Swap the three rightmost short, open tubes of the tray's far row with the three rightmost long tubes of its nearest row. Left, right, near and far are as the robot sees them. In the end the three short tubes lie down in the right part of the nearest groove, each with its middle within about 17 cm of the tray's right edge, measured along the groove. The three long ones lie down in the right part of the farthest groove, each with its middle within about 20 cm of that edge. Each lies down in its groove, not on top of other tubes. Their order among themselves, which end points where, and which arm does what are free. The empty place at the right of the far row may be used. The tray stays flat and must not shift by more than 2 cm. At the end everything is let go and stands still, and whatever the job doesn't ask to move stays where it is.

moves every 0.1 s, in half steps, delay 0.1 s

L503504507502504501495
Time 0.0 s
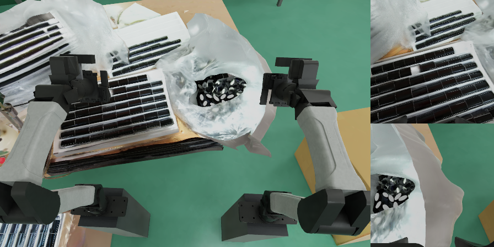C559 R573655367501566575600502497073 L419654370501566575600501497074

L505506515503508502495
L513518536507520504495
L522530553508534507495
L534552579510550511495
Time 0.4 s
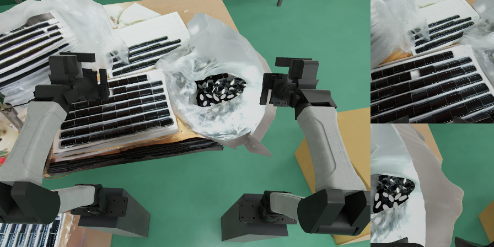C559 R573655367501566575600502497073 L419652373503562578600503494064

L543572596511560513495
L545582604511568516495
L547578608516572517495
L547570608520574517495
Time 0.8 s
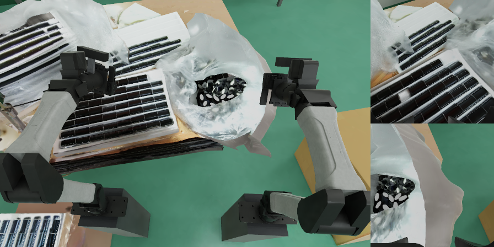C559 R573655367501566575600502497073 L425660387521558579594509468054

L548560611524576514495
L548546611527576514495
L547534612531574514495
L547534603531572514495
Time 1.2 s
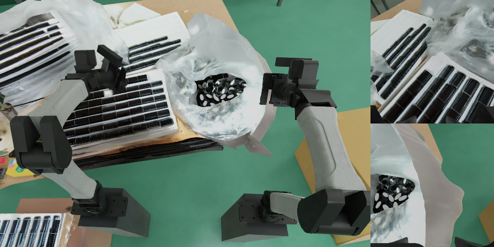C559 R573655367501566575600502497073 L431671404543555572577518439042

L545540595527570514496
L540548585522566513495
L536556576519562511500
L530568558508556510500
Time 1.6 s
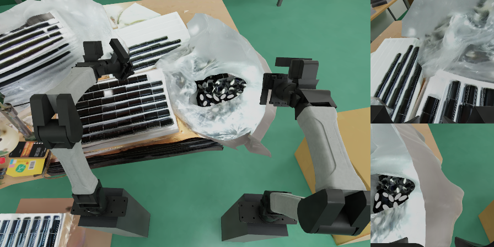C559 R573655367501566575600502497073 L437673423561547563553535423037

L527582544499550509500
L521592531491540506500
L515600518485534505500
L508604502477524503500
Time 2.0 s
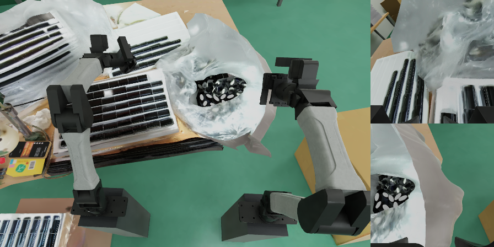C559 R573655367501566575600502497073 L441678435572545553533545417038

L500604496474516501500
L497598486472508500500
L493588484473506498500
L494576482476504497500
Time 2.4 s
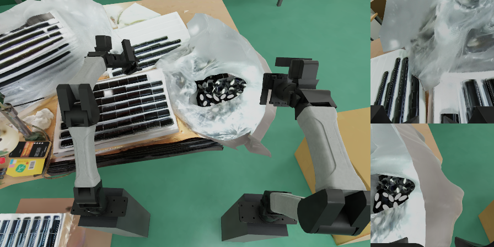C559 R573655367501566575600502497073 L441686439574548547527543414038

L496566484479504496500
L498558480480504498500
L498554480482504499500
L498552480482502499500
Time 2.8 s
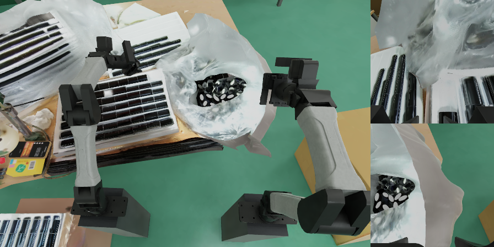C559 R573655367501566575600502497073 L441688440575549545526541413038

L498554480483502497500
L498554480483502497500
L499554478483502497500
L498552480482502499500
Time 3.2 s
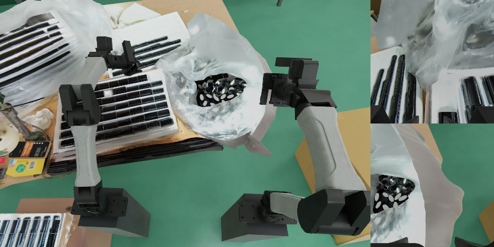C559 R573655367501566575600502497073 L441689440575549545526540412038

L497542482487502499500
L498526487491502499500
L499504495
L501494498
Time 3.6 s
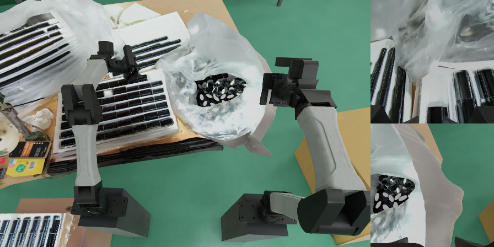C559 R573655367501566575600502497073 L440696437575552541526534409038

L502494501
L502494501
L502494501
L500496500
L500496500
L502496501
L502494501
L502494501
L502494501
L499500502
L500504504
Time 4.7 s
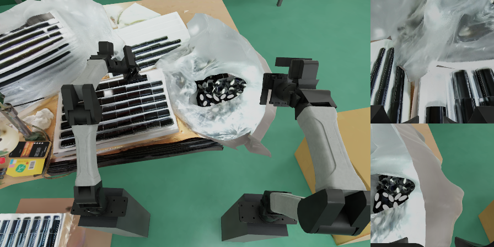C559 R573655367501566575600502497073 L440696437576552540525533409038

L499508506502500501500
L499510506
L499518506500500500500
L498526508
L498534508497500501500
L498540508
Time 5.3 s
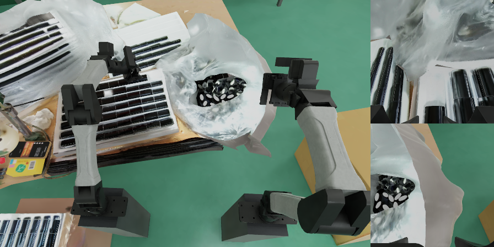C559 R573655367501566575600502497073 L440697436576552540525533409038

L499544509
L499538509497500501500
L498532511
L498530511
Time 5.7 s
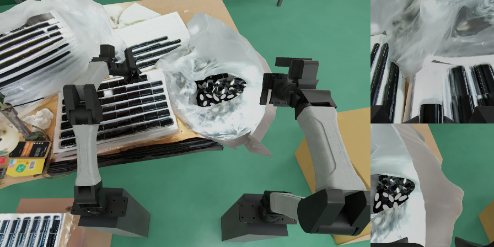C559 R573655367501566575600502497073 L440701436576553538525530408038

L497526512
L499528513
L499530513
L499528513
L499528513
L500528512
L497528512
L497528512
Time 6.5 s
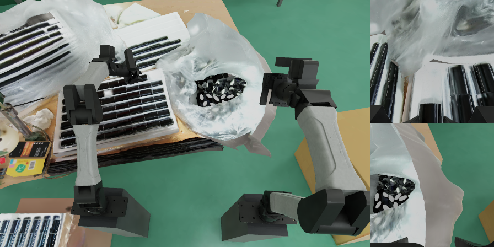C559 R573655367501566575600502497073 L440701436577552538525530408038

L494528513
L497526510500496507500
L496526511500496507500
L494526510500496507500
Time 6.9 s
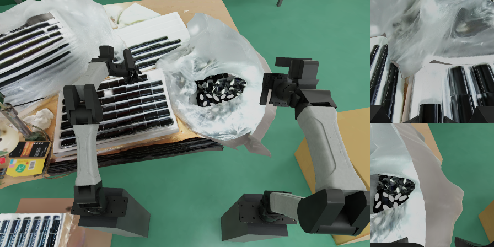C559 R573655367501566575600502497073 L440701436578550537525529408038

L495526509500496507500
L495526509499496509500
L495526509499496509500
L495526509499496509500
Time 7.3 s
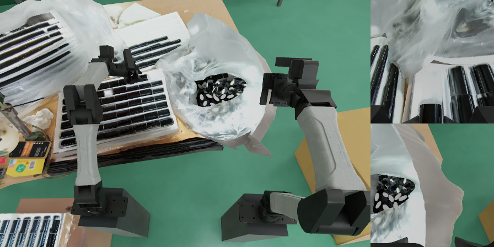C559 R573655367501566575600502497073 L441701436579549537525529408038

L494526506499494509500
L494526506499494509500
L494526506499494509500
L494526506499494509496
L494526506499494509500
L494526506499496509500
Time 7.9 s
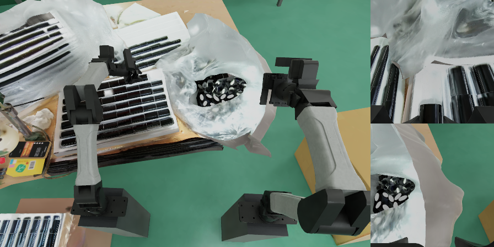C559 R573655367501566575600502497073 L440702437578550538525530408033

L498516499497498505500
L502504497
L503504495
L502504497
L502494497499498502500
L502482497501498503500
L501458498505498503500
L501434498511498502500
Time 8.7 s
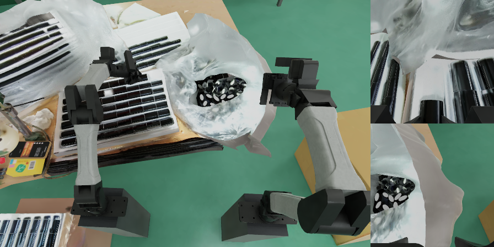C559 R573655367501566575600502497073 L439704438577551539526531408033

L501416498515500502500
L500398500516500500500
L498410499513500498500
L498418496509500496500
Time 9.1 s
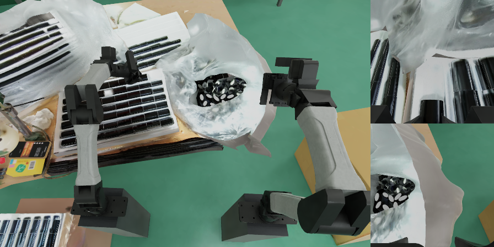C559 R573655367501566575600502497073 L439704438574554541526533409033

L499430495506502494500
L500440493501500494500
L500444493501500494500
L500446493501500494500
L500444493502502492500
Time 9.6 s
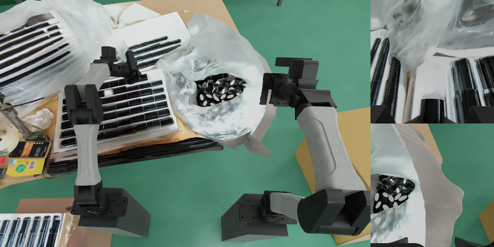C559 R573655367501566575600502497073 L439704438573554541526533409033

L500444493502502492500
L501444491502502492500
L501444491502502492500
L501444491502502492500
L501446494502502492500
L503446495504502493500
L505450499504502493500
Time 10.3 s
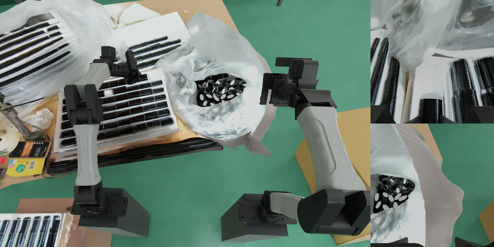C559 R573655367501566575600502497073 L439703437573555540526532409033

L503464502503502495500
L502484501
hold
L497508501
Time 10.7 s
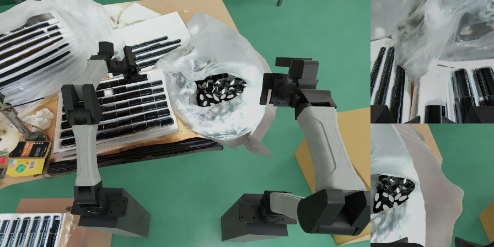C559 R573655367501566575600502497073 L440697437575552540526533409033

L496508502
L495506504
L496508502
L499510502
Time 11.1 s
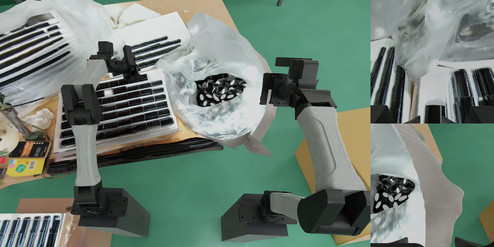C559 R573655367501566575600502497073 L440696437575552540526533409033

L500514500
L500514500
L500512500
L500512500
L499510502
L498506503
L500510504
L499518502
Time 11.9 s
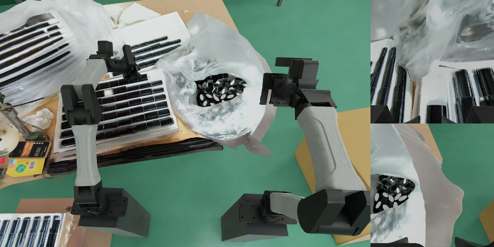C559 R573655367501566575600502496073 L440695438575551541526534410033

L498534499
L499544497493500500500
L499552497493500500500
L498554499493500500500
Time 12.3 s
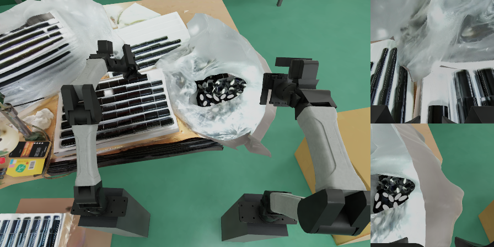C559 R573655367501566575600502496073 L440696438575551541526534409033

L500550500493500500500
L499544502
L499538502
L498530503
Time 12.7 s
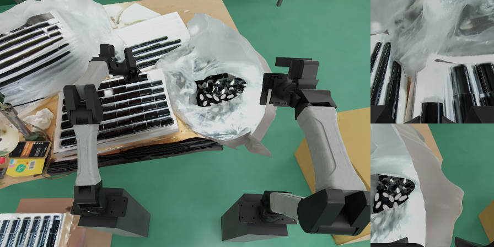C559 R573655367501566575600502496073 L440701437575553539526530408033

L500524504
L500526504
L500526504
L500526504
L500526504
L500526504
L499526502
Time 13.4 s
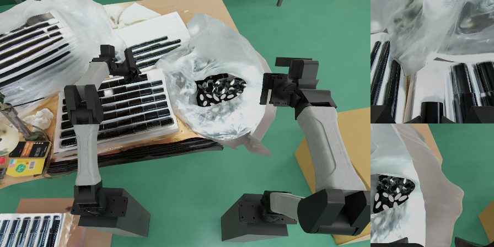C559 R573655367501566575600502496073 L440702438575553539526530408033

L500520500
L500510500
L500506500
L500506500
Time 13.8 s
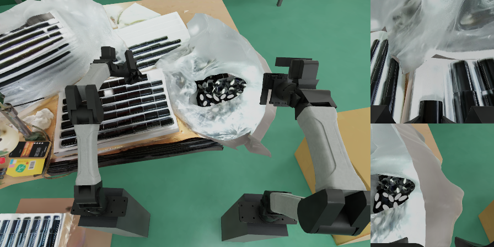C559 R573655367501566575600502496073 L440704438576552539526530408033

L500506500
L500506500
L500506500
L500506500
L500506500
L498506499
L498506499
L498506499
L498506499
L500504500498500499495
L504502500499502497495
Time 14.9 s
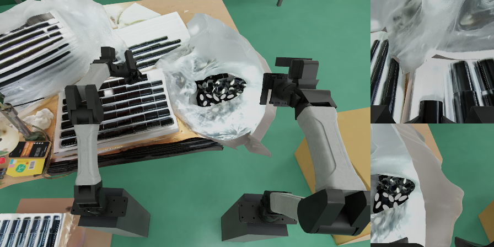C559 R573655367501566575600502496073 L440704438576552539526530408032

L504502500499502497495
L504500498499502497495
L503500499499500497495
L503500499499500497495
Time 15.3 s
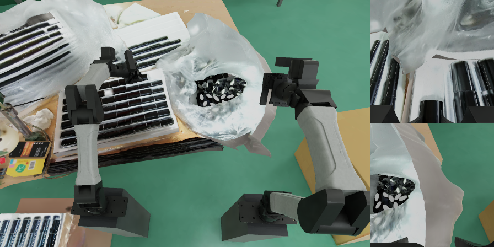C559 R573655367501566575600502496073 L440704438576551539526530408027

L503502499499500497507
L503490499
L503480499503500499500
L504454500507500500500
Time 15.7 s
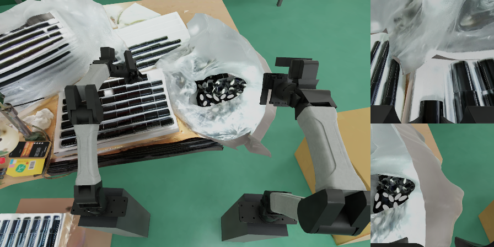C559 R573655367501566575600502496073 L440704438577551539526530408027

L506430501512500500500
L506406501516500500500
L508382502518500501500
L509364501521500501500
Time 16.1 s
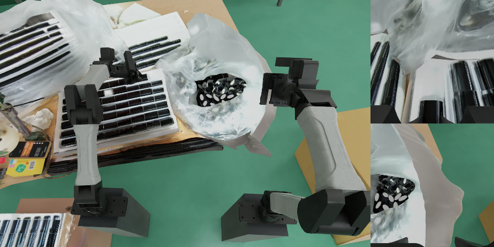C559 R573655367501566575600502496073 L440704438577550540526531409027

L511348497525500501500
L517348475523500500500
L522356460522500499500
L526378438517500499500
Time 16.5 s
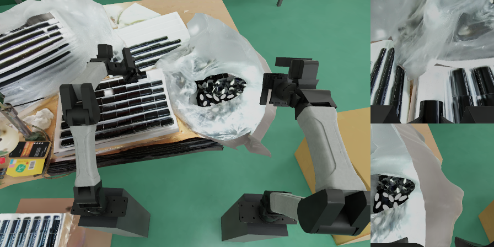C559 R573655367501566575600502496073 L440696435577549541526534410027

L527396428517500499500
L529412413513500498500
L530418408513498498500
L531418406513498498500
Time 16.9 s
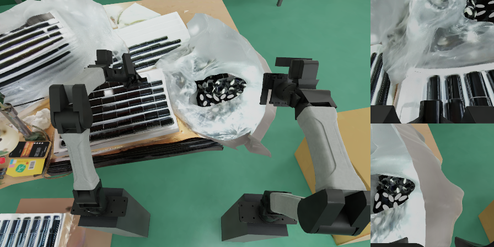C559 R573655367501566575600502496073 L444693419577550539526531409027

L530418404514498497500
L530420411514498497500
L528428414514498497500
L526436427513498498500
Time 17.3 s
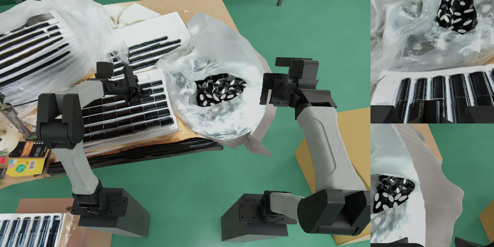C559 R573655367501566575600502496073 L448692400577551538527528408027

L524444433511498497500
L520454447508498498500
L517462456507496497500
L513472478504496498500
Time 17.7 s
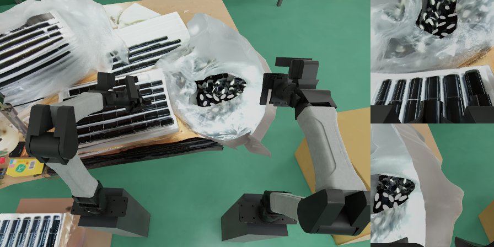C559 R573655367501566575600502496073 L452693387577552536527525407027

L512482491503498499500
L509480505503498499500
L508486510503498499500
L506490509
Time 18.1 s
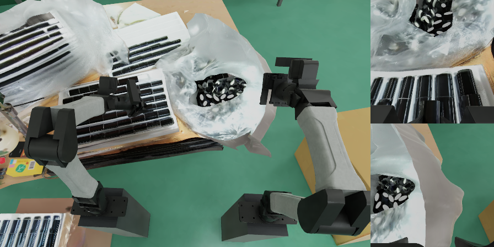C559 R573655367501566575600502496073 L453695384577553535528522407027

L506490509501500498500
L508482507
L508474507
L506470509505500499500
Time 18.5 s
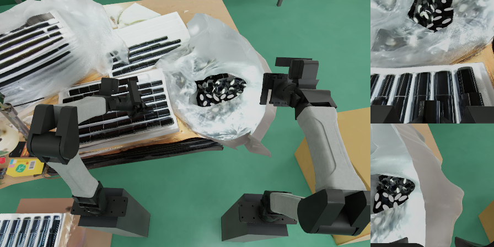C559 R573655367501566575600502496073 L453698384577554534528520406027

L506468509505500499500
L506468509505500499500
L506468509507500500500
L505468508507500500500
L504468509507500500500
L501468510508500498500
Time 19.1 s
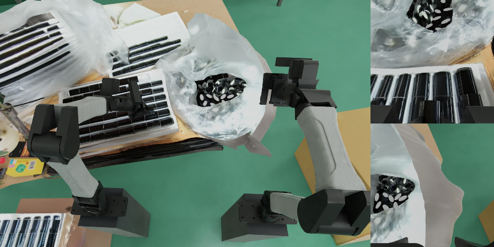C559 R573655367501566575600502496073 L454698384577555534528519406027

L500472507507500500500
L501480503
L500492500
hold
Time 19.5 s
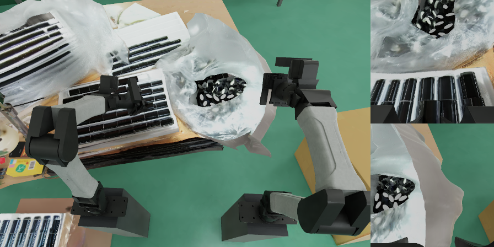C559 R573655367501566575600502496073 L454694386577553536528523407027

L499506495
L499506495
L500506496
L500506496
L499504497
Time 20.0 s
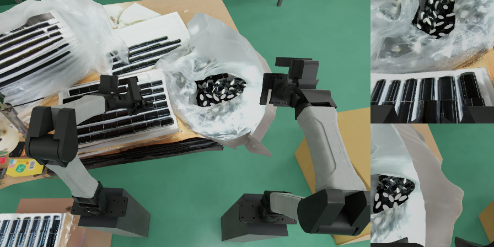C559 R573655367501566575600502496073 L454694385577553536528523407027

L499504497
L499504497
hold
hold
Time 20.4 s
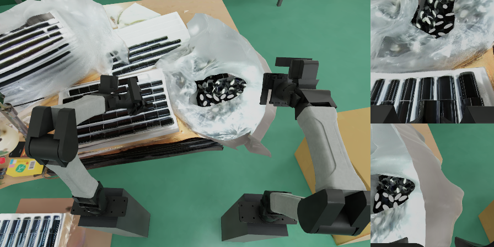C559 R573655367501566575600502496073 L454694385577553536528523407027

L502502501
L501504503
L502508504498500499500
L502512504
L504520505495500497500
L505528503493500496500
L506532506493500496500
L506532506495502497500
L505524508
L506518509498502496500
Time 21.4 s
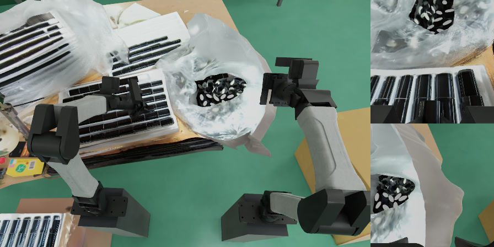C559 R573655367501566575600502496073 L454697385576555534528519406027

L506514509500502496514
L505510510500502496509
L505508510
L505508510502502497495
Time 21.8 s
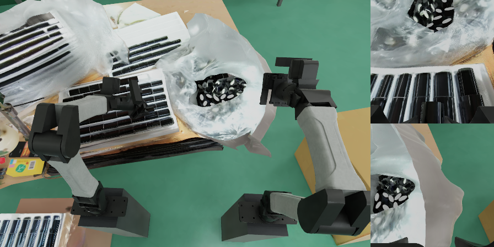C559 R573655367501566575600502496073 L454698384576555534528518406036

L505508510
L506504509
L506498509
L505492508505502496500
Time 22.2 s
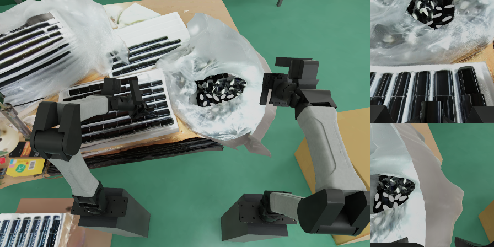C559 R573655367501566575600502496073 L454700385576555533528517406034

L504494505
L503486502504500498500
L500480500505500499500
L500458500510500499500
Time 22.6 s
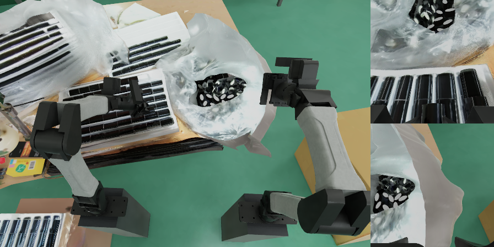C559 R573655367501566575600502496073 L455699386578553534528519406034

L500438500515500498500
L517430487521500496500
L534432474524500496500
L561458450521500496500
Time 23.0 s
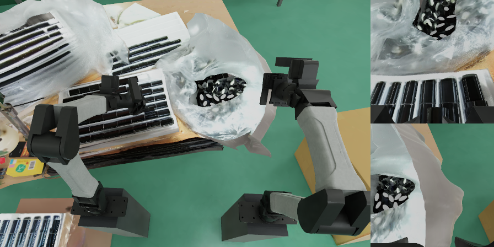C559 R573655367501566575600502496073 L456693387578550537528525407034

L574490435515498498500
L568508438512494500500
L557508453513488501500
L533510476510484503500
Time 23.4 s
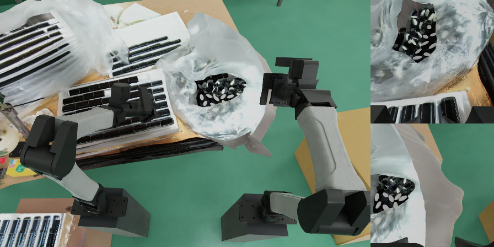C559 R573655367501566575600502496073 L470691375582545535522530407034

L520516486507484504500
L500522500503484507500
L487534502498484508500
L481540500495486509500
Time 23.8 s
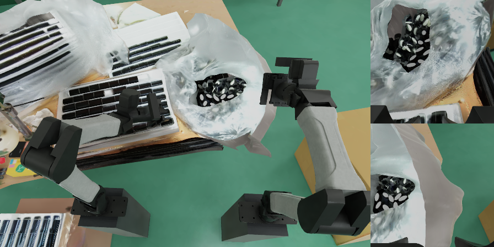C559 R573655367501566575600502496073 L477692373582543537524534409034

L481544496492488509500
L482540491492490509500
L483532490493492508500
L483528490493492508500
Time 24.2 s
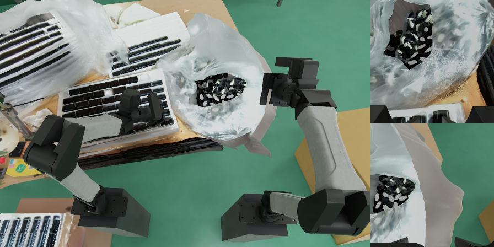C559 R573655367501566575600502496073 L477694374581544539525533409034

L483528490493494508500
L483528490493494508500
L485526491494494506500
L488520493497496505500
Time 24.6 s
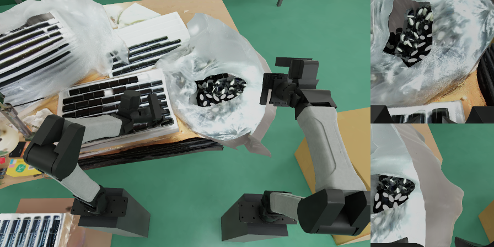C559 R573655367501566575600502496073 L476695373580545539526533409034

L493512496
L497502501
hold
hold
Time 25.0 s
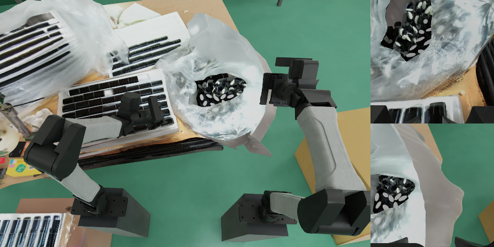C559 R573655367501566575600502496073 L475697372579547540527532409034

L500508500497500501500
L500518500
L499524502495500501500
L501524503
L501518505497500501500
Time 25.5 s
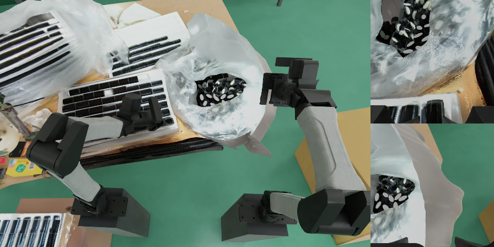C559 R573655367501566575600502496073 L474701372578549539527529408034

L501514505
L503510507500498500500
L502508508
L502506508
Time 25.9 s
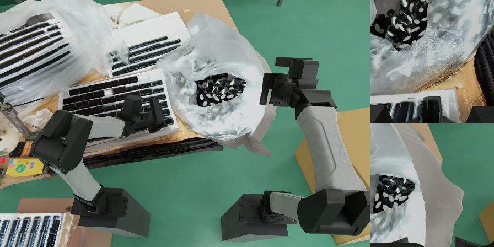C559 R573655367501566575600502496073 L474704372577551538527527408034

L504504505501500498500
L502504504
L502504501
L502504501
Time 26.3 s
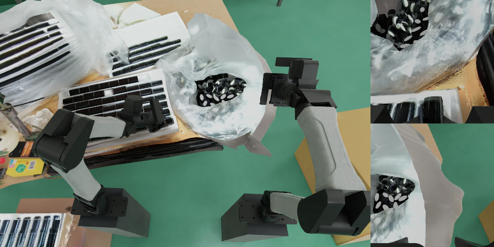C559 R573655367501566575600502496073 L474704373577551538527528408034

L502504501
L502504501
L500504500
L500504500
L500504500
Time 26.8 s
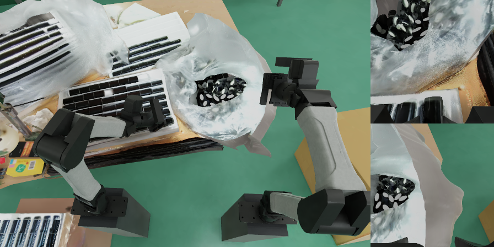C559 R573655367501566575600502496073 L475704373577550539527529408034

L498504499
L498504499
L498504499
L499504497
L498504499
L502502497497500498495
L505502496497502498495
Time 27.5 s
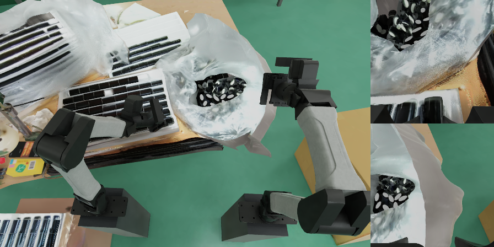C559 R573655367501566575600502496073 L475704373577550539527529408033

L504502493497502498495
L504502493497502498495
L504502493497502498495
L503502495496500500495
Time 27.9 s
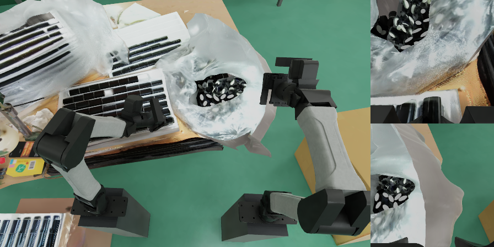C559 R573655367501566575600502496073 L475704373578549539527528408027

L500502496496500500495
L500502496496500500495
L501494494498500499507
L501486494501500498500
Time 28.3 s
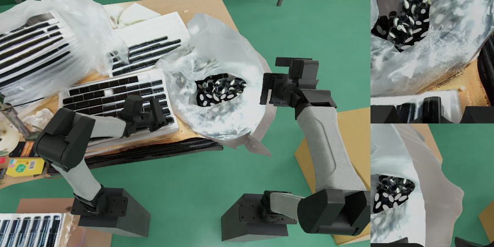C559 R573655367501566575600502496073 L475704373578549539528528408026

L501466494507500497500
L501446491511500493500
L501426491517500491500
L502408492524502491500
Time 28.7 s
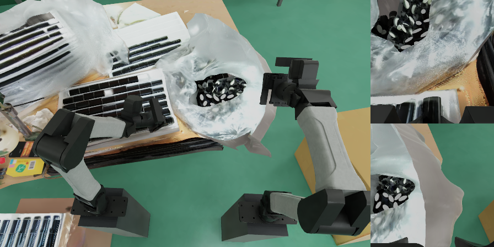C559 R573655367501566575600502496073 L475703372578549539528528408026

L502402501527502490500
L501408503526502492500
L492426521520502494500
L483438539518502497500
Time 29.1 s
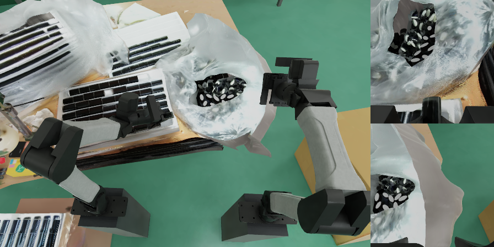C559 R573655367501566575600502496073 L475693373580542543530535411026

L473446579516502500500
L466446618518504501500
L460458639517506503500
L456470639513510506500
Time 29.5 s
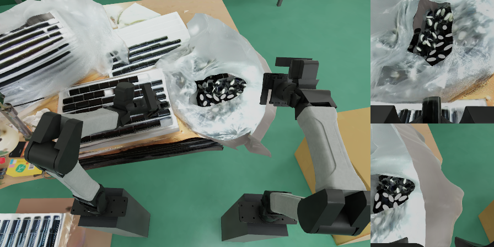C559 R573655367501566575600502496073 L470689387578541548533538413026

L459474630510512506500
L462474624509512508500
L467472613508514507500
L466474606508512507500
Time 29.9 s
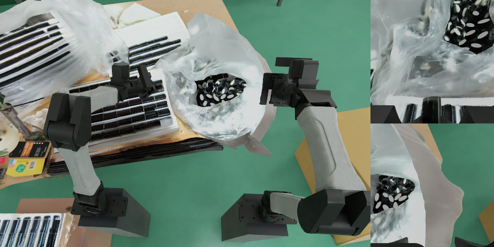C559 R573655367501566575600502496073 L462690411575543549533540414026

L469476594506512506500
L470480585504510505500
L476484574502510504500
L479488566502510504500
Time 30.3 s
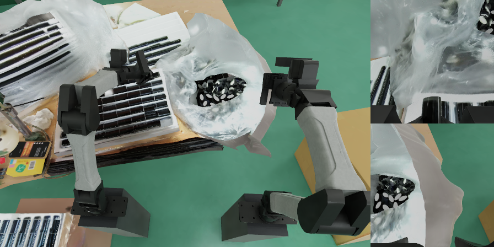C559 R573655367501566575600502496073 L456690429574546549530542415026

L487494553501510503500
L492500544501510503500
L503508525497508501500
L511512513498508499500
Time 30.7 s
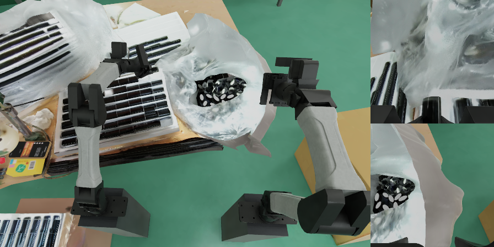C559 R573655367501566575600502496073 L454693440574548548529541414026

L514510504498508499500
L516502505501508498500
L514488508504506498500
L515478509507506497500
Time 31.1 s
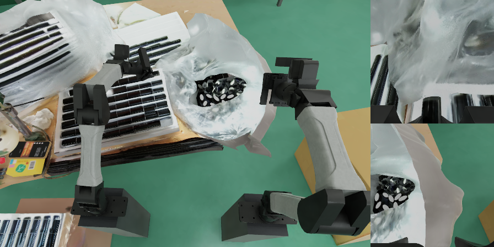C559 R573655367501566575600502496073 L454701440573551544528536411026

L514468508508506498500
L514466508510506499500
L515464507510506499500
L513466506510506499500
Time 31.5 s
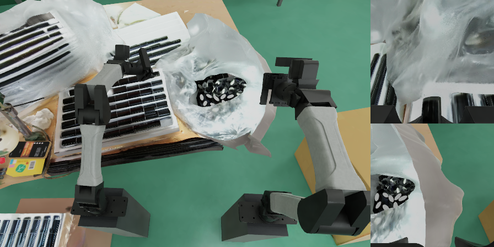C559 R573655367501566575600502496073 L454701441573552544528536411026

L513466506510506499500
L510466506510506499500
L510468506508506498500
L509472505508506498500
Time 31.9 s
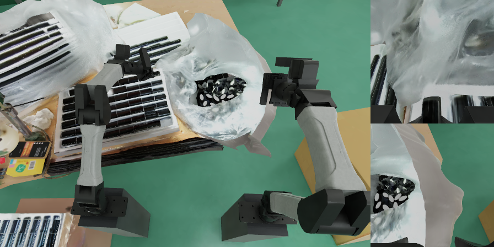C559 R573655367501566575600502496073 L455700441574551544528536411026

L506480501505504499500
L504490498
L504494498
L501494498
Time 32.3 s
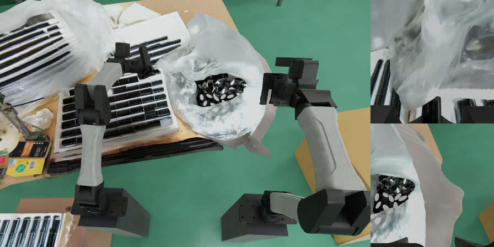C559 R573655367501566575600502496073 L456698442575550544527538412026

L501494498
L498494499
L498494499
L498496499
L498496499
L498496499
L498496499
L498496499
L498496499
L498496499
L500504500
L502514501498500499500
L502518501
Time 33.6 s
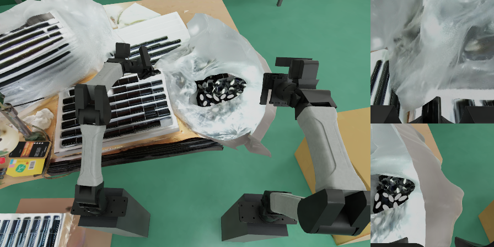C559 R573655367501566575600502496073 L456699441575550544526538411026

L502520504498500499500
L502524504
L502528504497500498500
L502530504
L502532504
L502532504497500498514
L501532505497500498509
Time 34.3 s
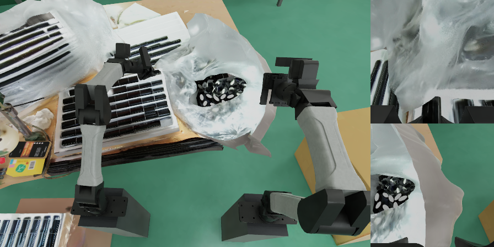C559 R573655367501566575600502496073 L456699441575550543526538411028

L501532505
L501532505497500498495
L500532504
L499532506
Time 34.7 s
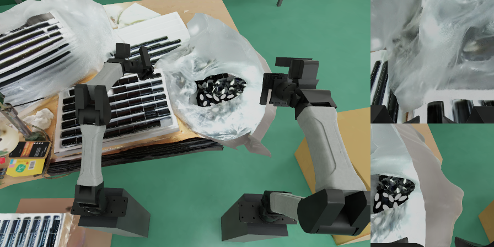C559 R573655367501566575600502496073 L456699441576549543526538411035

L499528506
L498514508
L499510506
L499498506503498502500
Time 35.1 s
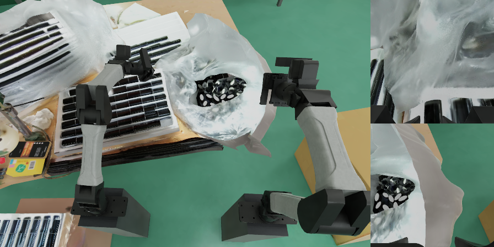C559 R573655367501566575600502496073 L456701441577549542526536410034

L499486506
L497460505508498502500
L497436505513498501500
L489416503515498502500
L481394500518498501500
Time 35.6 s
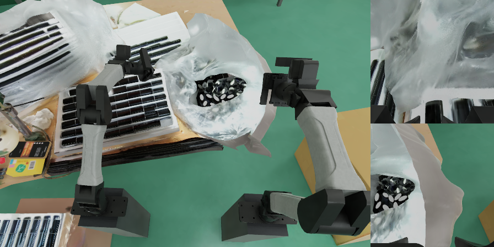C559 R573655367501566575600502496073 L456701441577549542526537411034

L445400490515498502500
L416408477510498503500
L387428467504498505500
L376452458497498505500
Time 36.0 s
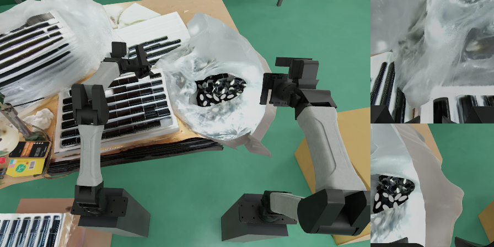C559 R573655367501566575600502496073 L451695442576547545526541413034

L392472451491500504500
L415480447489504503500
L447486449488508500500
L466492456490508501500
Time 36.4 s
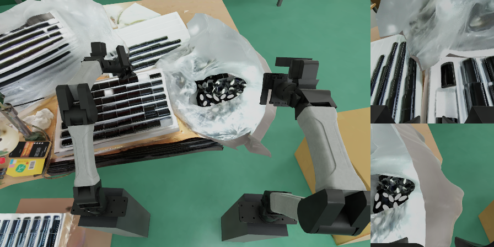C559 R573655367501566575600502496073 L431696439573550546530538412034

L486494468491508499500
L496500479494506499500
L500500484494506499500
L501506482492504498500
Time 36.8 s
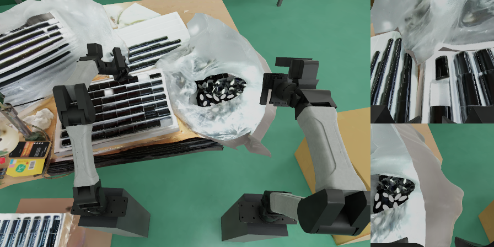C559 R573655367501566575600502496073 L429697436574552543527536411034

L500502484494504499500
L500494484
L499488486
L499488486
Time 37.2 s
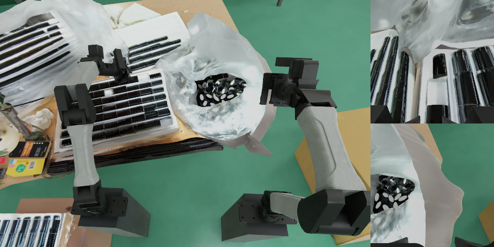C559 R573655367501566575600502496073 L429699436574552542527534410034

L499488486
L499488486
L500488488
L498486492
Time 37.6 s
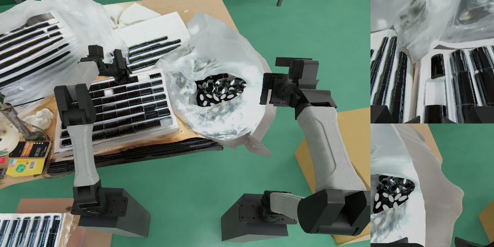C559 R573655367501566575600502496073 L429700435575552540526533409034

L498484496
L496484500
L496482502
L498482503
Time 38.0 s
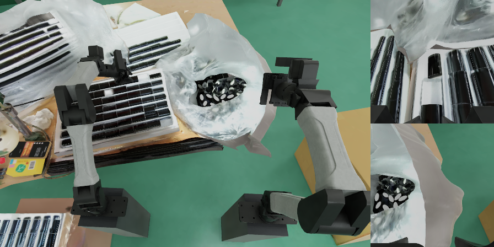C559 R573655367501566575600502496073 L429700434575553539526531409034

L500482504
L500484504
L500484504
L500486504
L499490506502498501500
L499494506
L499498506
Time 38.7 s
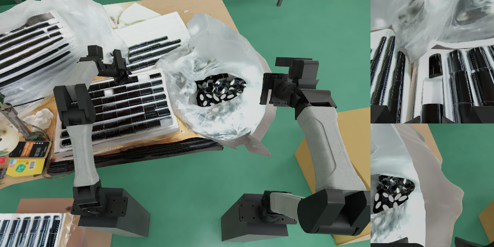C559 R573655367501566575600502496073 L429699434575553540526532409034

hold
L499504502
L499504502
L499504502
L499504502
L499504502
L499504502
L499504502
L499504502
L499504502
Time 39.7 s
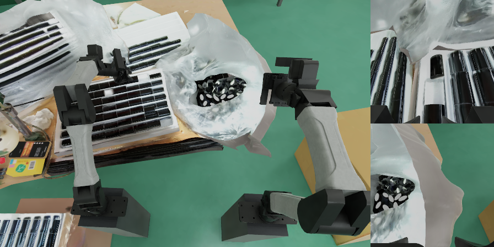C559 R573655367501566575600502496073 L429699434575552540526532409034

L499502502
L499504502
L499504502
L499504502
L499504502
L499508502
L499512502
L499520502498500499500
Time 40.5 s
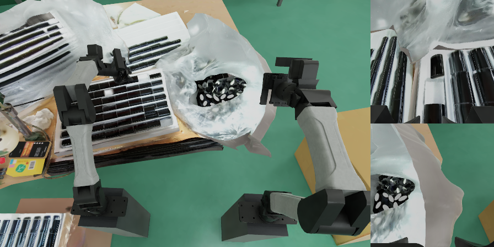C559 R573655367501566575600502496073 L428699435575553540526532409034

L499528502
L501534503
L501538503497500498500
L501544503
L500548500494500499500
L500550500494500499500
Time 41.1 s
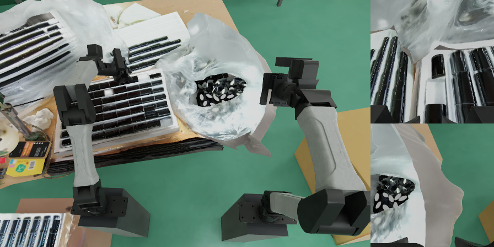C559 R573655367501566575600502496073 L428699435575552541527533409034

L501554498492500498500
L501552498494500499500
L500548500494500499500
L500546500
L501546498494502499500
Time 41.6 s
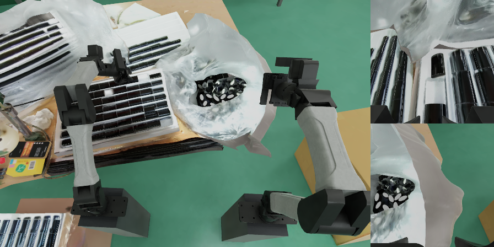C559 R573655367501566575600502496073 L428699435575552541527532409034

L501546498494502499500
L501538498
L501520498
L502504501
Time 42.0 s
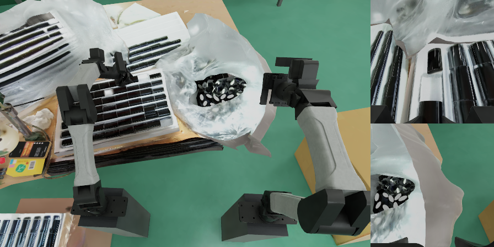C559 R573655367501566575600502496073 L428704435575553539527529408034

L502506501
L500506500
L500506500
L501506498
L501506498
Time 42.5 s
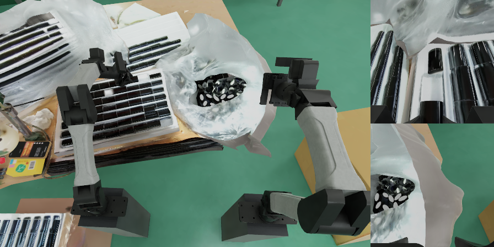C559 R573655367501566575600502496073 L428704435575553539527530408034

L501506498
L501506498
L501504498
L501506498
L503502499499500497495
L505500499499502495495
L505500499499502495495
L507500497498500496495
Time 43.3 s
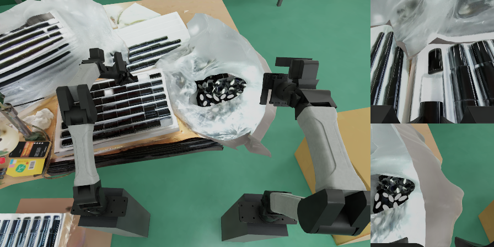C559 R573655367501566575600502496073 L428704435576552539526530408028

L504500498497500498495
L502500497497498498495
L502500497497498498507
hold
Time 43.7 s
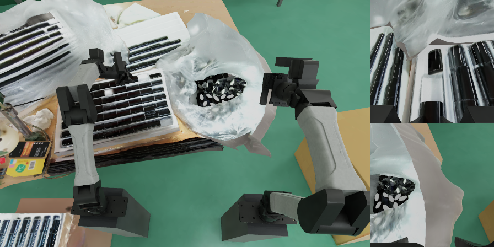C559 R573655367501566575600502496073 L428704435577551539526530408026

hold
L504490498500498500500
L503478499
L504452500506500501500
L504428500512500503500
L506402501517500503500
L508380502521500504500
L512362500526500504500
L515354498527500502500
L530368478524498503500
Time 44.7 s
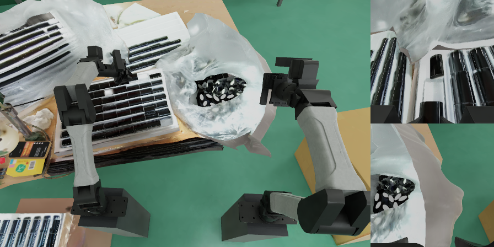C559 R573655367501566575600502496073 L429698435576550540526533409026

L540386461521498501500
L554412437513498498500
L563424431511498497500
L569436420511498497500
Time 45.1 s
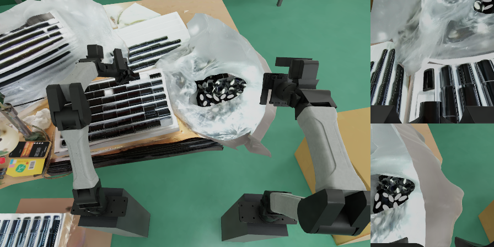C559 R573655367501566575600502496073 L436691426577549541526534410026

L572440415511496497500
L579440408510496495500
L584440404510496495500
L584442404511494493500
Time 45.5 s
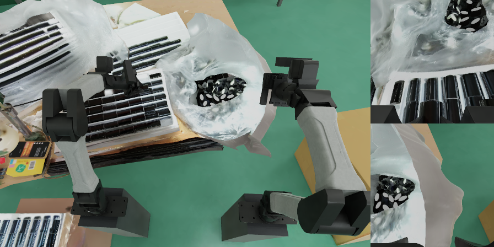C559 R573655367501566575600502496073 L448692407578550537525529408026

L581444404510494492500
L573448413510492492500
L568450422510492492500
L560456431507490492500
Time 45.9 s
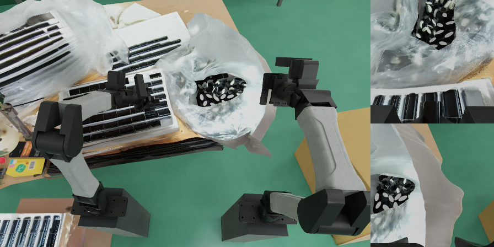C559 R573655367501566575600502496073 L462692388580550534524525406026

L556462438507490492500
L547470449504490493500
L540478457501490494500
L526488476500490496500
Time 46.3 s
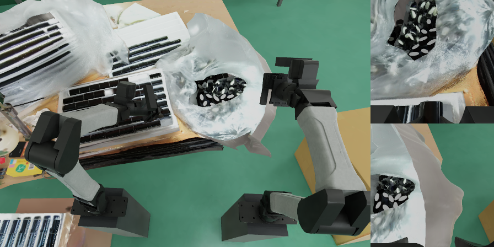C559 R573655367501566575600502496073 L472693375580551533525522406026

L516498489499492497500
L508500502500492500500
L506506506500494500500
L504508505
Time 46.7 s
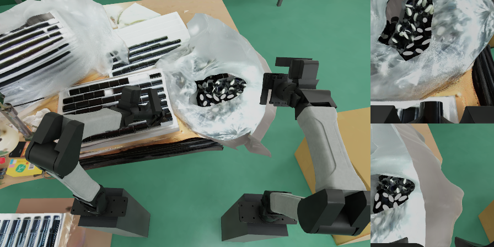C559 R573655367501566575600502496073 L475696373579552533527519406026

L503504502498498499500
L502492504
L502484504
L504480505
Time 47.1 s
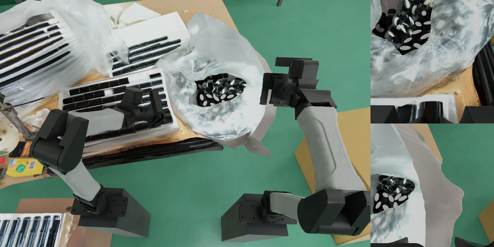C559 R573655367501566575600502496073 L475700373578554532528516405026

L504478505
L504478505
L504478505
L504480505
L504480505505498499500
L504480505505498499500
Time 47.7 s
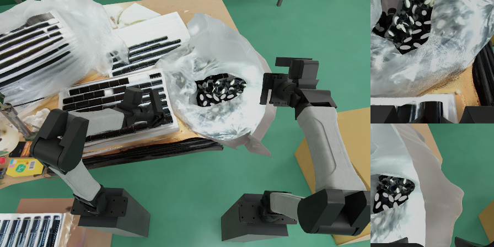C559 R573655367501566575600502496073 L475700372578554532528516405026

L502482504505500499500
L501482505
L500488504
L501494503
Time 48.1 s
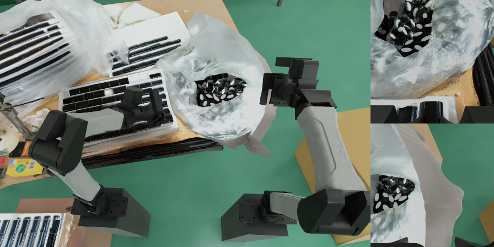C559 R573655367501566575600502496073 L476698373578553533528517406026

L501496503
L499498502
L501496503
L499498502
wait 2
L500500504
L500504504
L500508504
L500514504
L499520502497500501500
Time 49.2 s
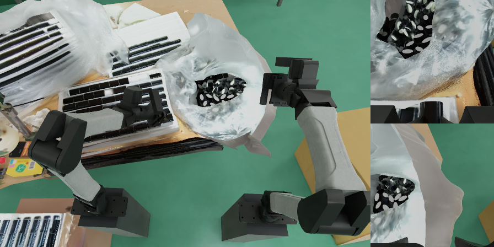C559 R573655367501566575600502496073 L476697373578552534528518406026

L499530502
L498536499493500503500
L499542497491500504500
L496544495490500505500
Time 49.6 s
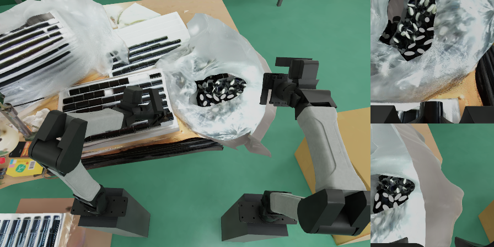C559 R573655367501566575600502496073 L476697374579551534529519406026

L496542495491500504500
L498536496491500504514
L498534496492500502509
L498532496492500502500
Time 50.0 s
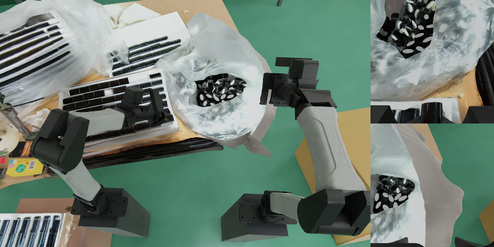C559 R573655367501566575600502496073 L476698374579552534528518406035

L498530496493500503495
L496532495492500502500
L496532495491500504500
L497528493493500503500
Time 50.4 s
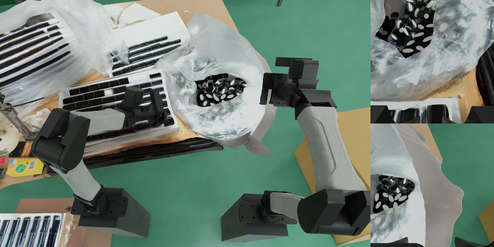C559 R573655367501566575600502496073 L476700374578552533528518406033

L499516495
L499506497
L498496496
L499488495503500499500
L499468495507500497500
L498448492512500496500
L484434488520500494500
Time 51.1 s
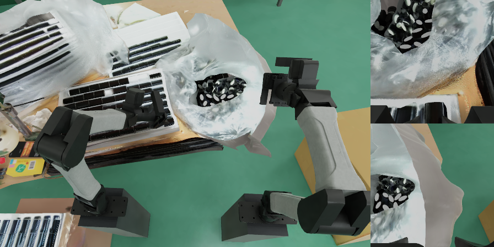C559 R573655367501566575600502496073 L476701374578553533528517406033

L471430482524500496500
L449454476524500498500
L431474479524500503500
L429492478521500504500
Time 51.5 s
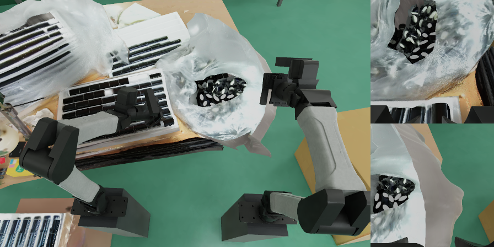C559 R573655367501566575600502496073 L472692373579547540530527409033

L439496477521504504500
L461506479515508502500
L475512483508510502500
L489518487502510501500
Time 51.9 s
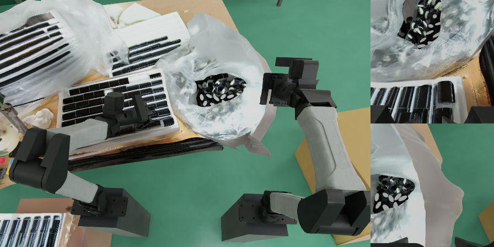C559 R573655367501566575600502496073 L461693372576547545532534412033

L498524485497508501500
L501528482494508499500
L503526483494506499500
L502518485497506498500
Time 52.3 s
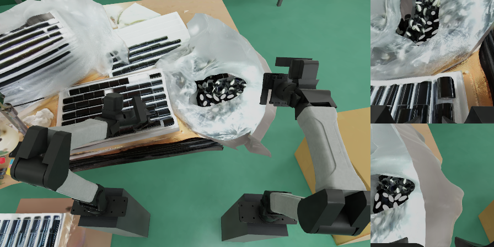C559 R573655367501566575600502496073 L460695372576548544530535411033

L502512485497506498500
L502510485497506498500
L502510485497506498500
L502508485497504498500
L502508485
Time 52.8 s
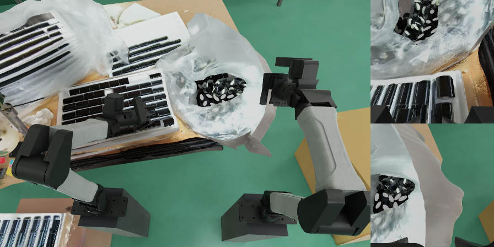C559 R573655367501566575600502496073 L460696372576548544529534411033

L501508487
L500506488
L500502493
hold
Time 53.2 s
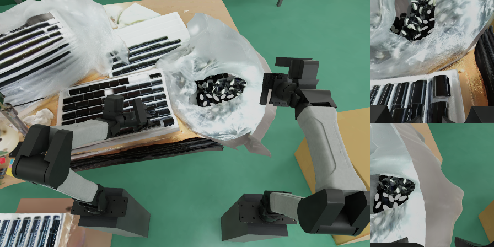C559 R573655367501566575600502496073 L460697370577548542528533410033

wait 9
L499506502500500500500
L499516502496500500500
L499524502
L502530501493500500500
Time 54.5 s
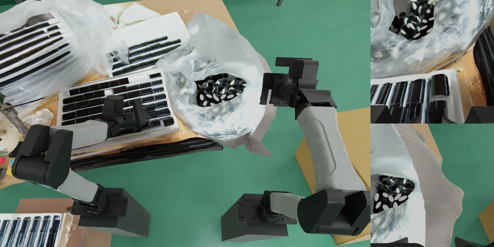C559 R573655367501566575600502496073 L460698370577548542528532410033

L503534499490500501500
L503536499490500501500
L503532499490500501500
L504530500493500500500
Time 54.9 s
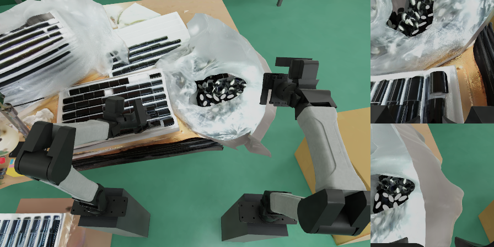C559 R573655367501566575600502496073 L460701370577550540528530409033

L504526500493500500500
L503522502494500499500
L504520500494500499500
L504516500
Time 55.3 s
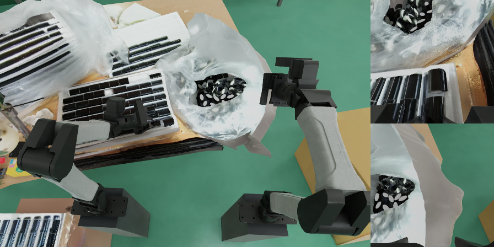C559 R573655367501566575600502496073 L460703370576551540528529408033

L504514500
L503514499
L503514499
L503512499
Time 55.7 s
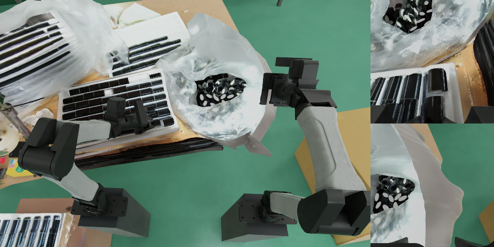C559 R573655367501566575600502496073 L460704370577551539528528408033

L502504501
L503504499
L501504498
L501504498
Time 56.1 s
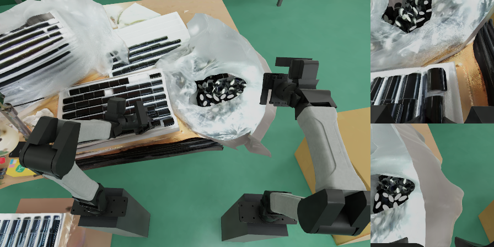C559 R573655367501566575600502496073 L460704370577551539528528408033

L501504498
L501504498
L500504500
L500504500
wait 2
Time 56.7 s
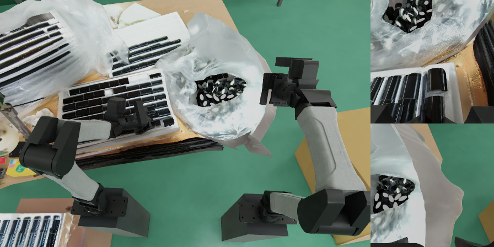C559 R573655367501566575600502496073 L460704370577550539528527408033

L501502498498500499495
L503502495497500498495
L503502495495502497495
L503502495497500498495
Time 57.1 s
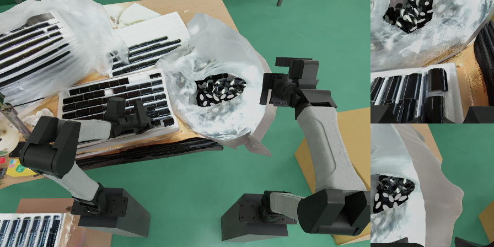C559 R573655367501566575600502496073 L460704370578550539529527408029

L502502497497500498495
L502502497497500501495
L501502494497500501495
L501494494500500500507
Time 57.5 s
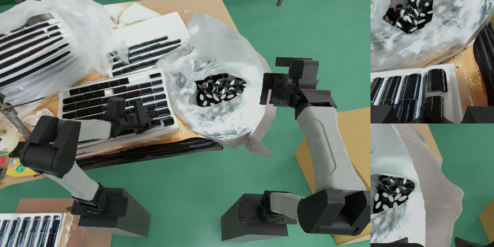C559 R573655367501566575600502496073 L461704370578549539529526408027

L501488494503500499500
L501466494508500498500
L501446491515500498500
L502426489521502496500
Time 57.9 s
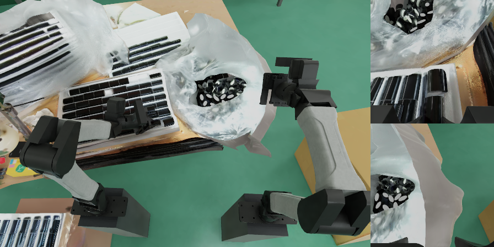C559 R573655367501566575600502496073 L461703370578549539529526408027

L502416489526502495500
L500424493524502496500
L498436492521502496500
L491448511515502498500
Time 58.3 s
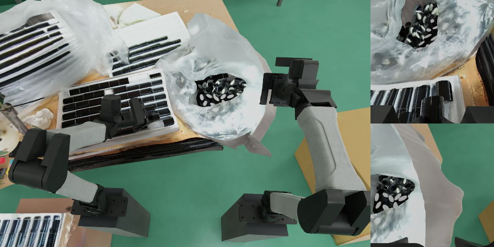C559 R573655367501566575600502496073 L461692370579542544530536412027

L484454530513500501500
L473462568511502502500
L464462607510502503500
L456474627508502507500
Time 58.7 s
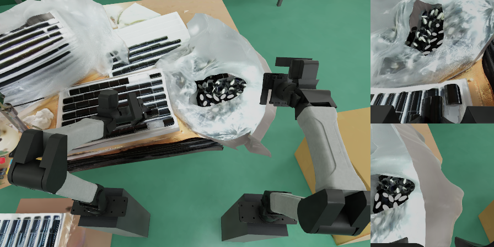C559 R573655367501566575600502496073 L459688377579540546531538413027

L456482627505504508500
L457488621503506507500
L456490619502506508500
L456490611500506507500
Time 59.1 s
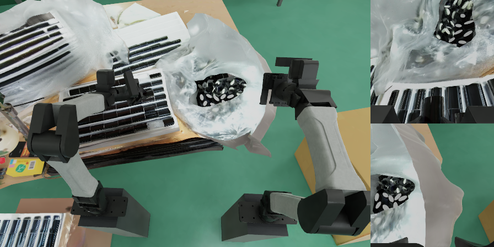C559 R573655367501566575600502496073 L452687400577542547532539414027

L459488606500506507500
L463490597499506506500
L462492589498506508500
L465498577496506507500
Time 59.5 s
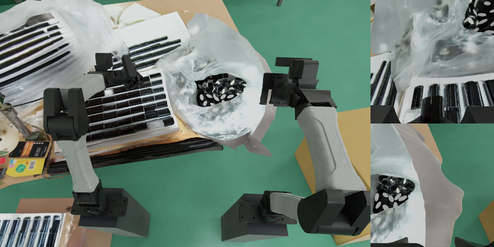C559 R573655367501566575600502496073 L446687421576544547530540413027

L466502568494504506500
L471510552492504505500
L474514543491504504500
L483524525491504504500
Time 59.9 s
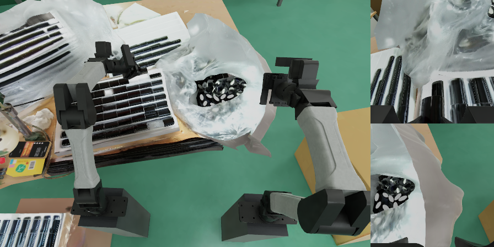C559 R573655367501566575600502496073 L441689435575547546529539413027

L488530512490504501500
L492532498490504501500
L495528497493504500500
L494514499
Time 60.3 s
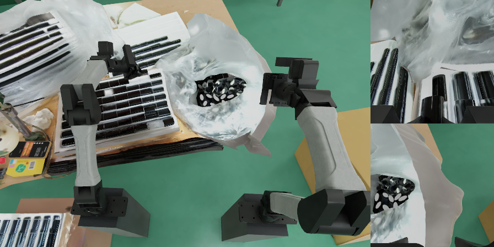C559 R573655367501566575600502496073 L441696438575550542528533410027

L495500501
L495488504506502501500
L494482506506502501500
L494482506506502501500
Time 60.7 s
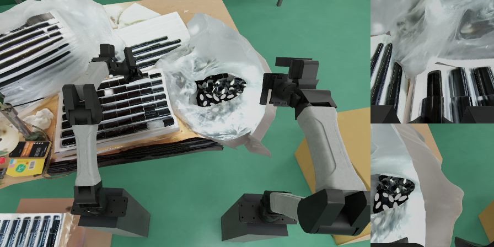C559 R573655367501566575600502496073 L441699437576552540528530409027

L494480506506502501500
L494482506506502501500
L494482506506502501500
L495486504506502501500
L495490501
L495492501
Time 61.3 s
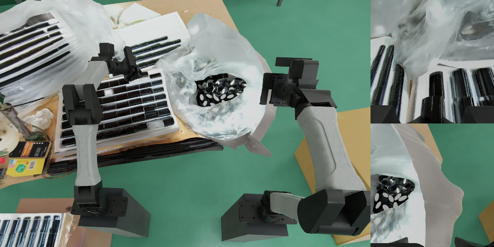C559 R573655367501566575600502496073 L440698437576551541528532409027

L496492500
L497492501
L500492500
L502492501
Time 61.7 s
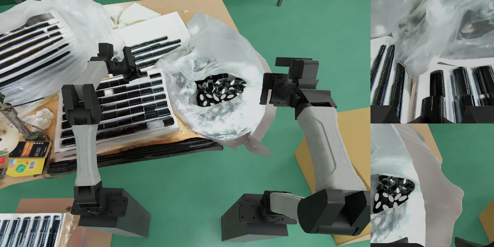C559 R573655367501566575600502496073 L440698437576551541527532409027

L502494501
L502494501
L502494501
L502494501
L502494501
L502494501
L502494501
L502504501
L502512501498500499500
L502518501
L503522502
L502526504
L502530504497500498500
L502532504
L502534504
L501534503497500498514
L501534503496500500507
L501534503
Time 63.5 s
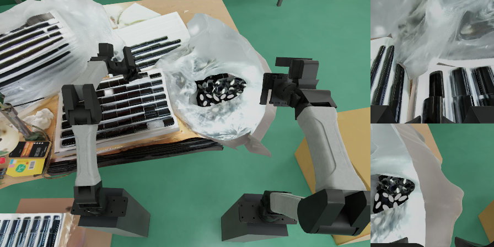C559 R573655367501566575600502496073 L440698437576551540527532409035

L500534504496500500495
L502536501496500500505
L500534500
L500522500
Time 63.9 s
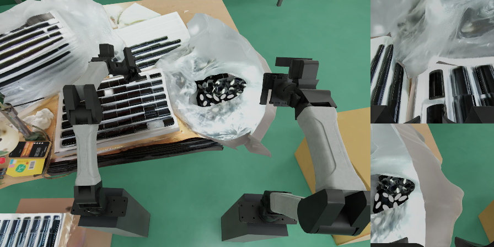C559 R573655367501566575600502496073 L440701438576551540527531409033

L500508500
hold
L499490502
L499480502504500500500
L501456503509500501500
L501434503513500501500
L496412502518500501500
L492390502522500502500
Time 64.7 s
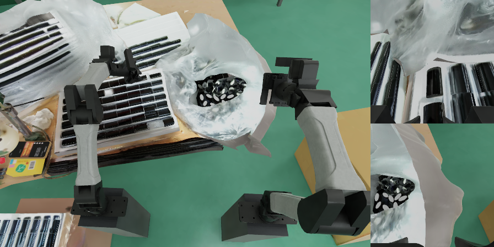C559 R573655367501566575600502496073 L440702437576551539527530409033

L462394493521498504500
L431408486520498505500
L406438478513498506500
L395464472508498507500
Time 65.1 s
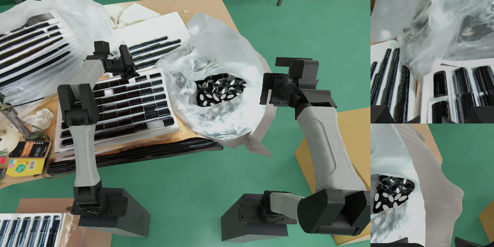C559 R573655367501566575600502496073 L435693437576549544527537411033

L411484462
L432490459497504505500
L460498462495506504500
L479506469492506502500
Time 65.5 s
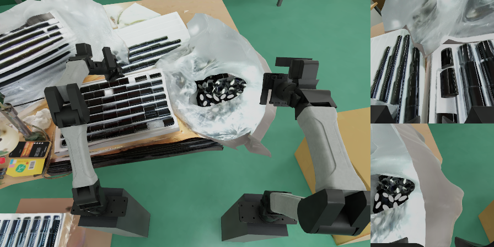C559 R573655367501566575600502496073 L418694435573550547530539413033

L496510476493506500500
L502516485492504498500
L504518489492504498500
L503518490492504498500
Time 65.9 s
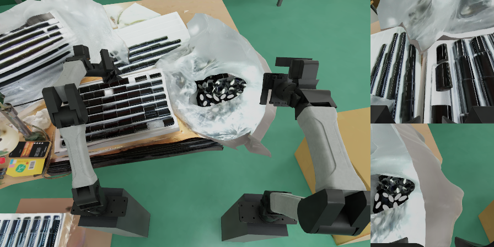C559 R573655367501566575600502496073 L417696433573551545528537411033

L503510490494502499500
L503500490
L502494492
L502494492
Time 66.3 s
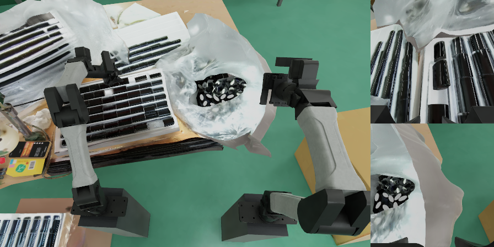C559 R573655367501566575600502496073 L417698433574552543527536411033

L502494492
L502494492
L502494492
L502494492
L502492497
L501492498
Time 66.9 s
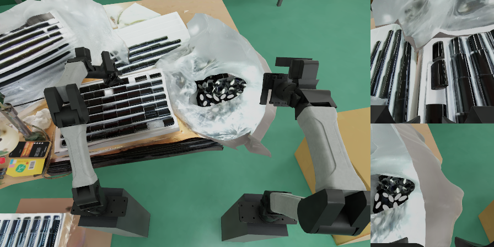C559 R573655367501566575600502496073 L417699432574552542527534410033

L500490500
L499490502
L499490502
L501490503
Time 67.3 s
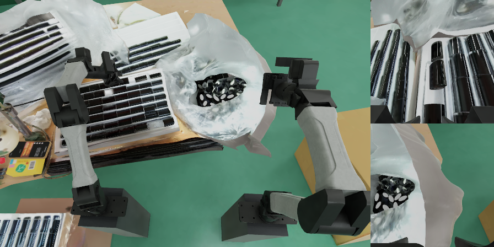C559 R573655367501566575600502496073 L417699431574552542527533410033

L498498503
L498504503500500500500
L498510503
L498514503
L498526503497500501500
L498534503
L498540503496500500500
L498546503
L498550503494500499500
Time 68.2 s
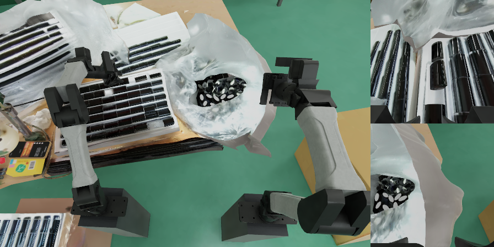C559 R573655367501566575600502496073 L417699431574552542527534410033

L499548502
L500540504
L500534504
L498532503
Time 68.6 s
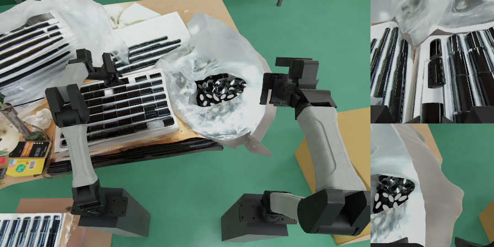C559 R573655367501566575600502496073 L417701431575553541527532409033

L498532503
L500532504
L500532504
L498528503
L498516503
L499510502
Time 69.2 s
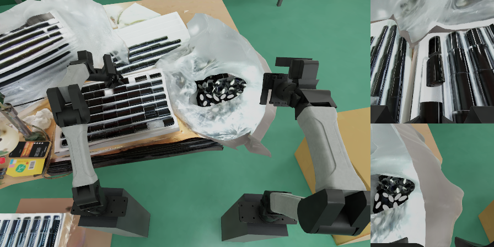C559 R573655367501566575600502496073 L417704432575553540527531409033

L499508502
L497508501
L498506499
L500506500
L498508499
L500508500
L500506500
L500506500
L497506501
L497506501
L503504499499500497495
L507500500500502496495
L507500500500502496495
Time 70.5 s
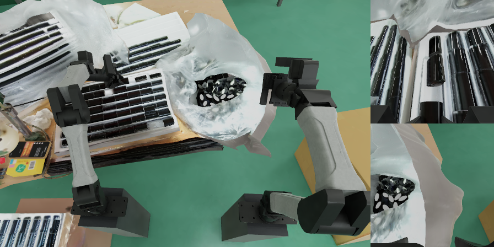C559 R573655367501566575600502496073 L417704432575552540527531409030

L505500499499502497495
L503500499501502498495
L503500499501502498495
L501500498500500500507
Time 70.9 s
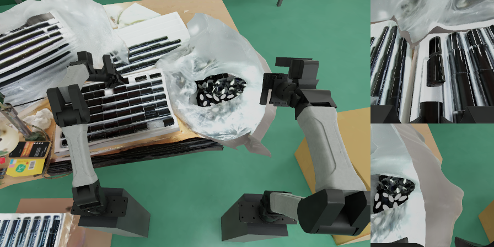C559 R573655367501566575600502496073 L417704432576551540527531409027

L503488499503500499500
L503476499
L504450500509500501500
L504424500512500503500
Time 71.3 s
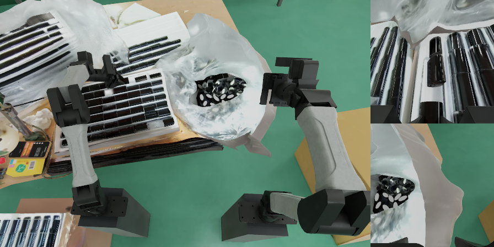C559 R573655367501566575600502496073 L417704432576551541527532409026

L506400501519500504500
L506376501523500505500
L511358497525500506500
L516348496527500505500
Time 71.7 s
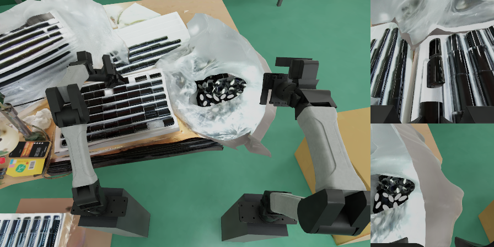C559 R573655367501566575600502496073 L417702432576550542527533410026

L532362475523500505500
L545384452518500501500
L559412430512500500500
L565428423509500501500
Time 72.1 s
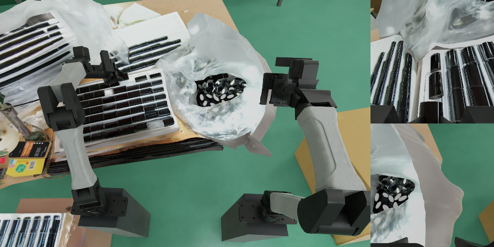C559 R573655367501566575600502496073 L422691426576548544527538411026

L569438413507498500500
L571440410509498501500
L576442401508496498500
L580442399508496498500
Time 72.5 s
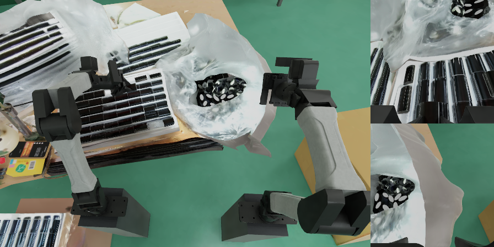C559 R573655367501566575600502496073 L434692408578549540526532409026

L579446400509496496500
L578448402509494496500
L570454411508494495500
L564456417507492497500
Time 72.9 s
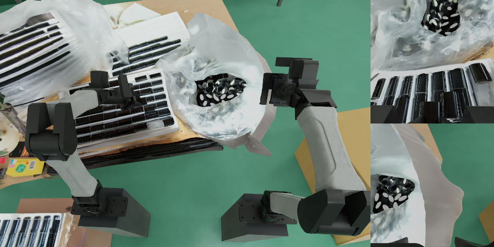C559 R573655367501566575600502496073 L448691388579549537525528407026

L556462431507492497500
L549468434505492496500
L541476448502490497500
L534484455499490497500
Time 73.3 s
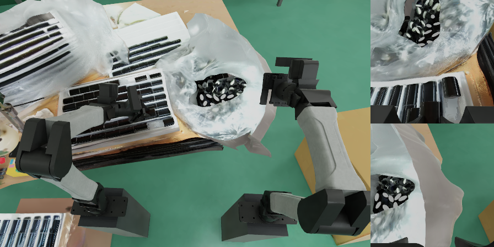C559 R573655367501566575600502496073 L458692374580549535525525407026

L523494474498492499500
L514502488497492501500
L504504500497492501500
L502512504496494502500
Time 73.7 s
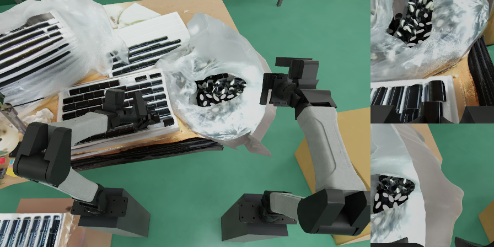C559 R573655367501566575600502496073 L463695370579550534527521406026

L502514501493496503500
L501506498
L502492501
L502482501
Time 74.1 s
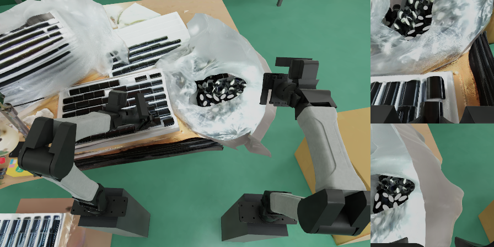C559 R573655367501566575600502496073 L463699369578553533528517405026

L502482501
L502482501
L502482501
L502482501
L501482503
L501482503
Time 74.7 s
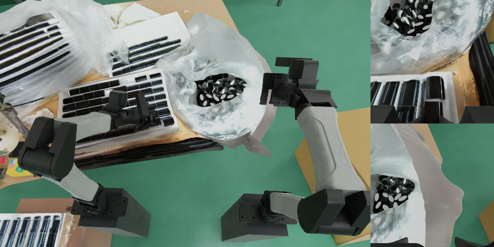C559 R573655367501566575600502496073 L463699369578553533528517406026

L501484503
L500490500
hold
hold
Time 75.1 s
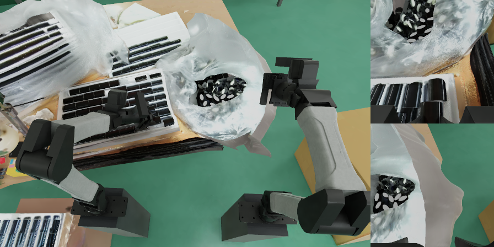C559 R573655367501566575600502496073 L463697370578552534529519406026

hold
L501508498496500500500
L503514499
L504522500494500499500
L504528500491500499500
L504532500491500499500
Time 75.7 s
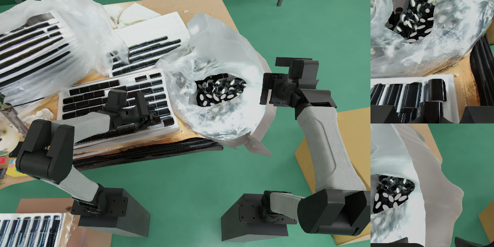C559 R573655367501566575600502496073 L463697370578552534529518406026

L503532502491500499500
L504528505
L504524505
L503518507498502499514
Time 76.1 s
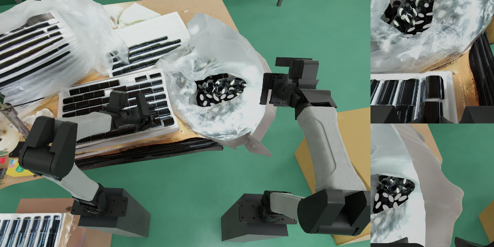C559 R573655367501566575600502496073 L463700369578554533529515406026

L504514505498502499508
L504514505
L504514505498502499495
L504514505498502499505
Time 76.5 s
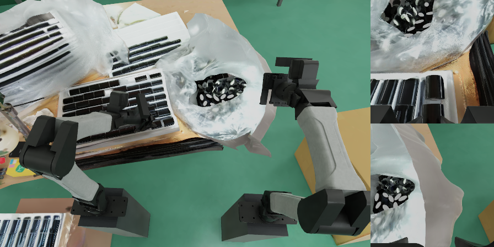C559 R573655367501566575600502496073 L463701369578554532529514405032

L504508505
L503500507
L504496505
L504494505
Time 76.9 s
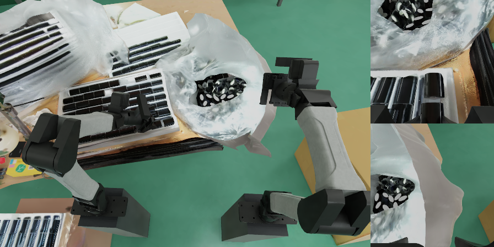C559 R573655367501566575600502496073 L463703369577555532529513405034

L503488502504502498500
L503482499507502497500
L503462495512502496500
L502444492518502494500
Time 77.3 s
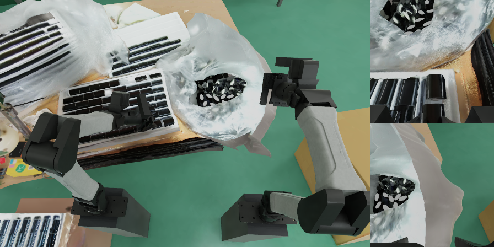C559 R573655367501566575600502496073 L463702370578554532529514405034

L488432488524502496500
L475434480525502497500
L447464472524502503500
L423488470524500507500
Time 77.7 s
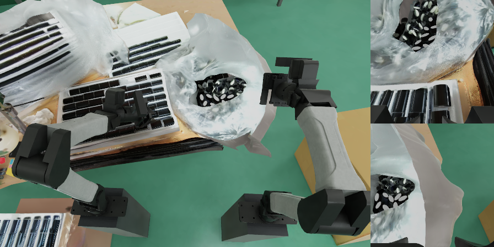C559 R573655367501566575600502496073 L462691371579547539529526408034

L415508470520500510500
L425516466515502509500
L448528466506506509500
L462540463498506508500
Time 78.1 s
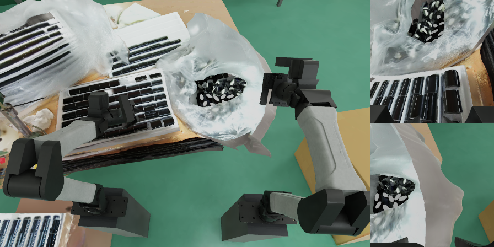C559 R573655367501566575600502496073 L450689371576544548531540414034

L480550464488506504500
L489558463482506503500
L496558465478504501500
L496552465478504501500
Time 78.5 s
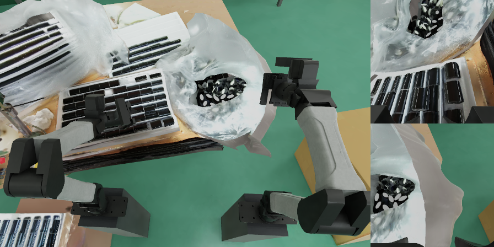C559 R573655367501566575600502496073 L447692371576545547528542414034

L495538466483502501500
L495530466486502501500
L495526469487500499500
L495526469487500499500
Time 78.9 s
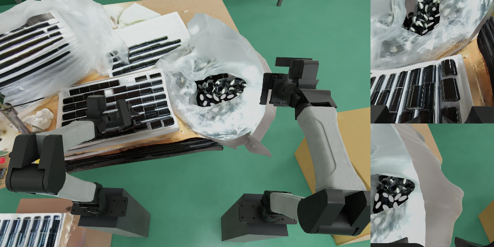C559 R573655367501566575600502496073 L447694370576546545527540412034

L495526469487500499500
L496524472487500499500
L496518479490500501500
L497508489
L499502495
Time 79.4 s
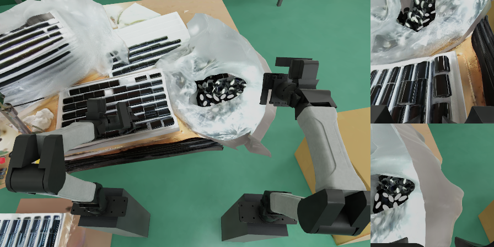C559 R573655367501566575600502496073 L446697367576549542528535410034

hold
hold
L500494504
L500494504
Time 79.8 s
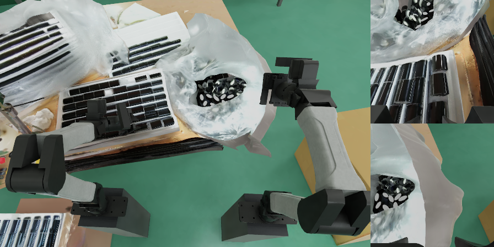C559 R573655367501566575600502496073 L446698366576549542527534410034

L500494504
L500494504
L500494504
L500494504
L500496504
L500496504
L501498503
L501506503498500499500
L500516500496500500500
L500524500493500500500
L500530500491500499500
L500534500489500498500
L502532501491500499500
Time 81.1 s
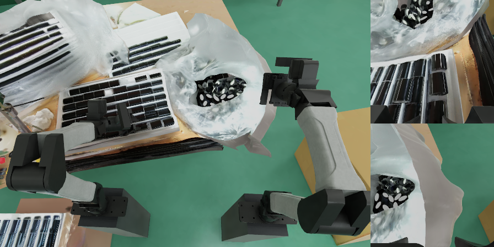C559 R573655367501566575600502496073 L446700366576550541527532409034

L501526503494500499500
L502524504494500499500
L501522505
L503518507
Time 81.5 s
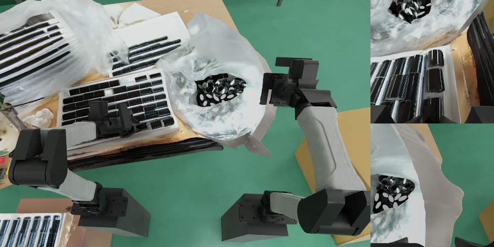C559 R573655367501566575600502496073 L446703365576552539527528408034

L503514507
L501512505
L501512505
L501512505
L501512505
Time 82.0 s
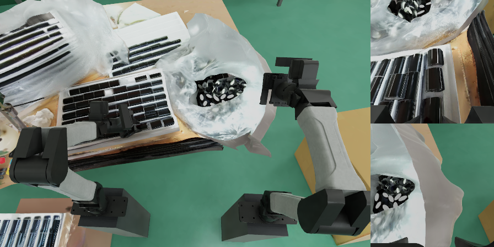C559 R573655367501566575600502496073 L446703365576552538527528408034

L502508504
L503504502
L502504501
hold
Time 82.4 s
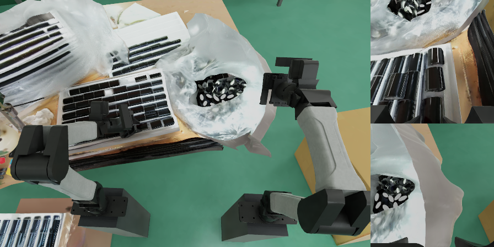C559 R573655367501566575600502496073 L446704366577552538527528408034

hold
hold
hold
hold
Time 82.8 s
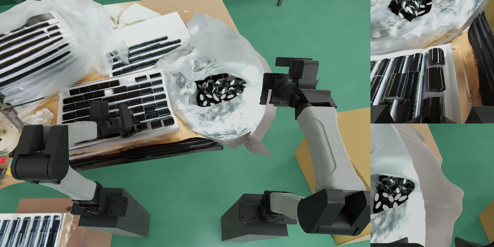C559 R573655367501566575600502496073 L446704366577551538528527408034

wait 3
L501502498498500499495
L505500496498500496495
L504500498497500498495
L503500495497500498495
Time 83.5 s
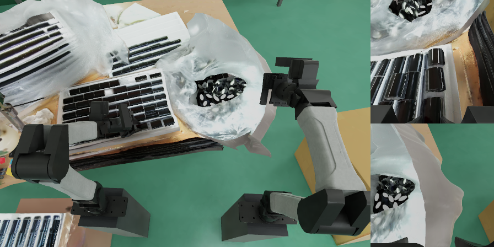C559 R573655367501566575600502496073 L446704366577551538528527408028

L503500495497500498495
L503500495497500498495
L504500493497500498507
L504494493499502497500
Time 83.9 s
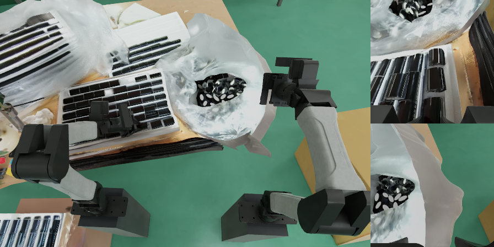C559 R573655367501566575600502496073 L447704366577550539528527408027

L504488493
L503470490508502498500
L504452489513502498500
L504432489520502498500
L505420491524502498500
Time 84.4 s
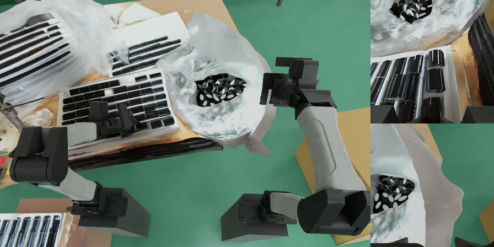C559 R573655367501566575600502496073 L447702366577549540528530409027

L504426489523502497500
L505438484517502499500
L500450496513502498500
L496458507510502499500
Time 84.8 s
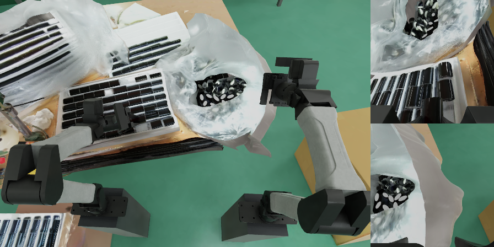C559 R573655367501566575600502496073 L447691367577543547528543414027

L487466534
L479464562
L468468595503502502500
L463476604501502503500
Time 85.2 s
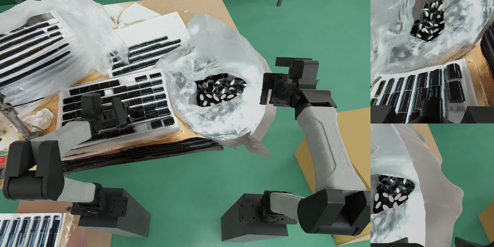C559 R573655367501566575600502496073 L444688374577542548529544415027

L463484604498504503500
L463486604496504502500
L462488606495506504500
L460488604493506503500
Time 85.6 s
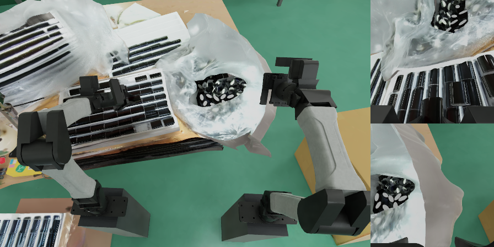C559 R573655367501566575600502496073 L438688394576543549529544415027

L462488598493504503500
L461490591492504502500
L465494582490504501500
L468496576490504501500
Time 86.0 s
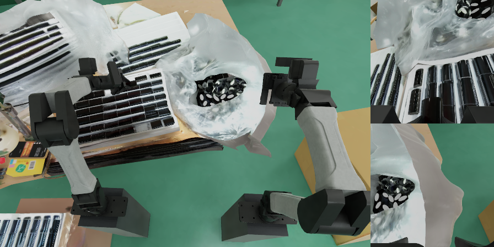C559 R573655367501566575600502496073 L431687414575545548528544415027

L471500564488504500500
L475502557487504499500
L479508543487504499500
L483514532485504498500
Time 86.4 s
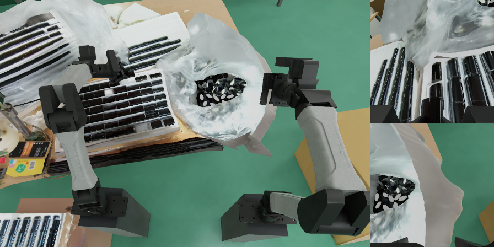C559 R573655367501566575600502496073 L427688430574547547527543414027

L489524510482504499500
L496530500483502497500
L498532487483502497500
L498528487486502496500
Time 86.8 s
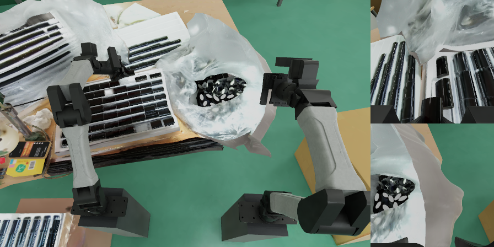C559 R573655367501566575600502496073 L425694435575550544527538412027

L498514492489502498500
L499504495494502499500
L499492495
L499486495
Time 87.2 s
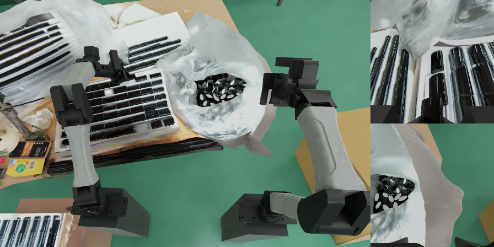C559 R573655367501566575600502496073 L425699434575551542527533410027

L499486495
L499486495
L499486495
L498488496
L498492496
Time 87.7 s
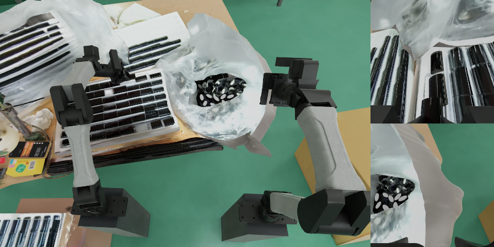C559 R573655367501566575600502496073 L425698434575552541527533410027

L498496496
hold
hold
hold
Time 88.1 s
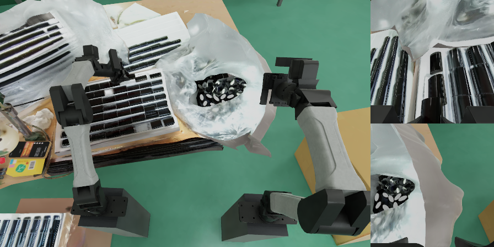C559 R573655367501566575600502496073 L425698433576552541527533409027

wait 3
L499500502
L498502503
L498506503501500503500
L496510502
L496518502498498503500
L495526501
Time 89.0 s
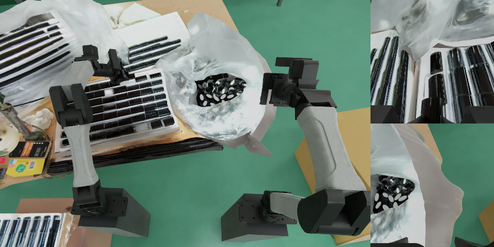C559 R573655367501566575600502496073 L425697433576551541526533409027

L495530501495498504500
L495534501495498504500
L495532501495498504500
L493524503
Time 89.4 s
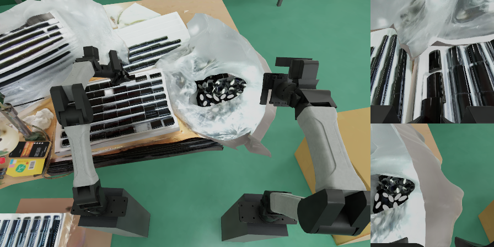C559 R573655367501566575600502496073 L425700433576552540526532409027

L493520503498498503514
L493520503498498503507
L495518501
L495516501498498503495
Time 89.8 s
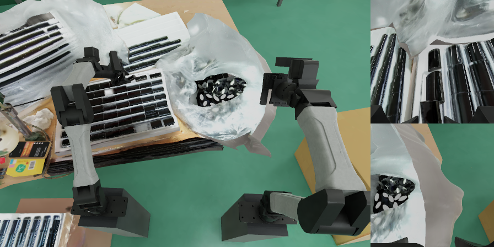C559 R573655367501566575600502496073 L425700433576552540526531409034

L493514503498498503505
L493514503
L493510503
L495506501
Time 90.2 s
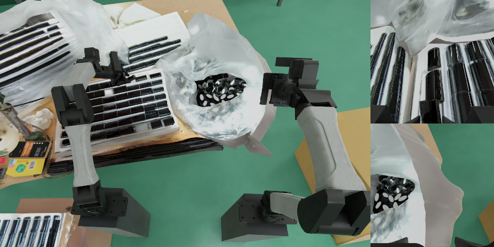C559 R573655367501566575600502496073 L425702433576552539526531409033

L497506501
L497492501502498504500
L499478502
L499454502510500503500
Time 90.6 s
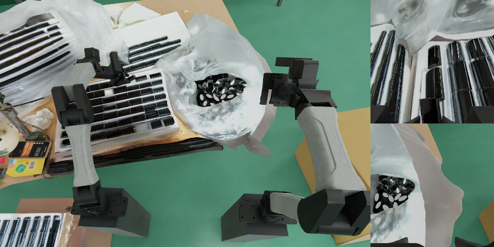C559 R573655367501566575600502496073 L424702433575553540526531409033

L502430501515500502500
L502412501518500501500
L503398502520500502500
L512394491520500502500
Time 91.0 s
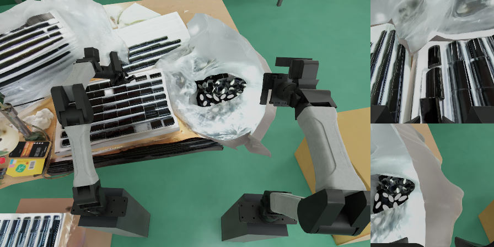C559 R573655367501566575600502496073 L424701433574554540526532409033

L521404477515500502500
L538426453509500501500
L548440440504500500500
L566452425501500498509
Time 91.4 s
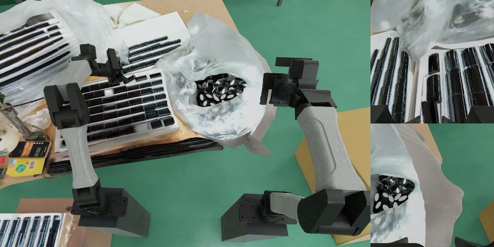C559 R573655367501566575600502496073 L425693428573554542527534410033

L578452421501500498509
L580452418501498498500
L576448420501496498500
L572450424501496498500
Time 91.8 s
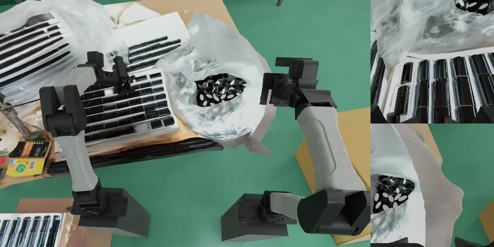C559 R573655367501566575600502496073 L436693412574557536526526407042

L568454422501494498500
L564460424499494497500
L562464425498494496500
L556468438499494497500
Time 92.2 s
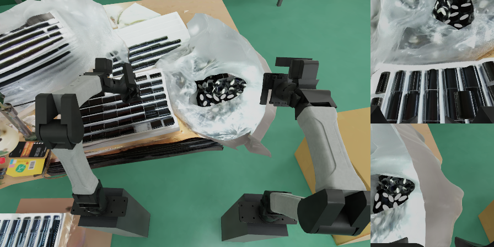C559 R573655367501566575600502496073 L446691398573559533526520406042

L551474442499494497500
L540488457498496496500
L530498469496496495500
L518506485498496496500
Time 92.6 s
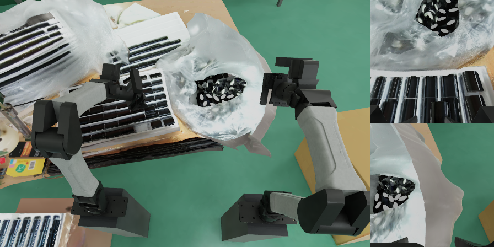C559 R573655367501566575600502496073 L453691388573561530527515405042

L512510491497496498500
L512508496
L512510496
L512510496
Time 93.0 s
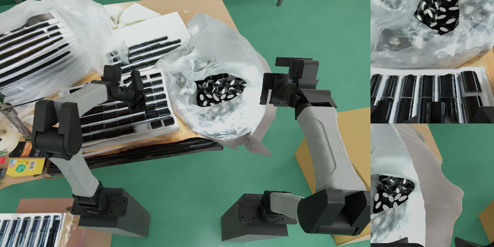C559 R573655367501566575600502496073 L454693388573562530528513405042

L512508496
L511506493
L512506491
L512506491
L512506491
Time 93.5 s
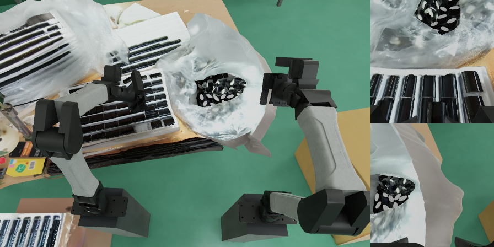C559 R573655367501566575600502496073 L454693388572562530529513405042

L510502495
L507496500
L502492504
L502494501
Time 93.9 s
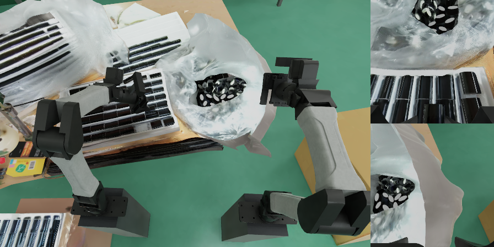C559 R573655367501566575600502496073 L455695387573562530529512405042

L501494498
L501494498
L501494498
L500494500
L500494500
L500494500
L500494500
L501498498498500499500
L502504497
L502508497496500500500
L502512497
L501520498493500500500
L501528498493500500500
L501534498491500499500
L501540498490500501500
L501544498488500500500
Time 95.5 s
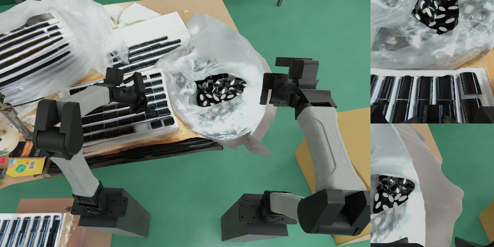C559 R573655367501566575600502496073 L455695387573562530529512405042

L500542500490500501500
L502538501491500499500
L502534501493500500500
L501530503493500500500
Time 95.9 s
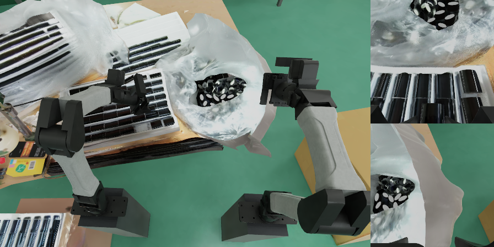C559 R573655367501566575600502496073 L455698387573563528529509405042

L502526501494500499500
L502524501
L501522503
L502524501
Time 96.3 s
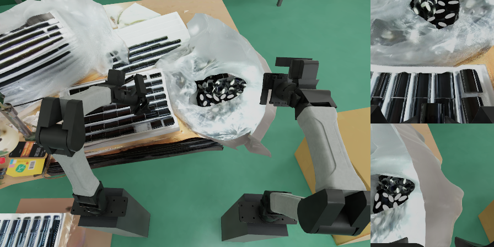C559 R573655367501566575600502496073 L455699387573563528529509405042

L502520501
L502510501
hold
L502498501500500500495
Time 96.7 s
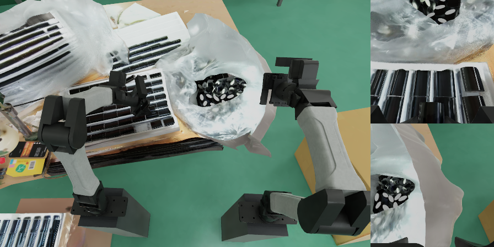C559 R573655367501566575600502496073 L455702387573563526529507405042

L501498498500500500495
L501498498500500500495
L501500498500500500495
L500498500500500500495
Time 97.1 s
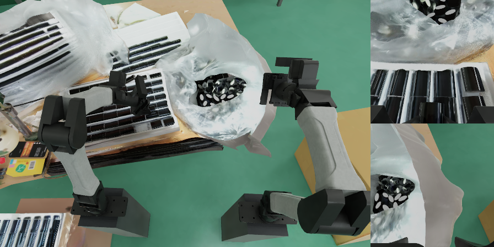C559 R573655367501566575600502496073 L455702387573563527529507405033

L500498500500500500495
L501498498500500500495
L501500498500500500495
L500488500503500499495
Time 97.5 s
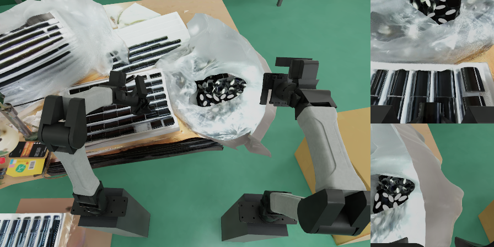C559 R573655367501566575600502496073 L455702387573563527529507405028

L500478500505500499495
L501454503513500498495
L501432503518500497507
L497420489523500497500
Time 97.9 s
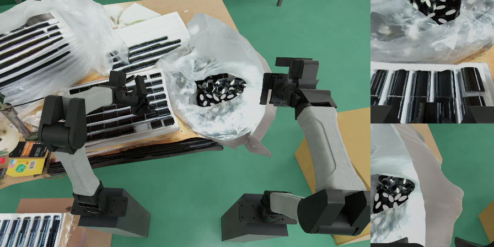C559 R573655367501566575600502496073 L455701387573563527529507405027

L494418475523502497500
L485438447520502498500
L479458427514502499500
L476474416512502500500
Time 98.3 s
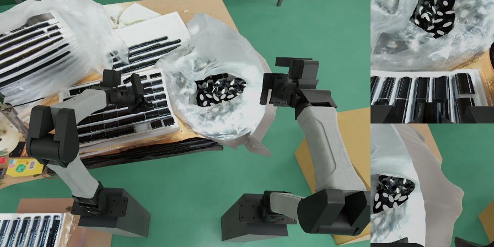C559 R573655367501566575600502496073 L455691382573560532529515406027

L477478423512502500500
L479486438509502501500
L481494451507502500500
L488512469500502500500
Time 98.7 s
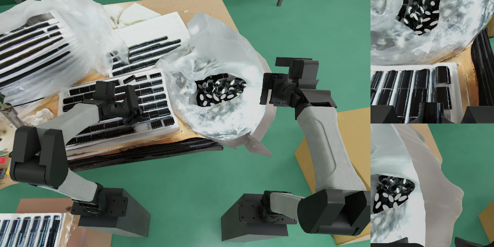C559 R573655367501566575600502496073 L452690369573559533529517406027

L492526479495502501500
L496528491495502501500
L498534496492502502500
L498532496493502500500
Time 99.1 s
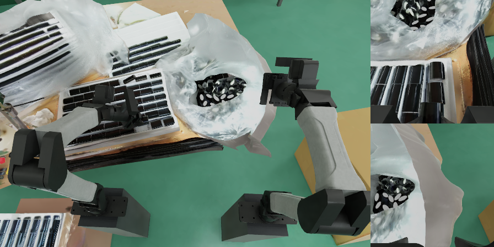C559 R573655367501566575600502496073 L451693366573561532529514405027

L499522497
L498508499
hold
L498504499
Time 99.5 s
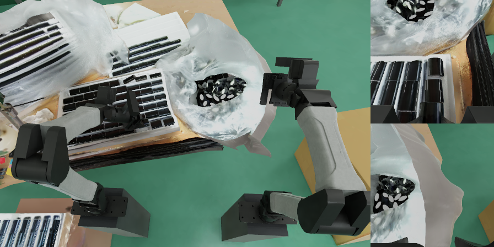C559 R573655367501566575600502496073 L451697366573562530529511405027

L498504496
L498504496
L498504496
hold
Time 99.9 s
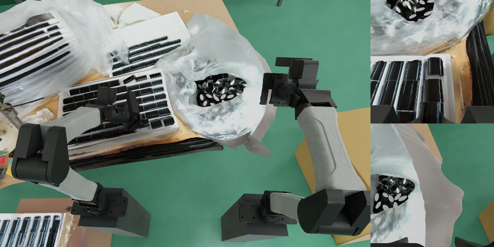C559 R573655367501566575600502496073 L451697366573562530529511405027

hold
hold
hold
hold
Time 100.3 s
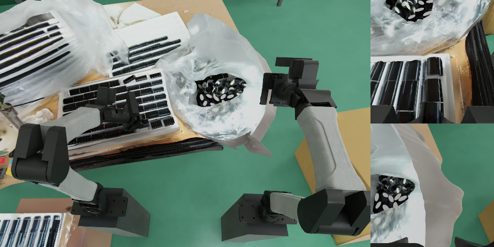C559 R573655367501566575600502496073 L451697366573562529528512405027

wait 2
L502502501
L502504501
L502508501498500503500
L502512501
L500518500493500503500
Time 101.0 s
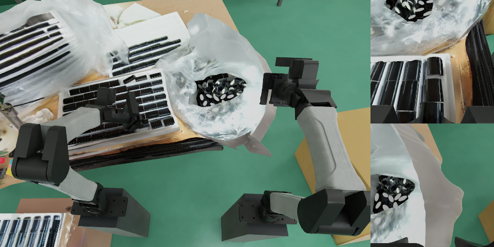C559 R573655367501566575600502496073 L451698366573562529528512405027

L499520502493498503500
L500518504
L501514505
L501512505498500503500
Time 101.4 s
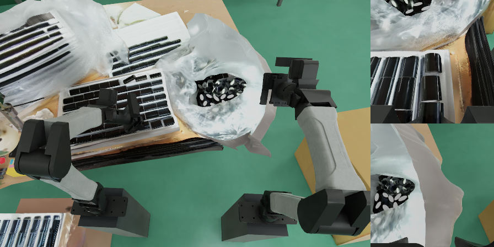C559 R573655367501566575600502496073 L451701366573563527528509404027

L500510504
L499508502498498503514
L500502504501498503507
L500500504
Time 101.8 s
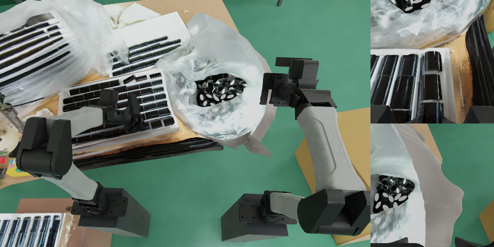C559 R573655367501566575600502496073 L451702366573563526528508404035

L501500503501498503495
L499500502499498502505
L499502502
hold
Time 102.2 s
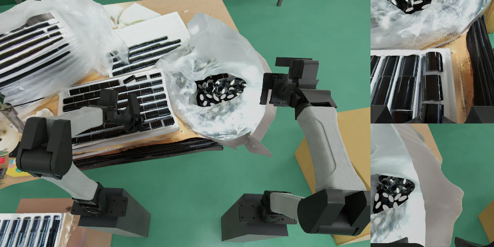C559 R573655367501566575600502496073 L451702366573563527528508404033

hold
hold
L497494501501498503500
L498486499503500502500
L499466497512500500500
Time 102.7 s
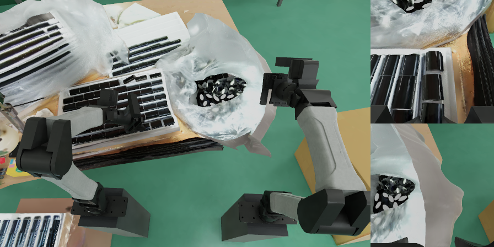C559 R573655367501566575600502496073 L451702366572564527529508405033

L500446496517500499500
L501432494523500497500
L503430495523500497500
L497446505517502499500
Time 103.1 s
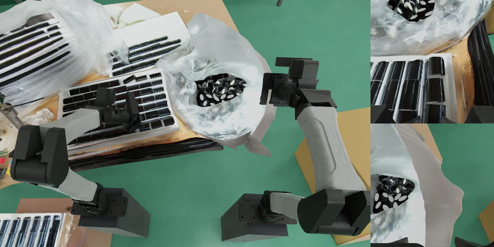C559 R573655367501566575600502496073 L451696367572561533529516406033

L491462518514502499500
L477472549512502500500
L466470583514502499500
L457470614515504498508
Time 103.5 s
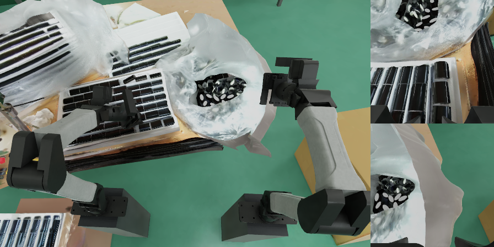C559 R573655367501566575600502496073 L449691371572559537530522407033

L456476616514508497507
L461480612512512496500
L464480607512514496500
L465480605510514495500
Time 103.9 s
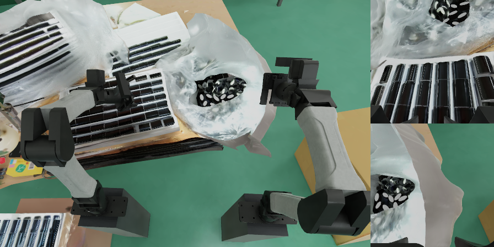C559 R573655367501566575600502496073 L440690393571556543532530410039

L464480602509512496500
L463482599508512495500
L465484593506512494500
L469488582504512493500
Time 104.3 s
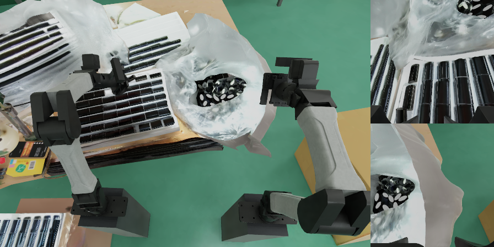C559 R573655367501566575600502496073 L432688413571553546530537412039

L471490571503510495500
L478496557500510493500
L483500548498510492500
L488512532494510491500
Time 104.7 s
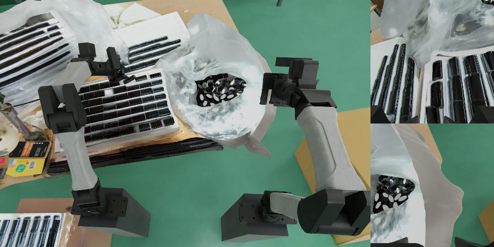C559 R573655367501566575600502496073 L426686429572551548529542414039

L491524518491508492500
L498534499488508493500
L503536488486508492500
L505528484488508493500
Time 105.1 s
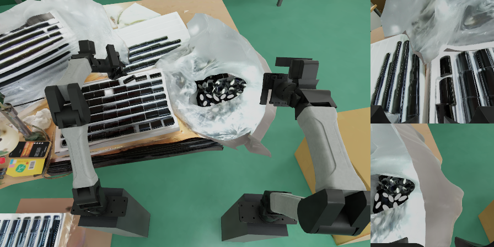C559 R573655367501566575600502496073 L424690435572551547528540413039

L506516487491506492500
L504504489494506494500
L503496490497506493500
L503494490497506493500
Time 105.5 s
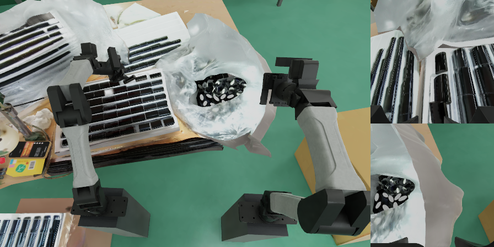C559 R573655367501566575600502496073 L424694434573552544528537411039

L503496490497506493500
L503496490497506493500
L503498490497504493500
L502500492499504495500
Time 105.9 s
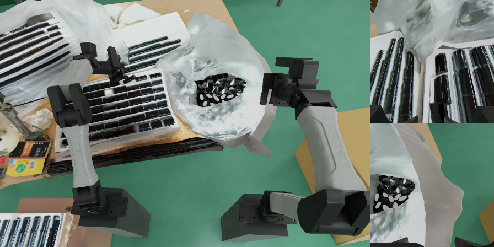C559 R573655367501566575600502496073 L424693434574552544527537411039

L501500494
L503502495
hold
hold
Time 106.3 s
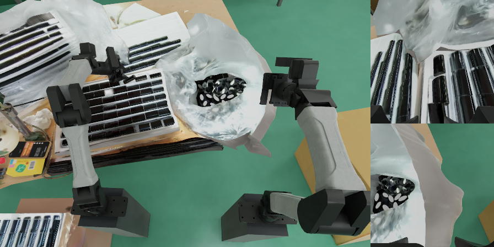C559 R573655367501566575600502496073 L424693433575550542527536410039

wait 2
L501504503
L502506504501502498500
L502510504
L501512505
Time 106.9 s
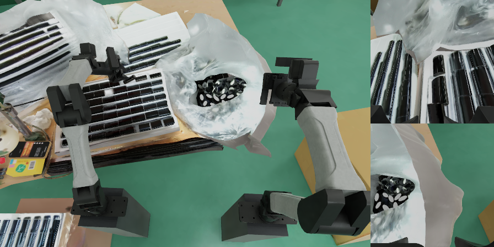C559 R573655367501566575600502496073 L424694433576550542526535410039

L501516505501500498500
L502518508499500497500
L502522508
L501524510
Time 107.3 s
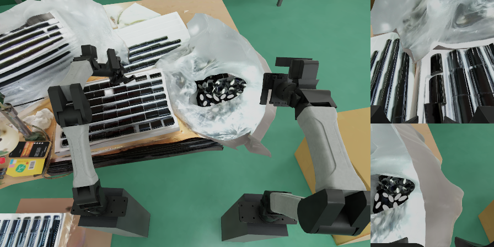C559 R573655367501566575600502496073 L425697433577550540526533409039

L500518512501500498500
L500512512
L499510513
L499506513
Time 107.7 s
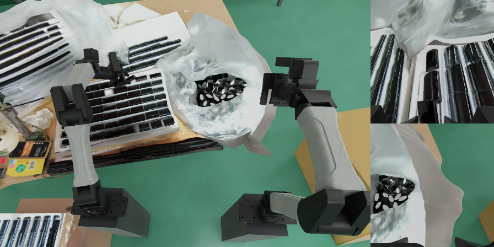C559 R573655367501566575600502496073 L425701432577550539526530408039

L498506515
L501508514504498500500
L499510513
L499508513
L498508515
L499510513
L498508515
L499508513
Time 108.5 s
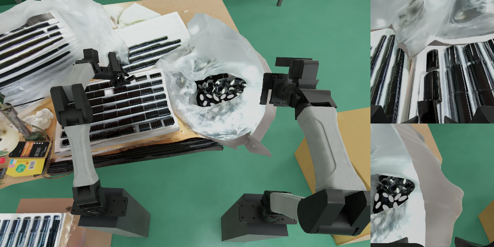C559 R573655367501566575600502496072 L425701432578549539527530408040

L497508512505500503500
L494508513506500506500
L494508513506500506500
L496508511506498506500
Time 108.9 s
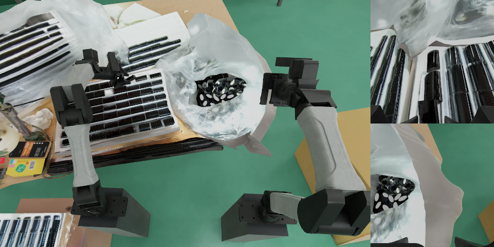C559 R573655367501566575600502496072 L425701432579548539528529408040

L496508511505498508500
L496508511505498508500
L496508511505500508500
L496508511506500506500
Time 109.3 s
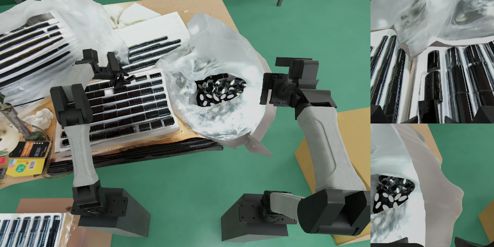C559 R573655367501566575600502496072 L425701432579547539528529408040

L497506510506500506500
L497506510506500506500
L497506510506500506500
L497506510506500506500
L497506510506500506500
L497506510506500506500
L497506510506500506500
L497506510506500506500
L497506510506500506500
L498502508505500503495
L499496509504500500495
L498496511506500501495
L501490498
L502480492
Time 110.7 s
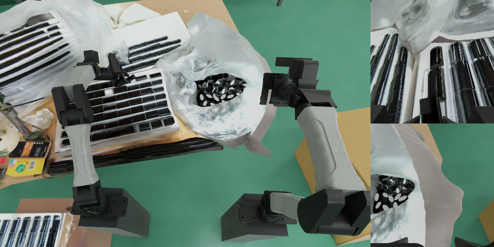C559 R573655367501566575600502496072 L424704435578547541528532410033

L503480490
L503484490
L503488490
L503490490
L503492490
L503494490
L503494490
L503496490
L503496490
L503496490
L503494490
L503494490
L503496490
L503494490
L502494492
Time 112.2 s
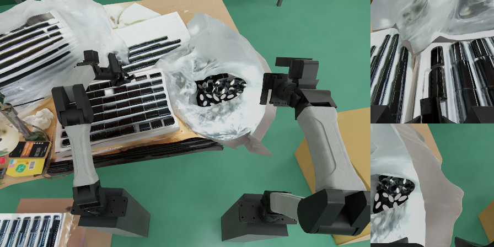C559 R573655367501566575600502496072 L424704435578547541528533410032

L502492492
L502492492
L502492492
L502494492
L502494492
L502494492496500500496
L501494494
L503494495
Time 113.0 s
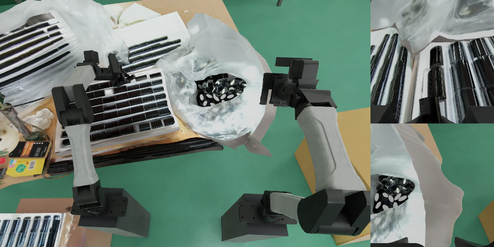C559 R573655367501566575600502496072 L424704435578547541528533410030

L503492495
L502494497
L502494497
L502492497498500499495
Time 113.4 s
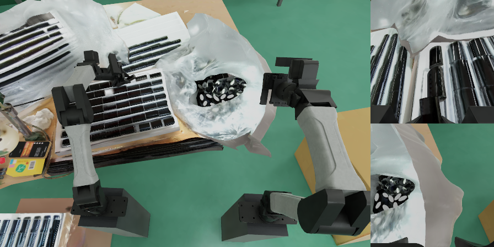C559 R573655367501566575600502496072 L424704435578548541527533410030

L501494498498500499495
L501494498498500499495
L500494504502500501507
L500494507
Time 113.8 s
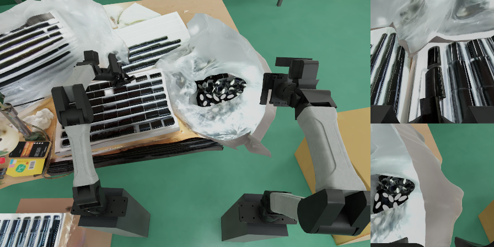C559 R573655367501566575600502496072 L424704433578548539527530409028

L497494505504500498500
L495492504503500495500
L493492500501500494500
L489492498501500491500
L488492497501500491500
L490492494499500490500
L491492495499500490500
L490492497499500490500
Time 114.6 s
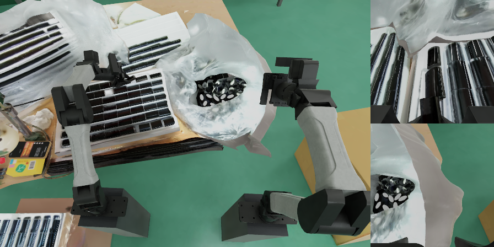C559 R573655367501566575600502496072 L424704433578548539527529408028

L490492497500500493500
L490492497500500493500
L491494499500500493500
L491494499501500494500
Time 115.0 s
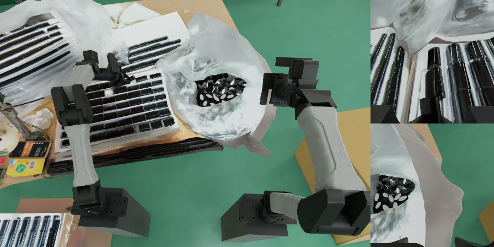C559 R573655367501566575600502496072 L424703433579548539528528408028

L495496501
L498500503
L501502505
L503502507
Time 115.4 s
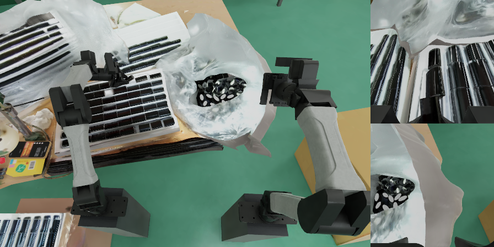C559 R573655367501566575600502496072 L423702432580545539529526408028

L501504505
L501504505
L501504505
L501504505
L499504506
L498504503
L499504502
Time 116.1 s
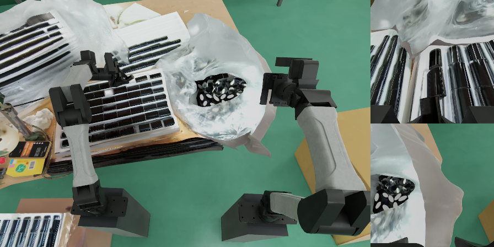C559 R573655367501566575600502496072 L423702432580545539529528408028

L500504500
L497502501
hold
hold
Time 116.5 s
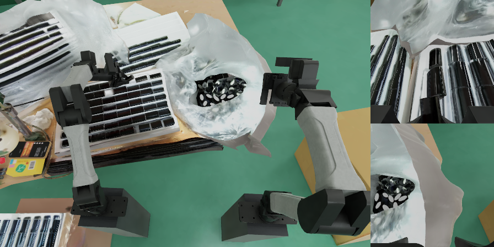C559 R573655367501566575600502496072 L423703432580545539529528408028

L499500502499500502514
L500500500499500502507
hold
L500504496496500500495
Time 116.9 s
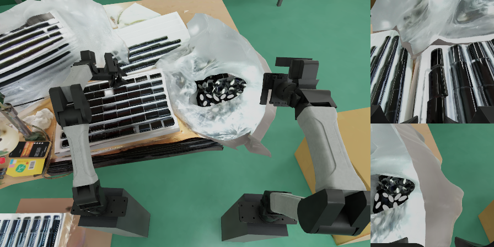C559 R573655367501566575600502496072 L423702433580545540529529409035

L499504497496500500505
L500504496
L499504497
L500510496
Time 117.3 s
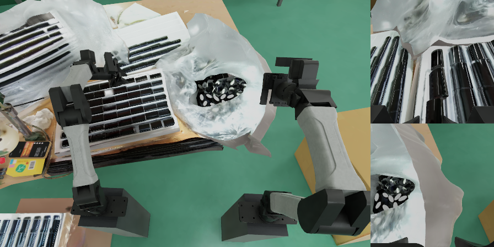C559 R573655367501566575600502496072 L423701433580545540529529409035

L499510497
L498510499
L498508499
L500508500
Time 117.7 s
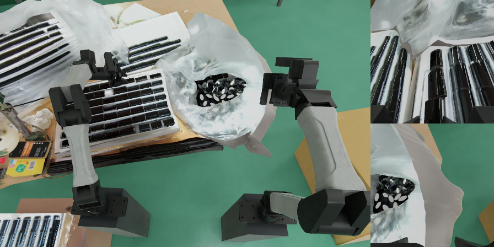C559 R573655367501566575600502496072 L423701433580545539529528408035

L500510500
L500508500
L500506500
hold
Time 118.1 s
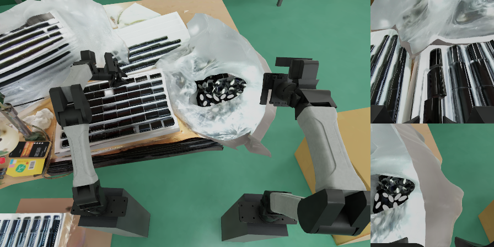C559 R573655367501566575600502496072 L423702432580545539529527408035

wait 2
L499488502503500502500
L499478502506500501500
L499454502511500502500
L498430503515500502500
L500406504520500505500
L500382504525500506500
L491372495522500506500
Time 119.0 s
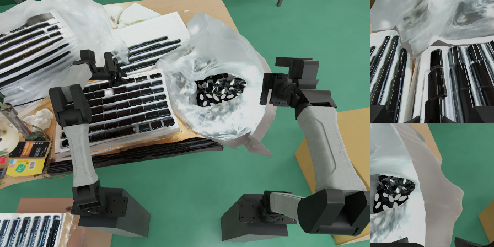C559 R573655367501566575600502496072 L423700433580545540529529409035

L483378485517500506500
L471396464503500507500
L457406448493498508500
L447410440489498507526
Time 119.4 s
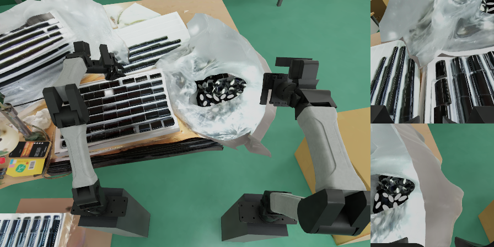C559 R573655367501566575600502496072 L421687431579545541528534410035

L447416433486498508526
L459432436486500508514
L472454441482500506500
L488482451482502503500
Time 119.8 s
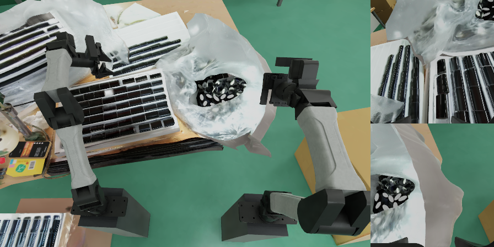C559 R573655367501566575600502496072 L413674426577549542528533410061

L493504461483502501500
L495520469484500500500
L494520480488500500500
L494512487493500500500
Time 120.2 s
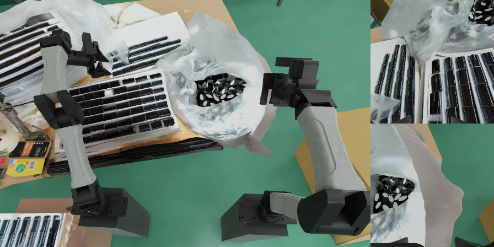C559 R573655367501566575600502496072 L412671422576552538527529408061

L493510489
L492508493
L493504496
L494500499
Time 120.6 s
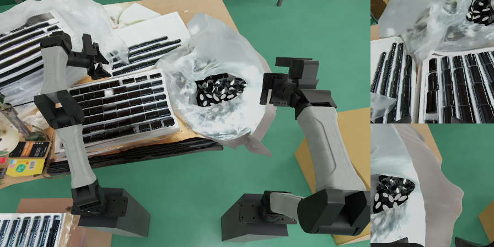C559 R573655367501566575600502496072 L412673420577553537527526407061

L496500500
hold
hold
hold
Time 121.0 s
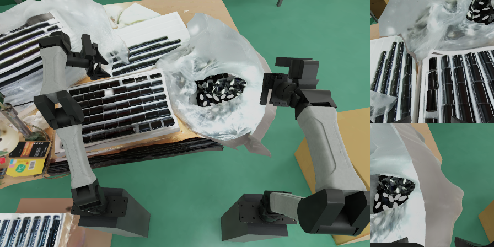C559 R573655367501566575600502496072 L411673420576553537527526407061

hold
hold
hold
hold
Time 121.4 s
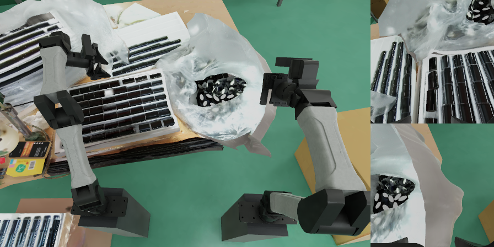C559 R573655367501566575600502496072 L411673420576553537527526407061

hold
hold
hold
hold
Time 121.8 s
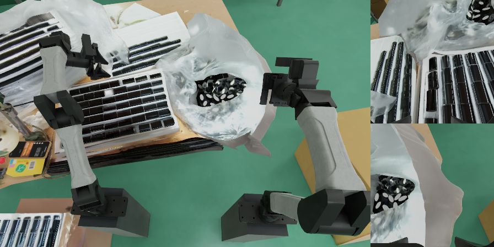C559 R573655367501566575600502496072 L411673420576553537527526407061

hold
hold
hold
hold
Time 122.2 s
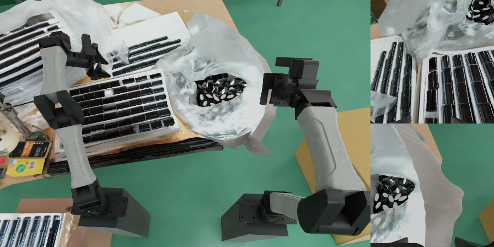C559 R573655367501566575600502496072 L411673420576553537527526407061

done
